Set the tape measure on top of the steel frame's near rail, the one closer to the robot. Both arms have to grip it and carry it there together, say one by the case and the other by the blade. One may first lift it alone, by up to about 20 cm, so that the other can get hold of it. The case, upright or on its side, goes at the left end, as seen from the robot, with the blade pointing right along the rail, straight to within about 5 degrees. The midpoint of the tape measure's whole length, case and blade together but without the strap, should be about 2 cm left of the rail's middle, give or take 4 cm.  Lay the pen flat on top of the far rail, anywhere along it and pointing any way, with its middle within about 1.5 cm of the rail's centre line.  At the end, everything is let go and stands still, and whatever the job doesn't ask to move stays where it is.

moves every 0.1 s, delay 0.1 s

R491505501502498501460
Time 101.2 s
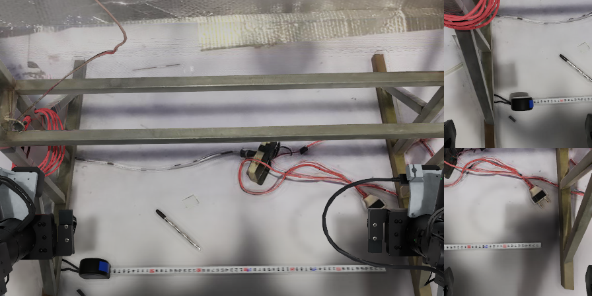C565 R571694308500590544600500502098 L426690306500588548600498503098

R482511501503496501460
R470515502506493502460
R464515501508492503477
R466514500507493504488
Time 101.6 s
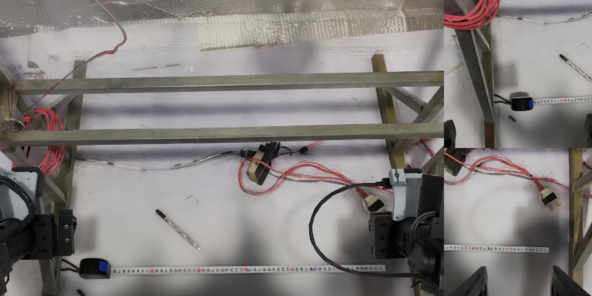C565 R565699308496589546600500508042 L426690306500588548600498503098

R466515500506493504500
R464517502507493504500
R461519501507492505500
R473512499505495504500
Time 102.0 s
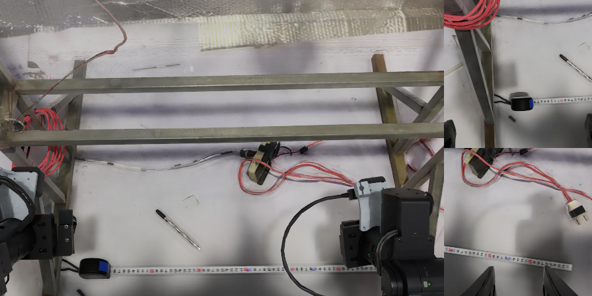C565 R553706309488585551598503519036 L426690306500588548600498503098

R473512500505495504500
R469513502507494504500
R463518501507493504500
R474512499504496503500
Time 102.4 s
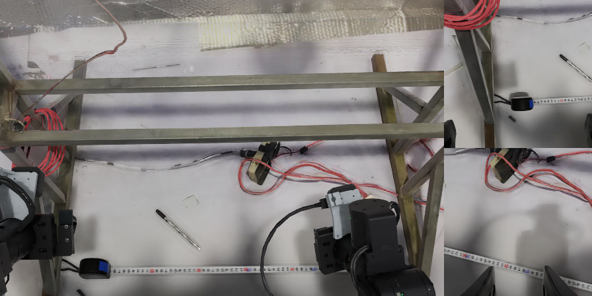C565 R542711309480581555596505528036 L426690306500588548600498503098

R475512500505496503500
R471513503507495503500
R465518501507493503500
R476514499504495502500
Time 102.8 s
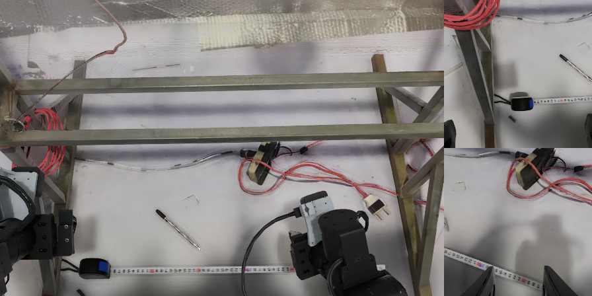C565 R532717309472577558593506537036 L426690306500588548600498503098

R476513500504495503500
R471513503507494503500
R464518501507492504500
R475516499503495502500
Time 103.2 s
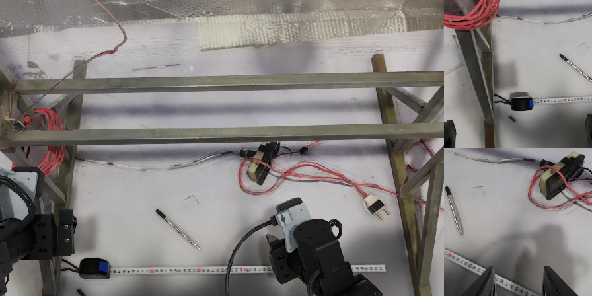C565 R522722309464571561589506545036 L426690306500588548600498503098

R475518500503495501500
R470517503505494502500
R464522502505493502500
R476519500503495501500
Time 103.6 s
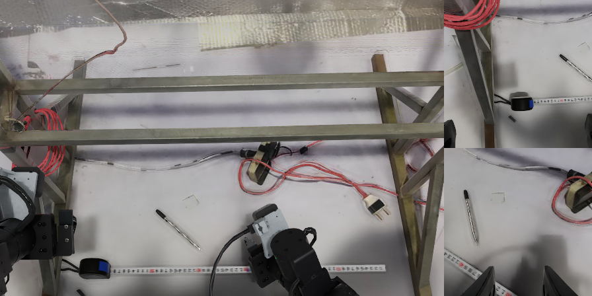C565 R512728310457566561585506553036 L426690306500588548600498503098

R476519500503495501500
R472518503504495502500
R465523502504493502500
R476520500502495501500
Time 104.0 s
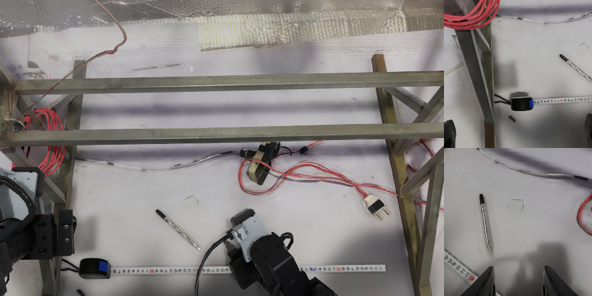C565 R502734310451562561580505559036 L426690306500588548600498503098

R476521502503495501500
R472520505505493502500
R469526505505492501500
R478523501503493499500
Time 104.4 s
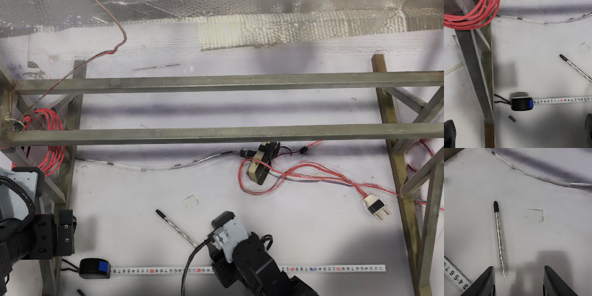C565 R492740312445556561576505564036 L426690306500588548600498503098

R481519501503492500500
R482514503505492501500
R482516503504491501500
R485516500502492500500
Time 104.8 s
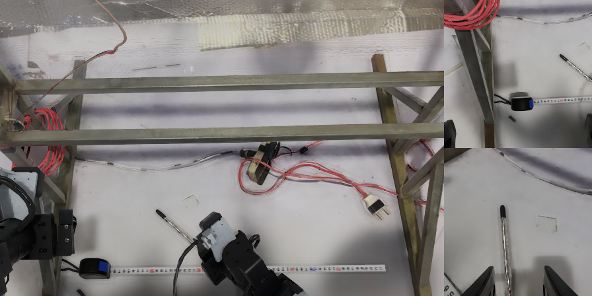C565 R487746315441553561573503568036 L426690306500588548600498503098

R486513499502492500500
R489508499502494500500
R490506500502494500500
R490504501502494501500
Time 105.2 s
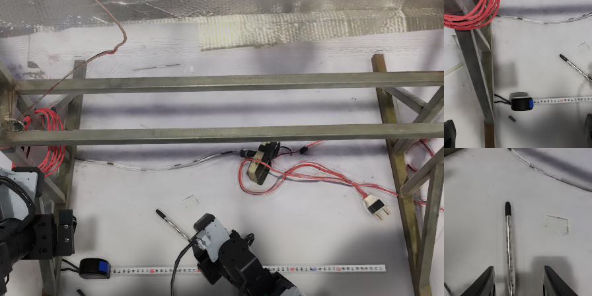C565 R484751315438552559570501572036 L426690306500588548600498503098

R489504502503494501500
R489504503503494502500
R490503503502495502500
R492500501502496501500
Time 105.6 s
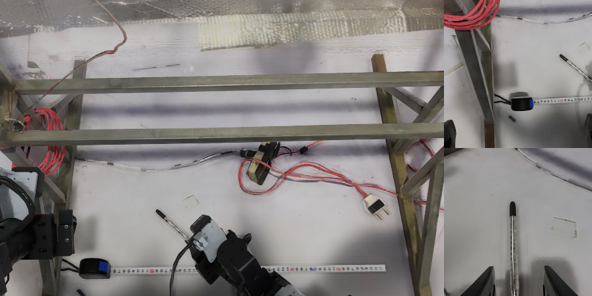C565 R482753315436551558567501574036 L426690306500588548600498503098

R493497502502497501500
R494495502502497502500
R494495502502497502500
R494496502501498501500
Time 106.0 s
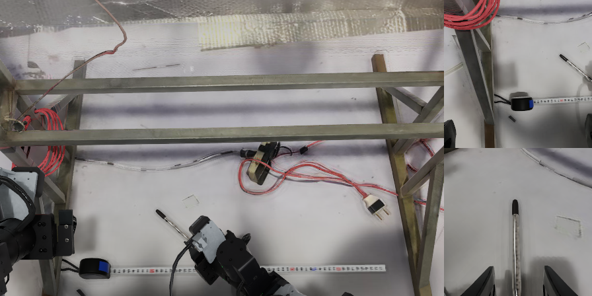C565 R482754315435551557566500575036 L426690306500588548600498503098

R494496502
R495496502
R495496503
R495496503
R495496503
R495496503
R495496502
R495496502
R495496502
R495497502
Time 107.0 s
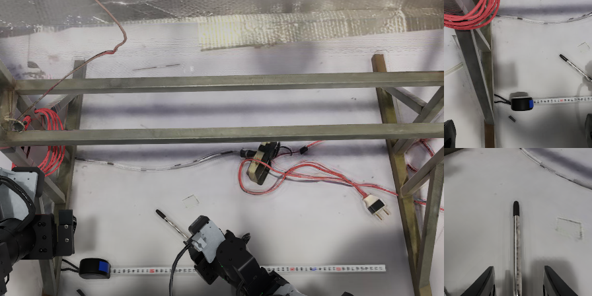C565 R481753315435550557566500575036 L426690306500588548600498503098

R496497502
R496497502
R496497501
R496497501
R496497501
R497497502
R497497502
R496497501
R496497501
R492502505501499501494
R488508509501499501494
R484513513
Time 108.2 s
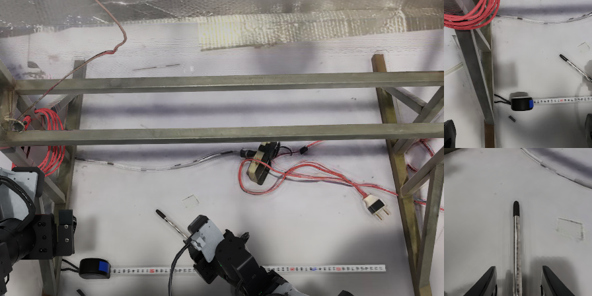C565 R480755316435551557566500575032 L426690306500588548600498503098

R483512514
R484509513
R486506511
R487504509
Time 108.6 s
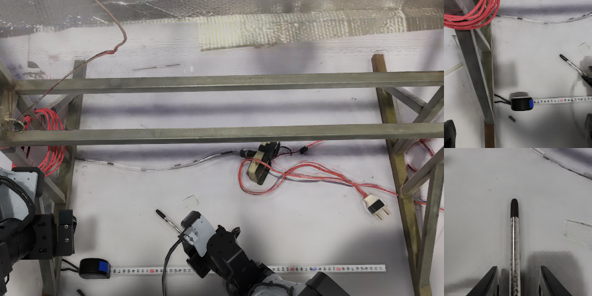C565 R477761320435552556566500575031 L426690306500588548600498503098

R489503508
R490502507
R490501506
R490500506
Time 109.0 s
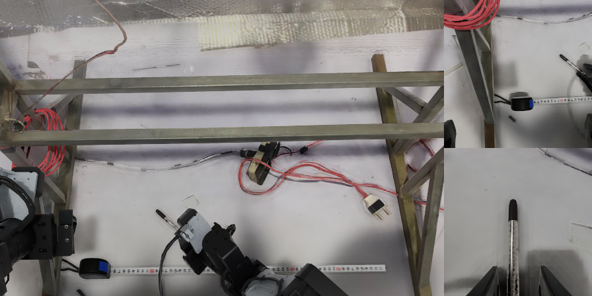C565 R475764322435552556566500575031 L426690306500588548600498503098

R490501506
R491501505
R493501502
R495501500
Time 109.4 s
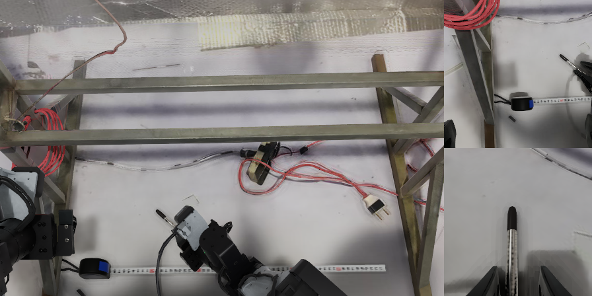C565 R473764324435550557566500575031 L426690306500588548600498503098

R496501499
R496501499
R496501500
R496501499
R496501499
R496501500
R496501499
R496501499
R496501499
R496501499
R496501499
R496501499
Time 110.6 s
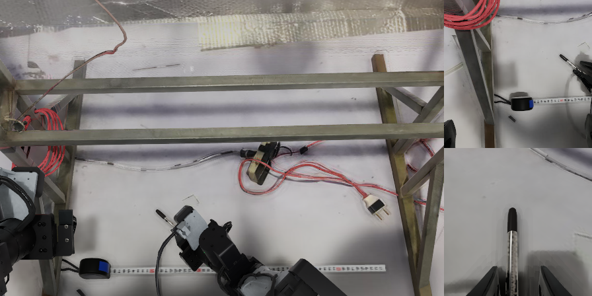C565 R472764324434550557566500575031 L426690306500588548600498503098

R497501499
hold
hold
hold
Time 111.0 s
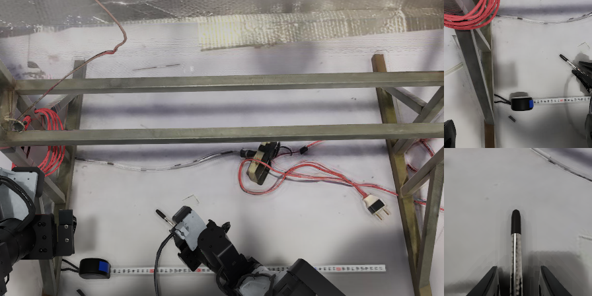C565 R472764324434549557565500576031 L426690306500588548600498503098

R500501500500500500469
R500501500500500500469
R501501501500500500491
R502501501500500500494
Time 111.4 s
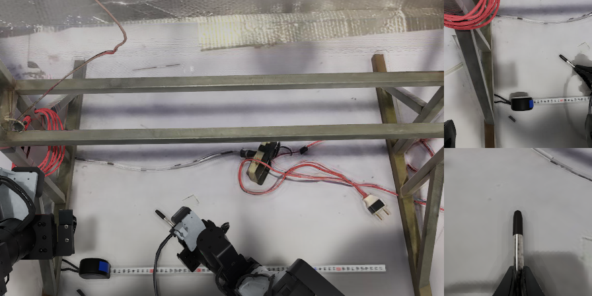C565 R471764323434549556565500576007 L426690306500588548600498503098

R502501501500500500494
R502501501500501500494
R503491501500502500494
R503480501500504500494
R506466500500506500494 L500504499501500500486
R509452500501508501494 L501509497502500500486
R508446503503509503494 L502510496502500500493
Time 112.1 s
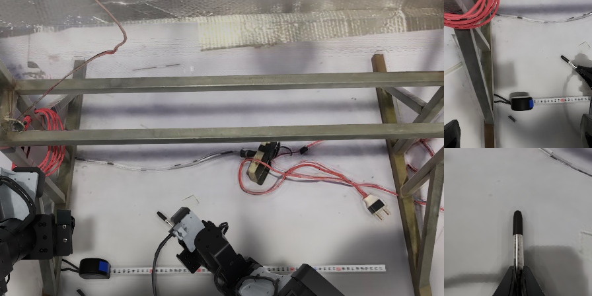C565 R472762322437554556566500575007 L426691306500588548600498503088

R512442503504509505494 L503509493504500500500
R516444502504510505494 L503510492505500500500
R520442501504510504494 L503513491505500500500
R516455501503508504494 L503509493504500500500
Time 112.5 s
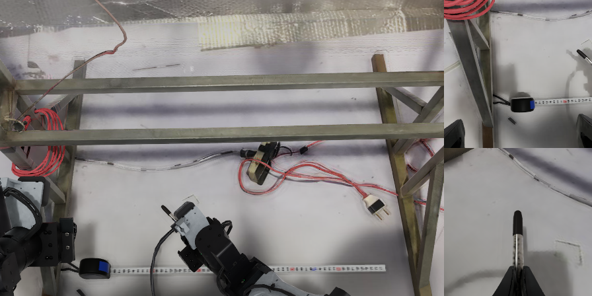C565 R476749321441553561571499570007 L426696304500587550600498503085

R517457500503508504494 L503512493504500500500
R521458499502509503494 L504517492505500500500
R524449498503510504494 L504522490506500500500
R518453502505508505494 L504514492505500499500
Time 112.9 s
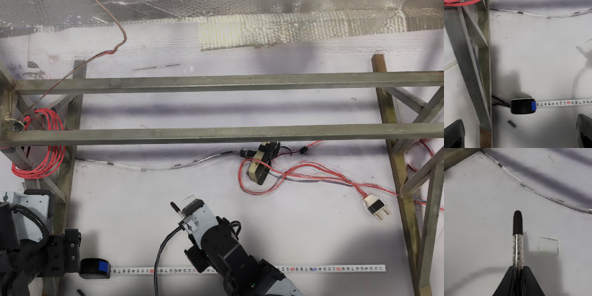C565 R481740319446555564576499565007 L427702302499585553600499503085

R518452502505509505494 L504515492504500499500
R521453501503509504494 L505519492505500499500
R525445500504510504494 L506524490506500499500
R518449503506509506494 L505516492505500499500
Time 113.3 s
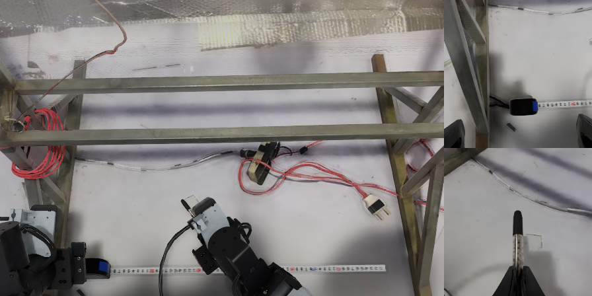C565 R487731318450556567579498561007 L427709299498582557600500504085

R519449503506509506494 L506516492504501499500
R524454500503510504494 L506520493505501499500
R527448498504510504494 L507525491505501499500
R521451502506509506494 L506517493504501498500
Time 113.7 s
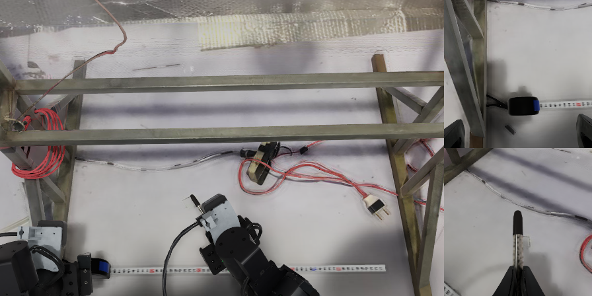C565 R492721316454555570583498556007 L428717297497579561600500504085

R522451502506509505494 L506517495504501498500
R526454500503510503494 L506520496505501499500
R530448499503511504494 L507526493505501499500
R524452502506510506494 L506518495504501498500
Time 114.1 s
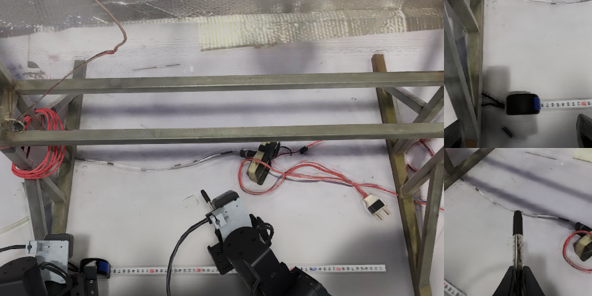C565 R497710315458555572586497551007 L429724294497577564600500504085

R525452501506510506494 L505518496504501499500
R528456498503510503494 L505519498506501499500
R532449497504511504494 L505527496506501499500
R526454500506510505494 L505519497504501498500
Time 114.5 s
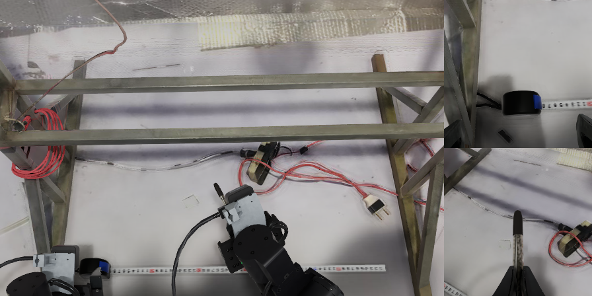C565 R502700314463555575589497546007 L430731293496572569600501504085

R527454499505510505494 L505517499504501498500
R529457497503511503494 L505517501505502498500
R532451496504511504494 L505522500505502499500
R526459498505510505494 L505515500504502499500
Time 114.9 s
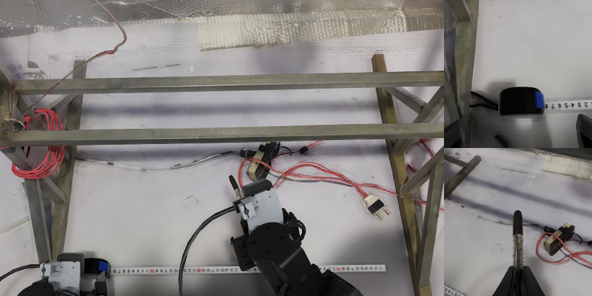C565 R508688313468554578592497540007 L430738293496569572600501504085

R527460498504510504494 L504511501504501499500
R530459497503511503494 L504510502504501499500
R533452499504512503494 L504514502504501498500
R526464501504510503494 L504510501503501498500
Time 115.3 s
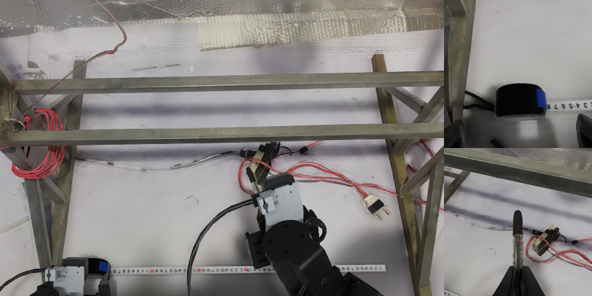C565 R514677312473552581594498533007 L430743293496567574600501504085

R527469507503511502494 L504506501502501499500
R531470511502512501494 L504504502503501499500
R535464515502513502494 L503505503503501499500
R527471509503510502494 L502504501
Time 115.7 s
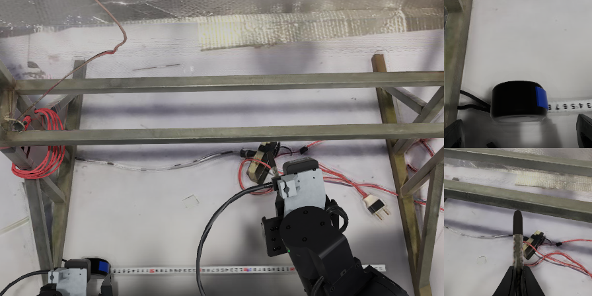C565 R521668315480552583597498524007 L431746293497566575600501504085

R524477515503506502494 L502501501
R525483523501503501494 L502499501
R527484531 L502499501
R516489519 L502499501
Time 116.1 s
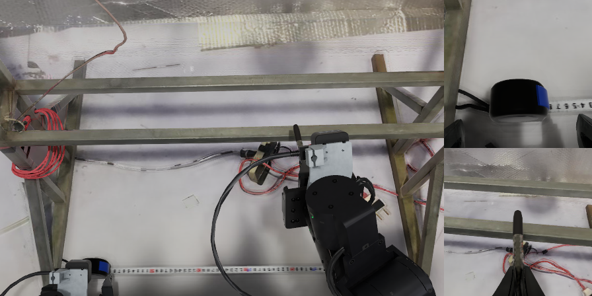C565 R529660323488550586599499515007 L431747293497566575600501504085

R511493519501496500494 L502499501
R511494524501496501494 L502498501
R515495534502498501494 L502498501
R509495525502497501494 L502499501
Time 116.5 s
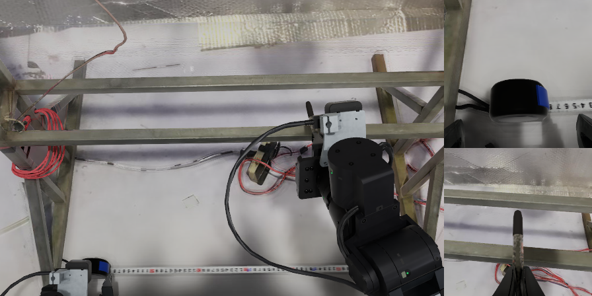C565 R533660333488551585599499514007 L431747293496565576600501504085

R508496524502497500494 L502499501
R510492527503497501494 L502499501
R514492535504498501494 L502499501
R511495525502498501494 L502499501
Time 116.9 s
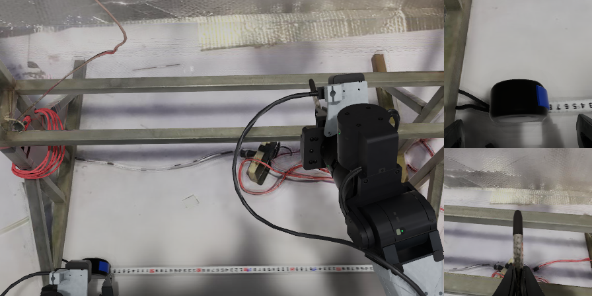C565 R536662344487551585599499515007 L431747293496565576600501504085

R509497525502498500494 L502499501
R510495527503498501494 L502499501
R513496531503499501494 L502499501
R511498524
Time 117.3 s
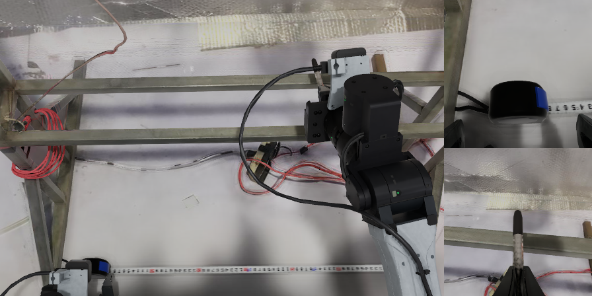C565 R538663355487552585599500516007 L431747293497565576600500504085

R508502517503498500494
R506501512504498500494
R507505509
R507512507
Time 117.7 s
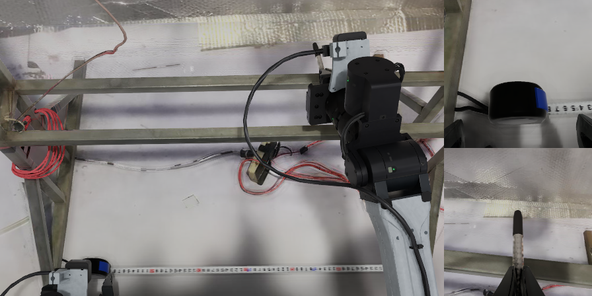C565 R539665363486549586599500516007 L431747293497564576600500504085

R507512507
R507509504
R506510503
R506511502
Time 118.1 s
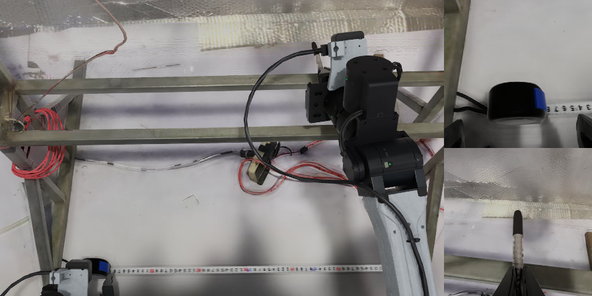C565 R539668365485549586599500517007 L431747294497564576600500503085

R506510502
R506509501
R506506500
R507504498
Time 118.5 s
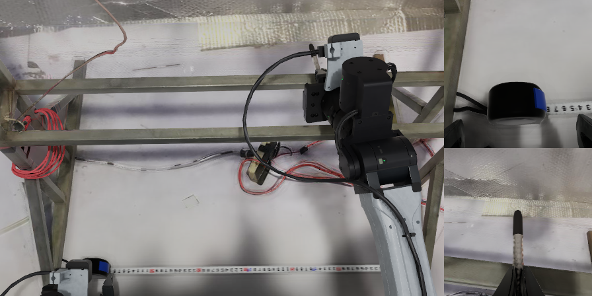C565 R538672367485550585599500517007 L431747294497564576600500503085

R507499497
R507497496
R507496496
R507496496
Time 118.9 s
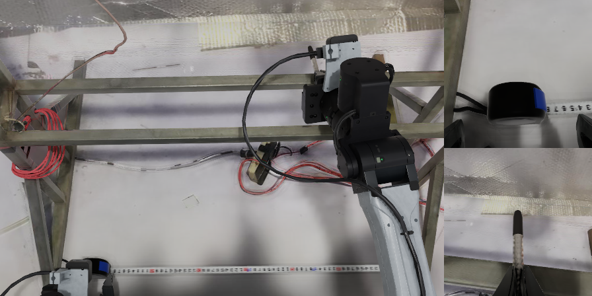C565 R538673367485551585599500517007 L431747294497564576600500503085

R507496496
R507496496
R507496496
R507496496
R507496496
R506495496
R503492495
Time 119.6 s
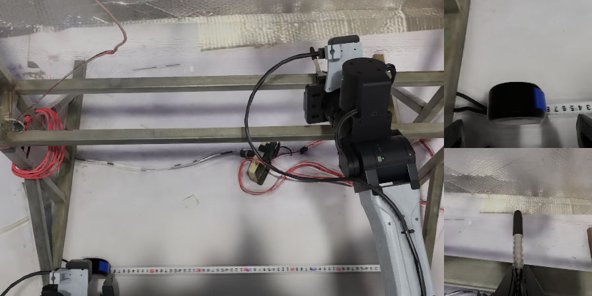C565 R540674367486551585599500517007 L431747294497564576600500503085

R501491495
R501491495
R501491495
R501492496
R501492496
R501492496
R501495497 L499508504
R501497498 L498515509
R502500498 L498524509
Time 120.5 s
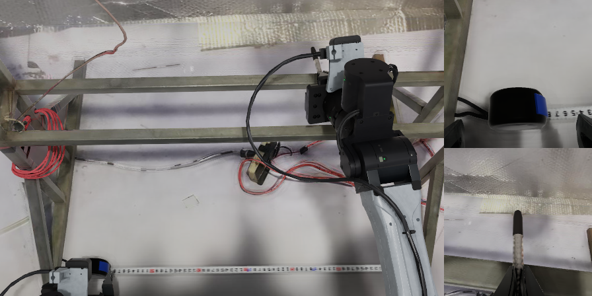C565 R540674367485551585599500517007 L431747295497562578600500503085

R502500498 L499526507496500499500
R502498497 L500520503496500499500
R502499498 L500516503497500499500
R502501498 L500513504
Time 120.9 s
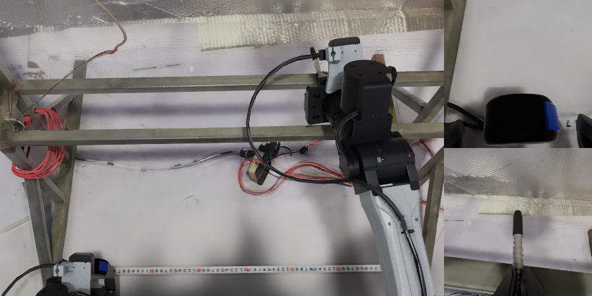C565 R540675368485550585598500517007 L430753298497563577600500503085

R502502499 L500513503
R502502498 L501512500
R502503499 L501510501
R502505499 L500510502
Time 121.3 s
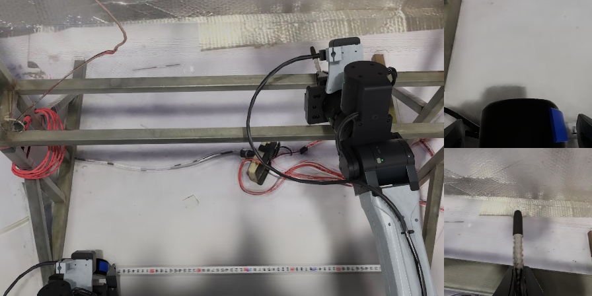C565 R540675368485549586598500517007 L430756300498564577600500503085

R502506499 L500511502
R502507499 L500511500
R502507499 L499507499
R502507499 L499505499
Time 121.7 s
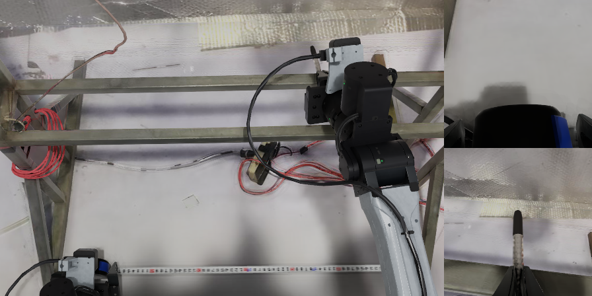C565 R540675368485548586598500517007 L431759301499564577600499503085

R502507499 L499503499
R502507499 L499502499
R502507499 L499502499
R502507499 L498502499
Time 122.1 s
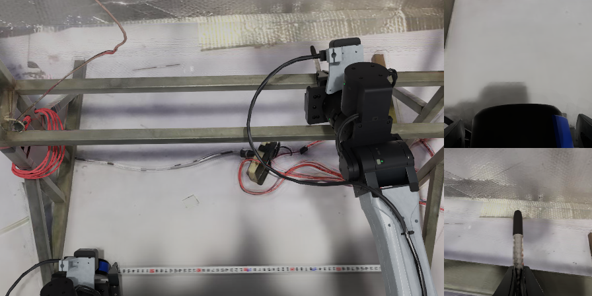C565 R540675368485548586598500518007 L431759301499564577600499503085

R502506499 L498502499
R502506500 L498502499
R502506500 L498501499
R502506500 L498501499
R502506500 L498501499
R502506500 L498502499
R502506500 L498502499
R502508500 L498502499
R502510500 L498502499
R501510500 L498501499
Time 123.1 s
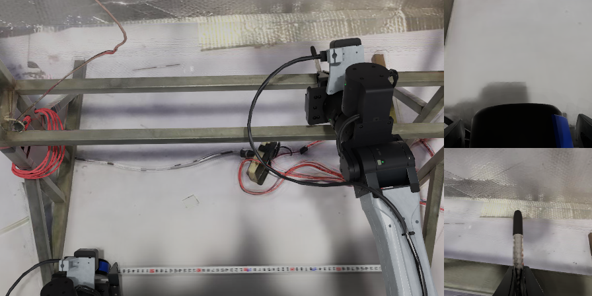C565 R540675368484548587598500518007 L431759301499564577600499502085

R501510500 L498501499
R501510501 L498502499
R501510501 L498502499
R501510501 L498502499
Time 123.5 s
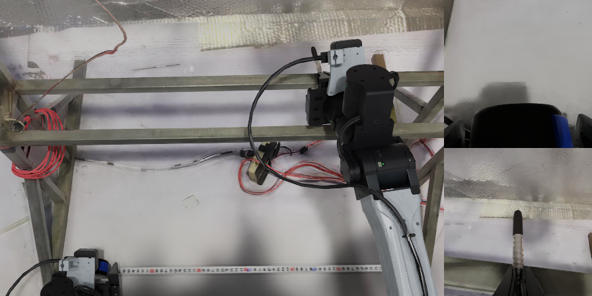C565 R540675368485547587598500518007 L431759301499564577600499502085

R501510501 L498501499
R500510501497501500494 L498501499
R501510502 L498501499
R501510502 L498502499
R500510502 L498502499
R500510502 L498502499
R500510502 L498501499
R500510502 L498501499
R500510502497501500514 L498502499499499501460
R500510502497500500511 L498502499499499501460
R499509501497500500507 L498502499499499501460
R496509501 L499502499499499501460
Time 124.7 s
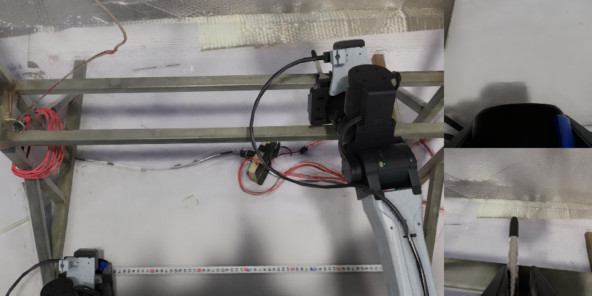C565 R541675368486547587599499516018 L431759301498564577600499503060

R496509501 L499502499499499501460
R496508502 L499502499499499501460
R496508502498499500513 L498502499
R496508502498499500513 L498502499
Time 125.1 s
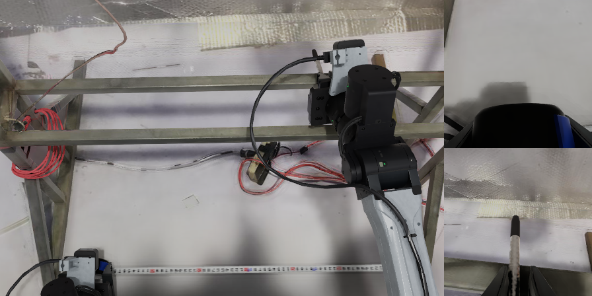C565 R542675368486547587599499516020 L431759301498564577600499503060

R495509501497499500507 L498501499
R493509501497498501500 L498501499
R493509501498498501500 L498501499
R493508501 L498502499
R493500497497498500500 L498496499
R494490493497498500500 L499489499
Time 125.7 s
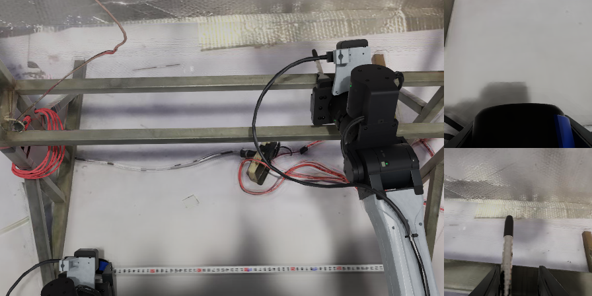C565 R543675368487547587599499515029 L431759301498564577600499503060

R495473485 L499478500
R495460482 L498468503
R495453475511495496500 L497455512504499500490
R495452467518491491500 L496443521507499500490
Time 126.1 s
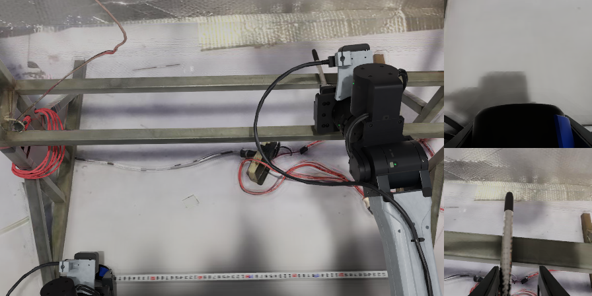C565 R544674362488556582599499515029 L431758298499571571600499503060

R494463470515492491500 L496448522509500500490
R494467464515490489500 L497451523509500499490
R493473462516489487500 L498454523507500497490
R493479464513490487500 L499456524507500496490
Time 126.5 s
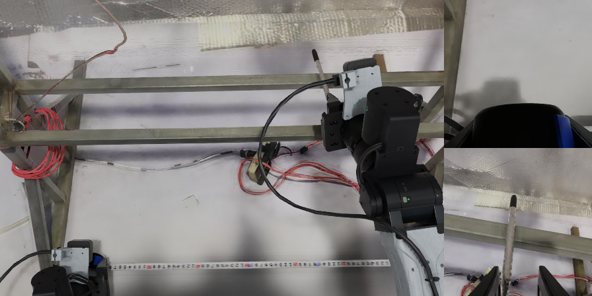C565 R545669353487549586597488521029 L430747302498568573600499503060

R492475461515489486500 L499456526507500495490
R492475459517488486500 L499460524505500495490
R493478464514490487500 L498463522506500495490
R490480463516488486500 L498462522507499495490
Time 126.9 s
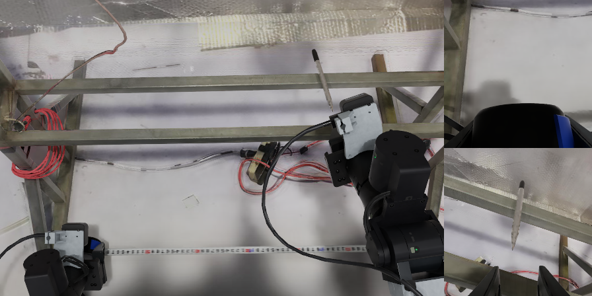C565 R546669340486543589592473527029 L430739308501567574600496502060

R487485462517487484500 L498464521506499495490
R484496460517486482540 L498466519505499496490
R481498461518485481540 L498469517506500496490
R478505467518485480525 L498475512505500497490
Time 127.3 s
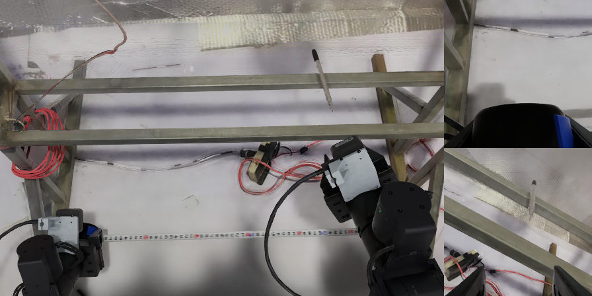C565 R544671328482534592584456533059 L430733313502566575600493503060

R476511473517486480507 L498479509505500497490
R483505483513491485500 L498480507505499498490
R484507487512492486500 L498480507505499498490
R482509489515492486500 L497480507505499499490
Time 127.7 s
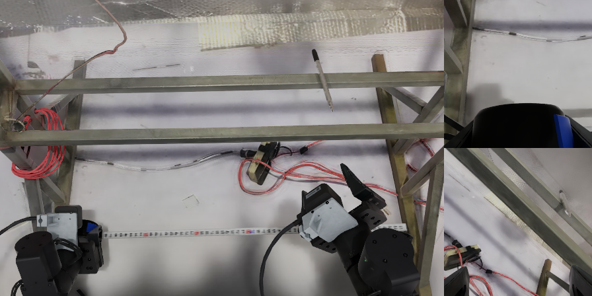C565 R538679320473526593569438538075 L430732314503566575600492503060

R482509488513493487500 L497480507505500499490
R482512488513493487500 L498486504503500499490
R481511489515493487500 L498491502502500499490
R484509489513494488500 L498493501
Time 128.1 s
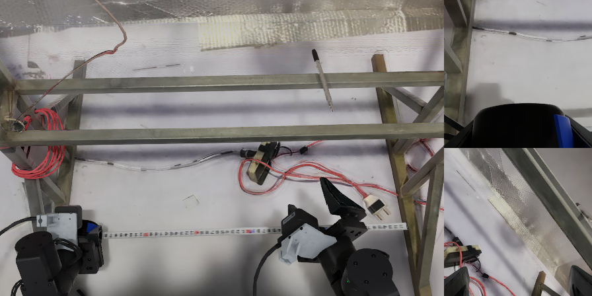C565 R532688317468521592556426536075 L430732314503566575600492503060

R483512489513493487500 L498492501
R481512489515493487500 L498492501
R483510489513493488500 L498492501
R482513489513493487500 L498492501
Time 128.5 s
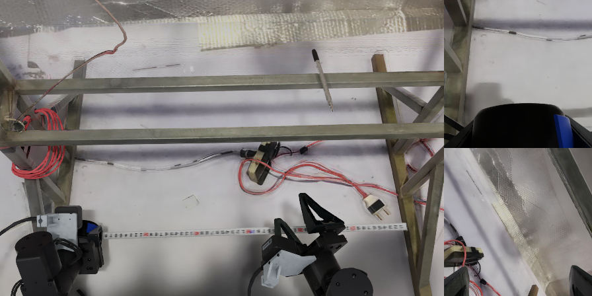C565 R526699314462517591542416533075 L430732314503566575600492503060

R481512489515493487500 L498492501
R482510490513494489500 L499493501
R482514490512494488500 L500493502
R481513490514493487500 L500494502
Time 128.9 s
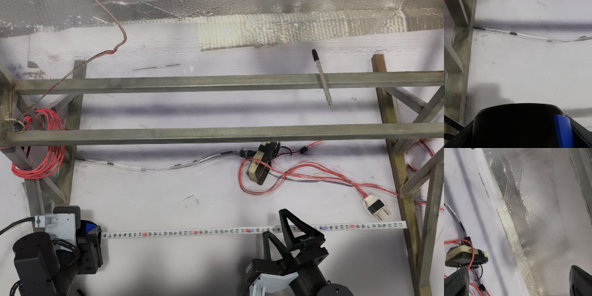C565 R520707310456512589528408526075 L430732314504566575600491503060

R482514491512493488500 L500494502
R481518491512493487500 L500495502
R479517490513492487500 L499494502
R481516491511493488500 L499495502
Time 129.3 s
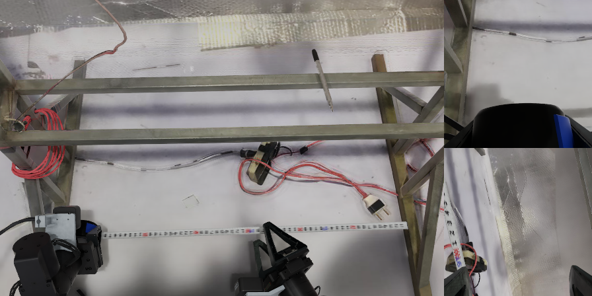C565 R515716307450508586515403517075 L430732314504566575600491503060

R480519492511493486500 L499495502
R477519493514492486500 L500495502
R482512495511494489500 L500495502
R484513503508495490500 L500495502
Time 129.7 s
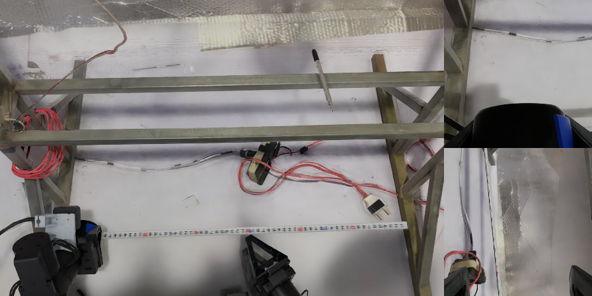C565 R509727305444508583499400509075 L430732314504566575600491503060

R482503512509495495500 L500495502
R484499511507496497500 L499495502
R485493515505496499500 L500495502
R485479520507497504500 L500495502
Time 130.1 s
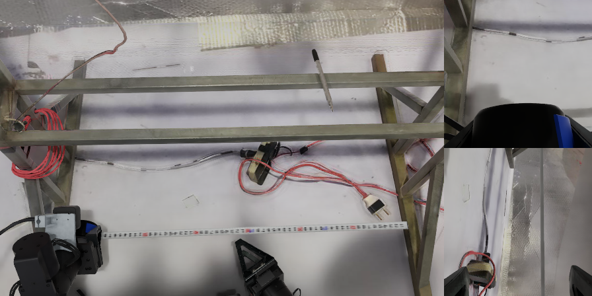C565 R507736306443513581487401507075 L430732314504566575600491503060

R485477523507497505500 L500495501
R485478520507497505500 L499495501
R486478517507497505500 L500495502
R487478515507497505479 L500495502
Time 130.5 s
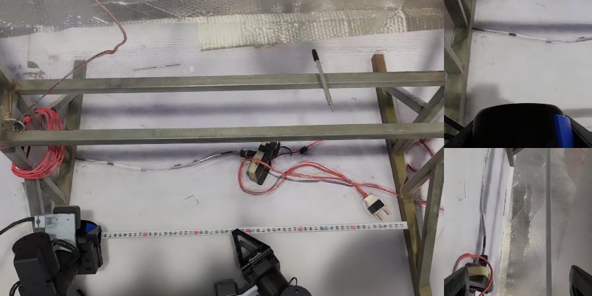C565 R505736311443513581487401506075 L430732314504565576600491503060

R488478514506497505479 L500496502
R488477514506497505489 L499496502
R488478514506498505500 L499496502
R488480513506498505500 L500496501
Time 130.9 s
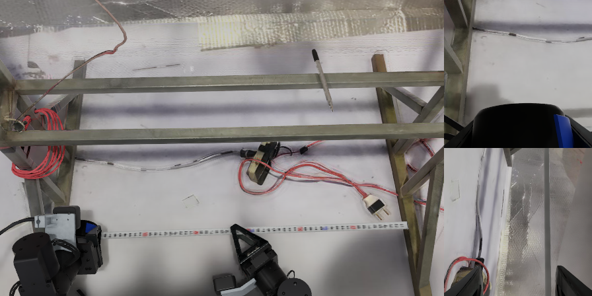C565 R504735314443512581487401506054 L430732314504565576600491503060

R489481510506498504500 L500496502
R490479508506498505500 L499495502
R490477507507498505500 L499496502
R491477507506498505500 L500496502
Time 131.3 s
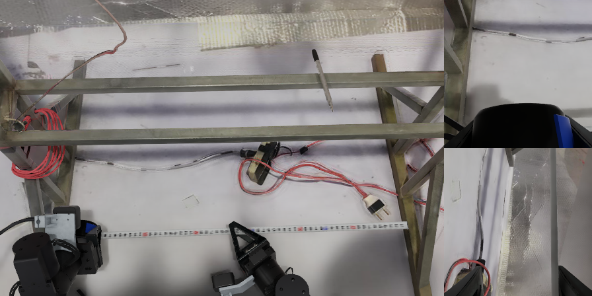C565 R504736316443513581487401506054 L430732314504565576600491503060

R491478507506498505500 L500496502
R491477507506498505500 L500496502
R491478507506498505500 L499496502
R491477507506498505500 L499496502
R491478507506498505500 L500496502
R491478507506498505500 L500496502
R491478506506498505500 L499496501
R491478506506498505500 L499496501
R491478506506498505500 L500496502
R500500500500500500500 L500500500500500500490
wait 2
R498493502
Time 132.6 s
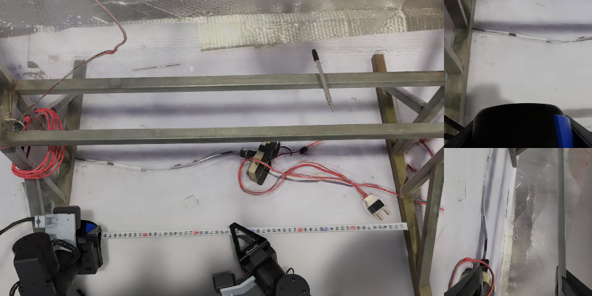C565 R504738315442514580486401508054 L430732314504565576600491503060

R498493502
R496485503504500503500
R494477504506500505500
R492472504507500507500
R491466505509500508500
R492467505508500508500
R492469505508500507500
R492471505507500507500
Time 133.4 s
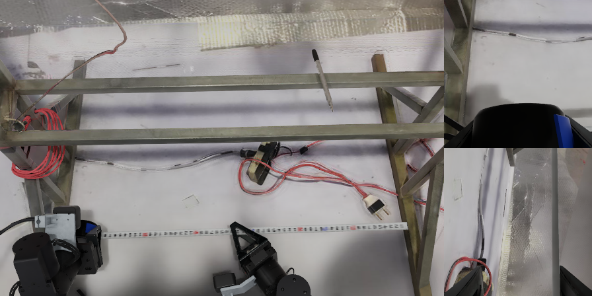C565 R504736315443513581487401506054 L430732314504565576600491503060

R491473505507500506500
R491473505507499506500
R491473505507499506500
R491473504507499506500
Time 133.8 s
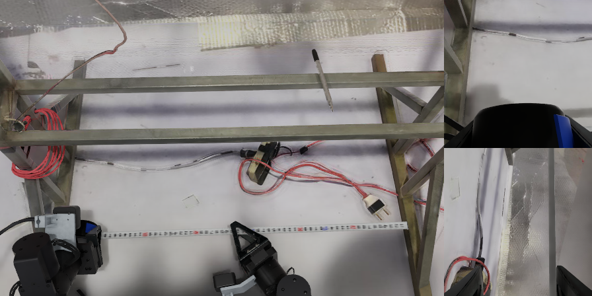C565 R504736315443513581487401506054 L430732314504565576600491503060

R491473504507499506500
R491474504507499506500
R491474504507499506500
R491474504507499506500
R491474504506499506500
R491474504506499506500
R493478503505499506500
R494483502504499504500
R494484502504499504500
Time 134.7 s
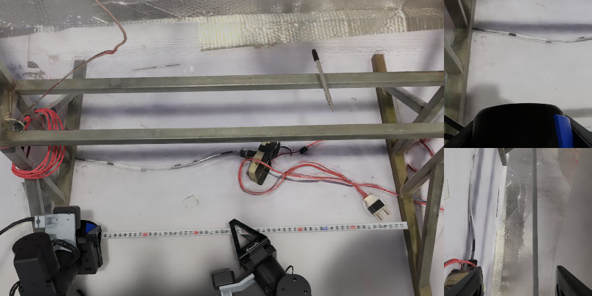C565 R504733316443510581489401504054 L430732314504565576600491503060

R494484502504499504500
R494484502504499504500
R494484502504499504500
R494484502504499504500
R495487502503500504500
R497492501502500503500
R499496500
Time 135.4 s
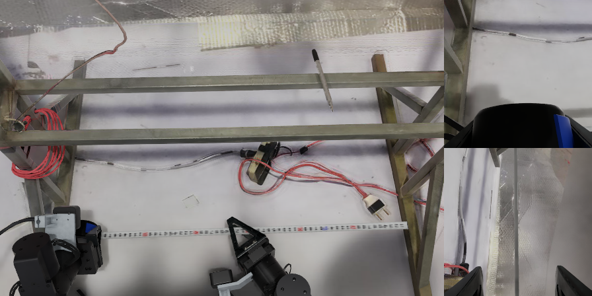C565 R502730316442506581491400501054 L430732314504565576600491503060

hold
hold
hold
R500499501499500500486 L500496500
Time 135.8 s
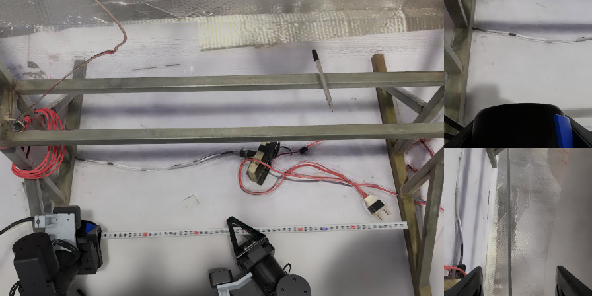C565 R502729316442504581492400500054 L430732314504565576600491503060

R500500501499500500486 L500492500
R500499501500500500460 L500492500
R500500501500500500460 L500490503
R500500501500500500478 L500491503
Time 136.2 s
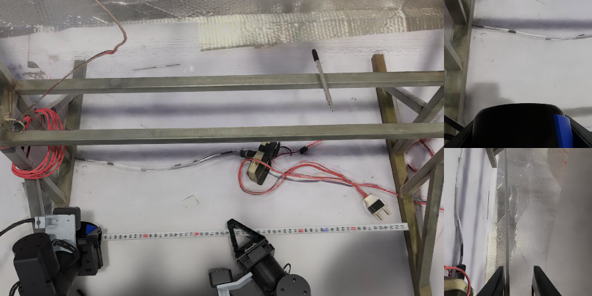C565 R502729317442505581492400500012 L430731313504566575599490503060

L499495502
L499495502
L499496502
R499487502 L499484503
R498473503 L499473504
R499451506 L501453508
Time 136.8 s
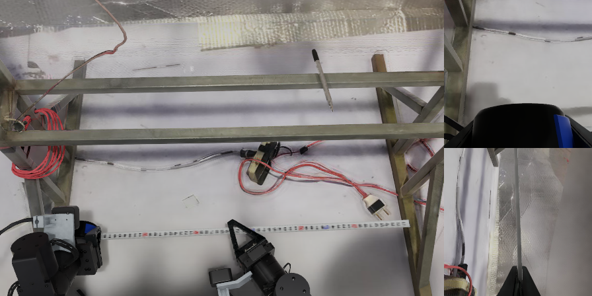C565 R502728317442507581492400503003 L430729313504566575599490504060

R500438508503500501498 L502440510
R501428508505500501498 L503431512
R502426508505499500498 L503430513
R503425509504499500498 L504430513502500500490
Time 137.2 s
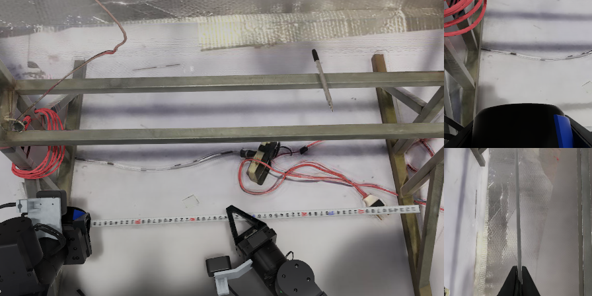C565 R501709319443507582493400503002 L429709315503565576600491504060

R503425509504499500498 L505431513
R503425508504499500498 L505431512
R503425508504499499498 L505430513
R504425509503499499498 L506431513
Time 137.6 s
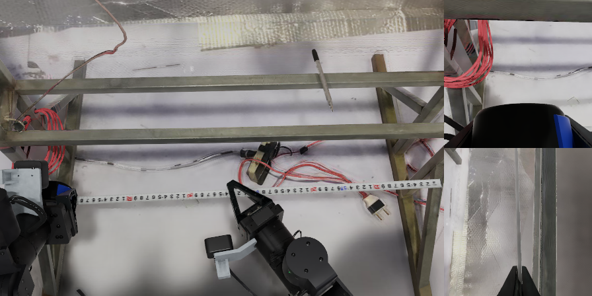C565 R501685322442505582494400502002 L430685318502564576600492504060

R504426511503499499498 L506433515
R502440525503498499498 L504446529501499499490
R501453539503498499498 L503459542
R499483540 L501489543
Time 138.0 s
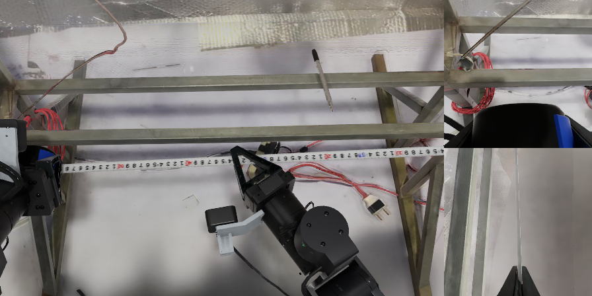C565 R502660328442502582494400499002 L430660323502562579600492504060

R498505532 L500511536497499499490
R498514522 L499519525497499499490
R498511517 L500517520
R499512515 L500519518497499499490
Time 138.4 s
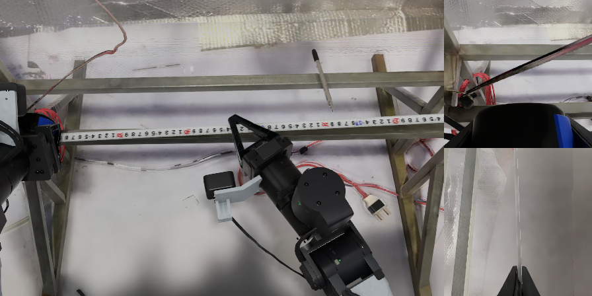C565 R501659337442502582494400498002 L430659333502561579600492504060

R499511512 L501517515496499499490
R499511510 L501517513496499499490
R499512509 L500518513497500499490
R498513509 L500519513497500499490
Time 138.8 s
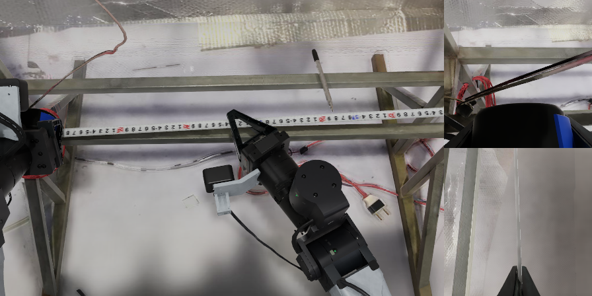C565 R501661340442502582494400498002 L429661336502561579600491504060

R498515507 L500520510496499499490
R496515506 L499518508496499500490
R496514504 L499517506496499500490
R497511503 L499514504496499500490
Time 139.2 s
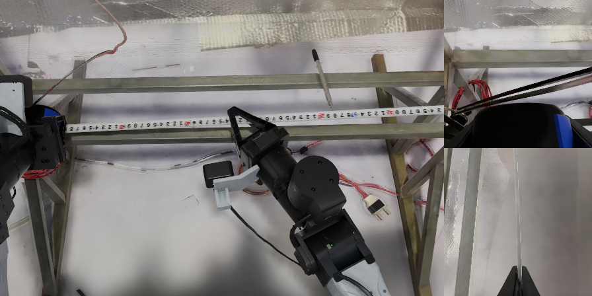C565 R501663343443502582493400498002 L429663339504561579600491503060

R498509502 L500513502496499500490
R497509501 L500511502497499500490
R497509501 L500512502497499500490
R497508501 L500511502497499500490
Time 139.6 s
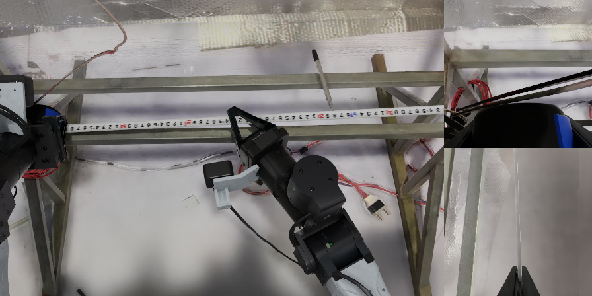C565 R501663343443502582493400498002 L429664339504561579599490503060

R497508501 L499510501497499500490
R497507501 L499510501497499500490
R497507501 L499510501497499500490
R497507501 L499510501497499500490
R498507501 L499510501497499500490
R498507501 L500510501497499500490
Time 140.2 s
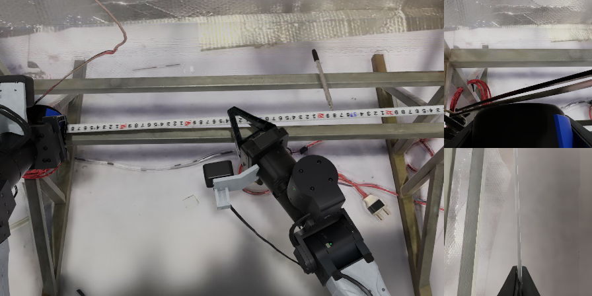C565 R501664343443503582493400498002 L429665339504562579599490503060

R497506501 L500508501497499501490
R497505500 L500506501
R497504500 L499505501
R498504500 L498505501
R498504500 L498505501
R498504500 L499505501
R497504500 L499505501
R497504500 L498505501
R497504500 L498505501
R498504500 L499505501
R498504500 L499505501
R497504500 L499505501
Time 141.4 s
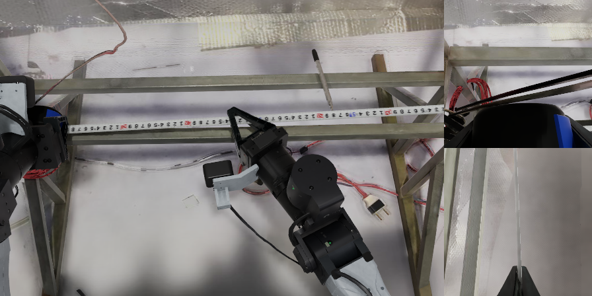C565 R501664343443503582493400499002 L429665339504562578599490503060

R497504499 L499505501
R496505503500498501498 L498508502
R495506507500499502498 L497511502
R494510506 L497514503
R496510504 L497516502497500500490
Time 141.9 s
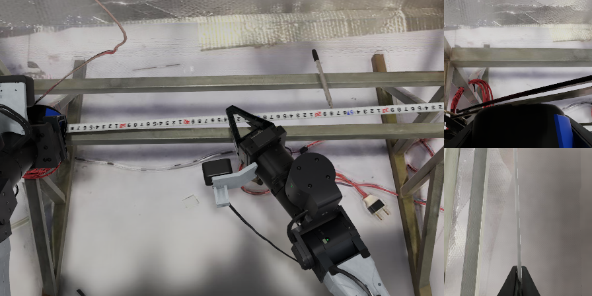C565 R500666345442502582494400498002 L429666340503562579599491504060

R497509502499501502498 L498514501497500500490
R497507502 L499513500
R497504501499501502517 L499510500
R498502500499501502517 L500508499
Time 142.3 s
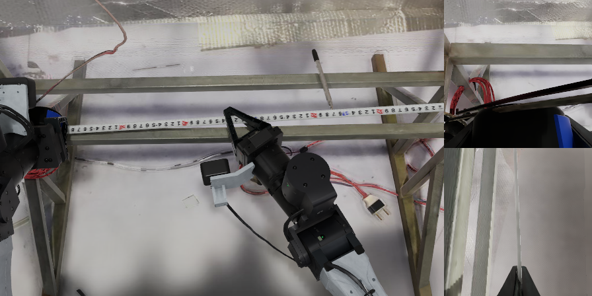C565 R500668346442502581494400499004 L428669341503563578599490504060

R498502499499501501512 L500505499
R499505500 L500502499
R500505500 L500502499
R499505500 L500502499
R504503492 L500502499
R509501484 L500502499
R515499473 L500502499
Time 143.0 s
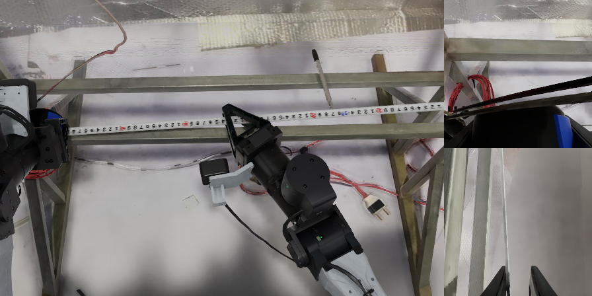C565 R499668345442501581496400498018 L428670341503563577599490505060

R520497467 L500502499
R526496466 L500502499499501502490
R531496466 L500502499499500503490
R529500472 L499502500499500504490
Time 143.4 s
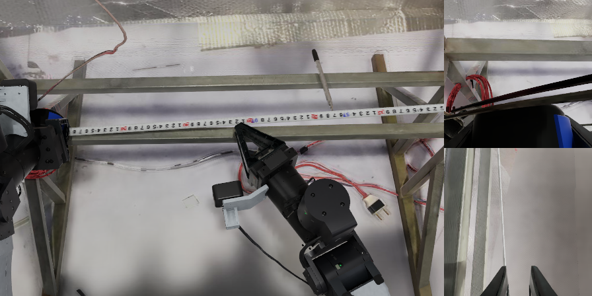C565 R505665335442500581496400497018 L428670341504563577599490504060

R532503479 L499503500499500505490
R534505484496500499500 L498503500499500505490
R535506486496500499500 L499502499499499505490
R523505488497499499500 L499502500499499505490
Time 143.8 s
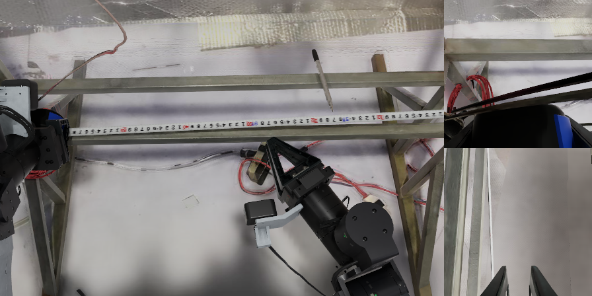C565 R517661328444499583497400497018 L428671341504563577600491503060

R517506489497498499540 L499502500499499505490
R516509493496498499540 L499502499499499504490
R518509494496499499531 L499502499499499504490
R515509494496499499512 L499502499499499504490
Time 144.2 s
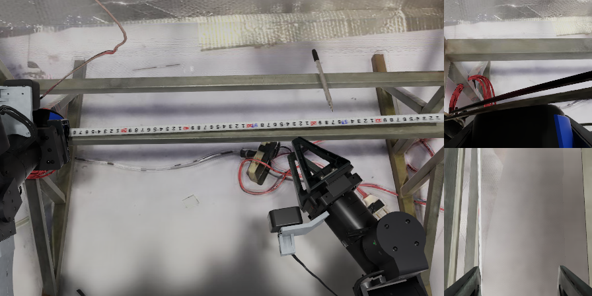C565 R525659325443498582497400496060 L428671341502564577600493503060

R512509495496498499506 L499502499499499504490
R508509496496499499500 L499502499499499503490
R507509497496499499500 L499502499499499503490
R508507497497500499500 L499502499499499503490
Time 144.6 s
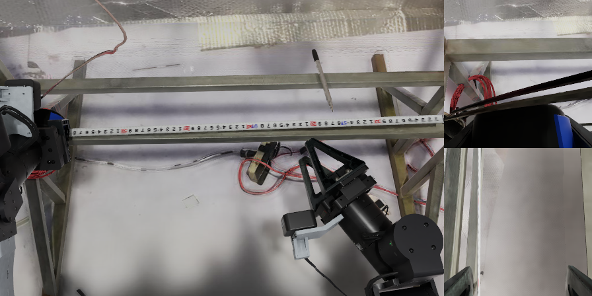C565 R528659324442499582497400496069 L428671341502564577600494503060

R510505497497500500500 L499502499499499503490
R510505496497500500500 L499502499
R508505497497500500500 L498502499
R505505497 L499502499
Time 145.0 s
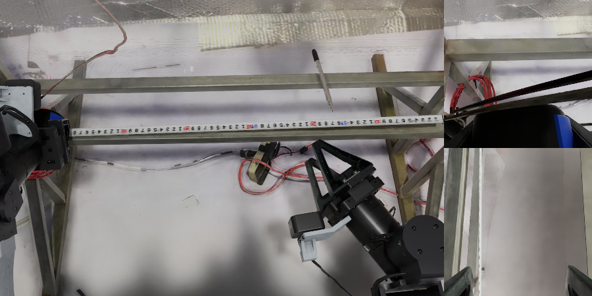C565 R531659323442499581497400497069 L428671341502564577600494503060

R503505498 L499502499
R503506499497501500500 L499502499
R504505500497501500500 L498502499
R504505500497502500500 L498502499
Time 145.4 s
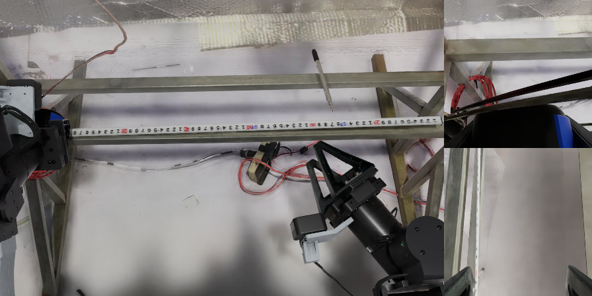C565 R531659323441499581497400497069 L428671341501564577600495503060

R504505500497502499500 L499502499
R504505500497502499500 L499502499
R504504500 L498502499
R504502500 L498502499
R504502500 L499502499
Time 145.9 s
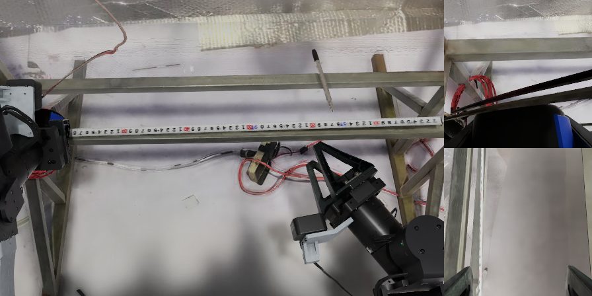C565 R531660323441500581497400498069 L428671341501564577600495503060

R504502500 L498502499
R504502500 L498502499
R504502500 L499502499
R503500500 L499502499
R503498500 L498502499
R502498500 L498502499
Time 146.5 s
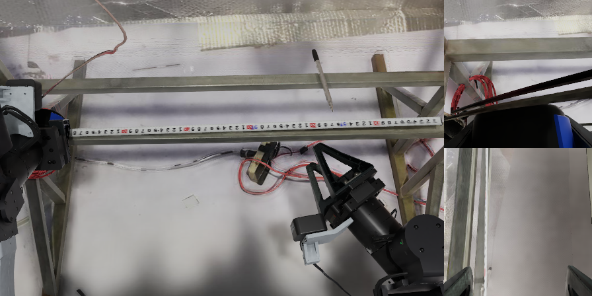C565 R531661323441502581497400500069 L428671341501564577600495503060

R502498500 L499502499
R502498500 L499502499
R502497500 L499502499499499503490
R502497500 L499503499499499505490
R502498500 L499503499499499505490
R502498500 L499503499499499505490
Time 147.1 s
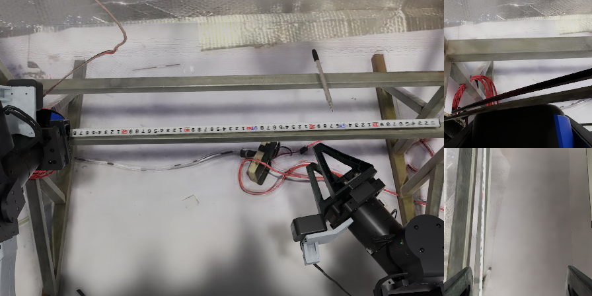C565 R531661322441502581496400500069 L428671341500564577600496503060

R502498500 L499503499500499504514
R502498500 L499503499500499503514
R502498500 L499503500499499503512
R502498500
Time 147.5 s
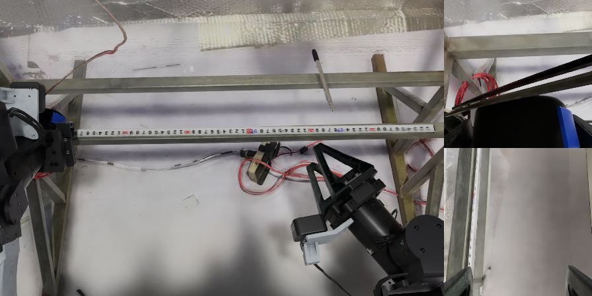C565 R531661322441502581496400500069 L428672340498564577600499504073

R501498500
hold
L501495493
L500491484
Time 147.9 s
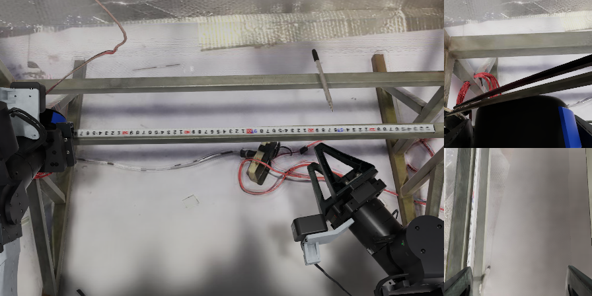C565 R531660322442502581496400500069 L428672340497565576600500504073

L500485475
L500476469
L499469467503501501500
L498464467504501501500
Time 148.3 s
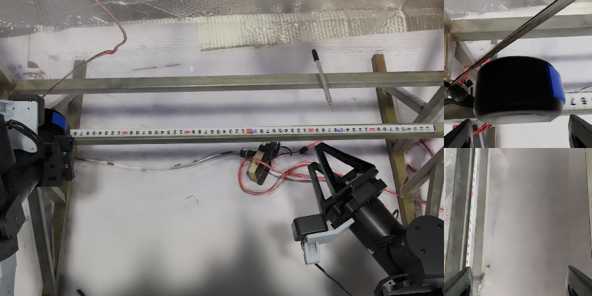C565 R531660322442502582496400500069 L429670332497567574600500504073

L499467475504501500500
L498473481504500500500
L498483490503500500500
L498492496
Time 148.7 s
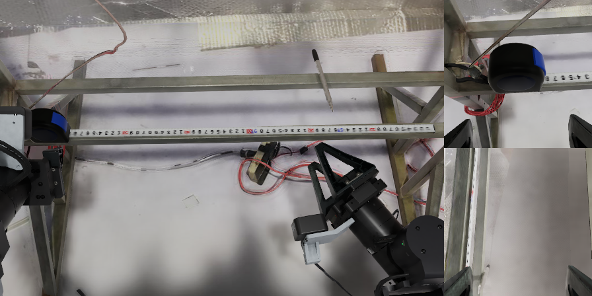C565 R532660322442502582496400500069 L429661324496565576600501504073

L498496499
L498497499
L498497499
L498497499
L498497499
L498497499
L499497500
L500498500
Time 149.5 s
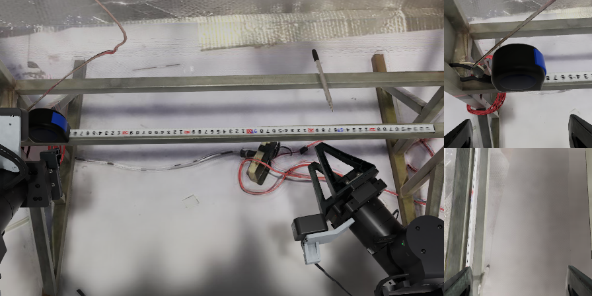C565 R532660322442502582496400500069 L429660323496565576600501504073

hold
hold
hold
hold
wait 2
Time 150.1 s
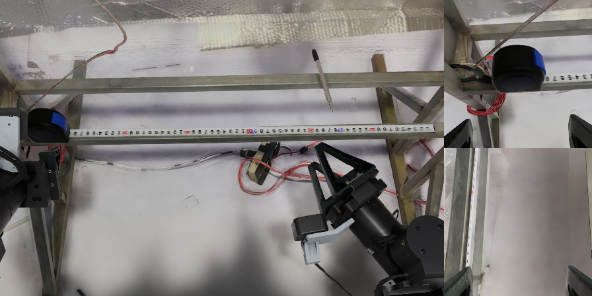C565 R532660322442502582496400500069 L429659323496564577600501504073

hold
hold
hold
hold
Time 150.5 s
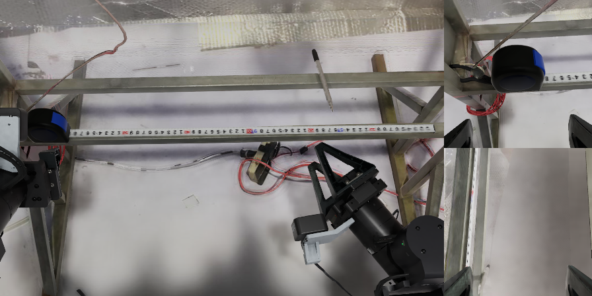C565 R532660322442502582496400500069 L429659323496564577600501504073

hold
hold
hold
hold
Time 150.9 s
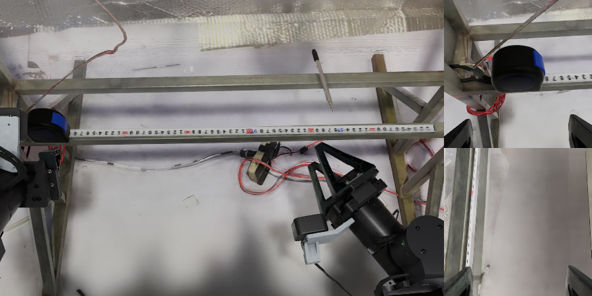C565 R532660322442502582496400500069 L429659323496564577600501504073

done
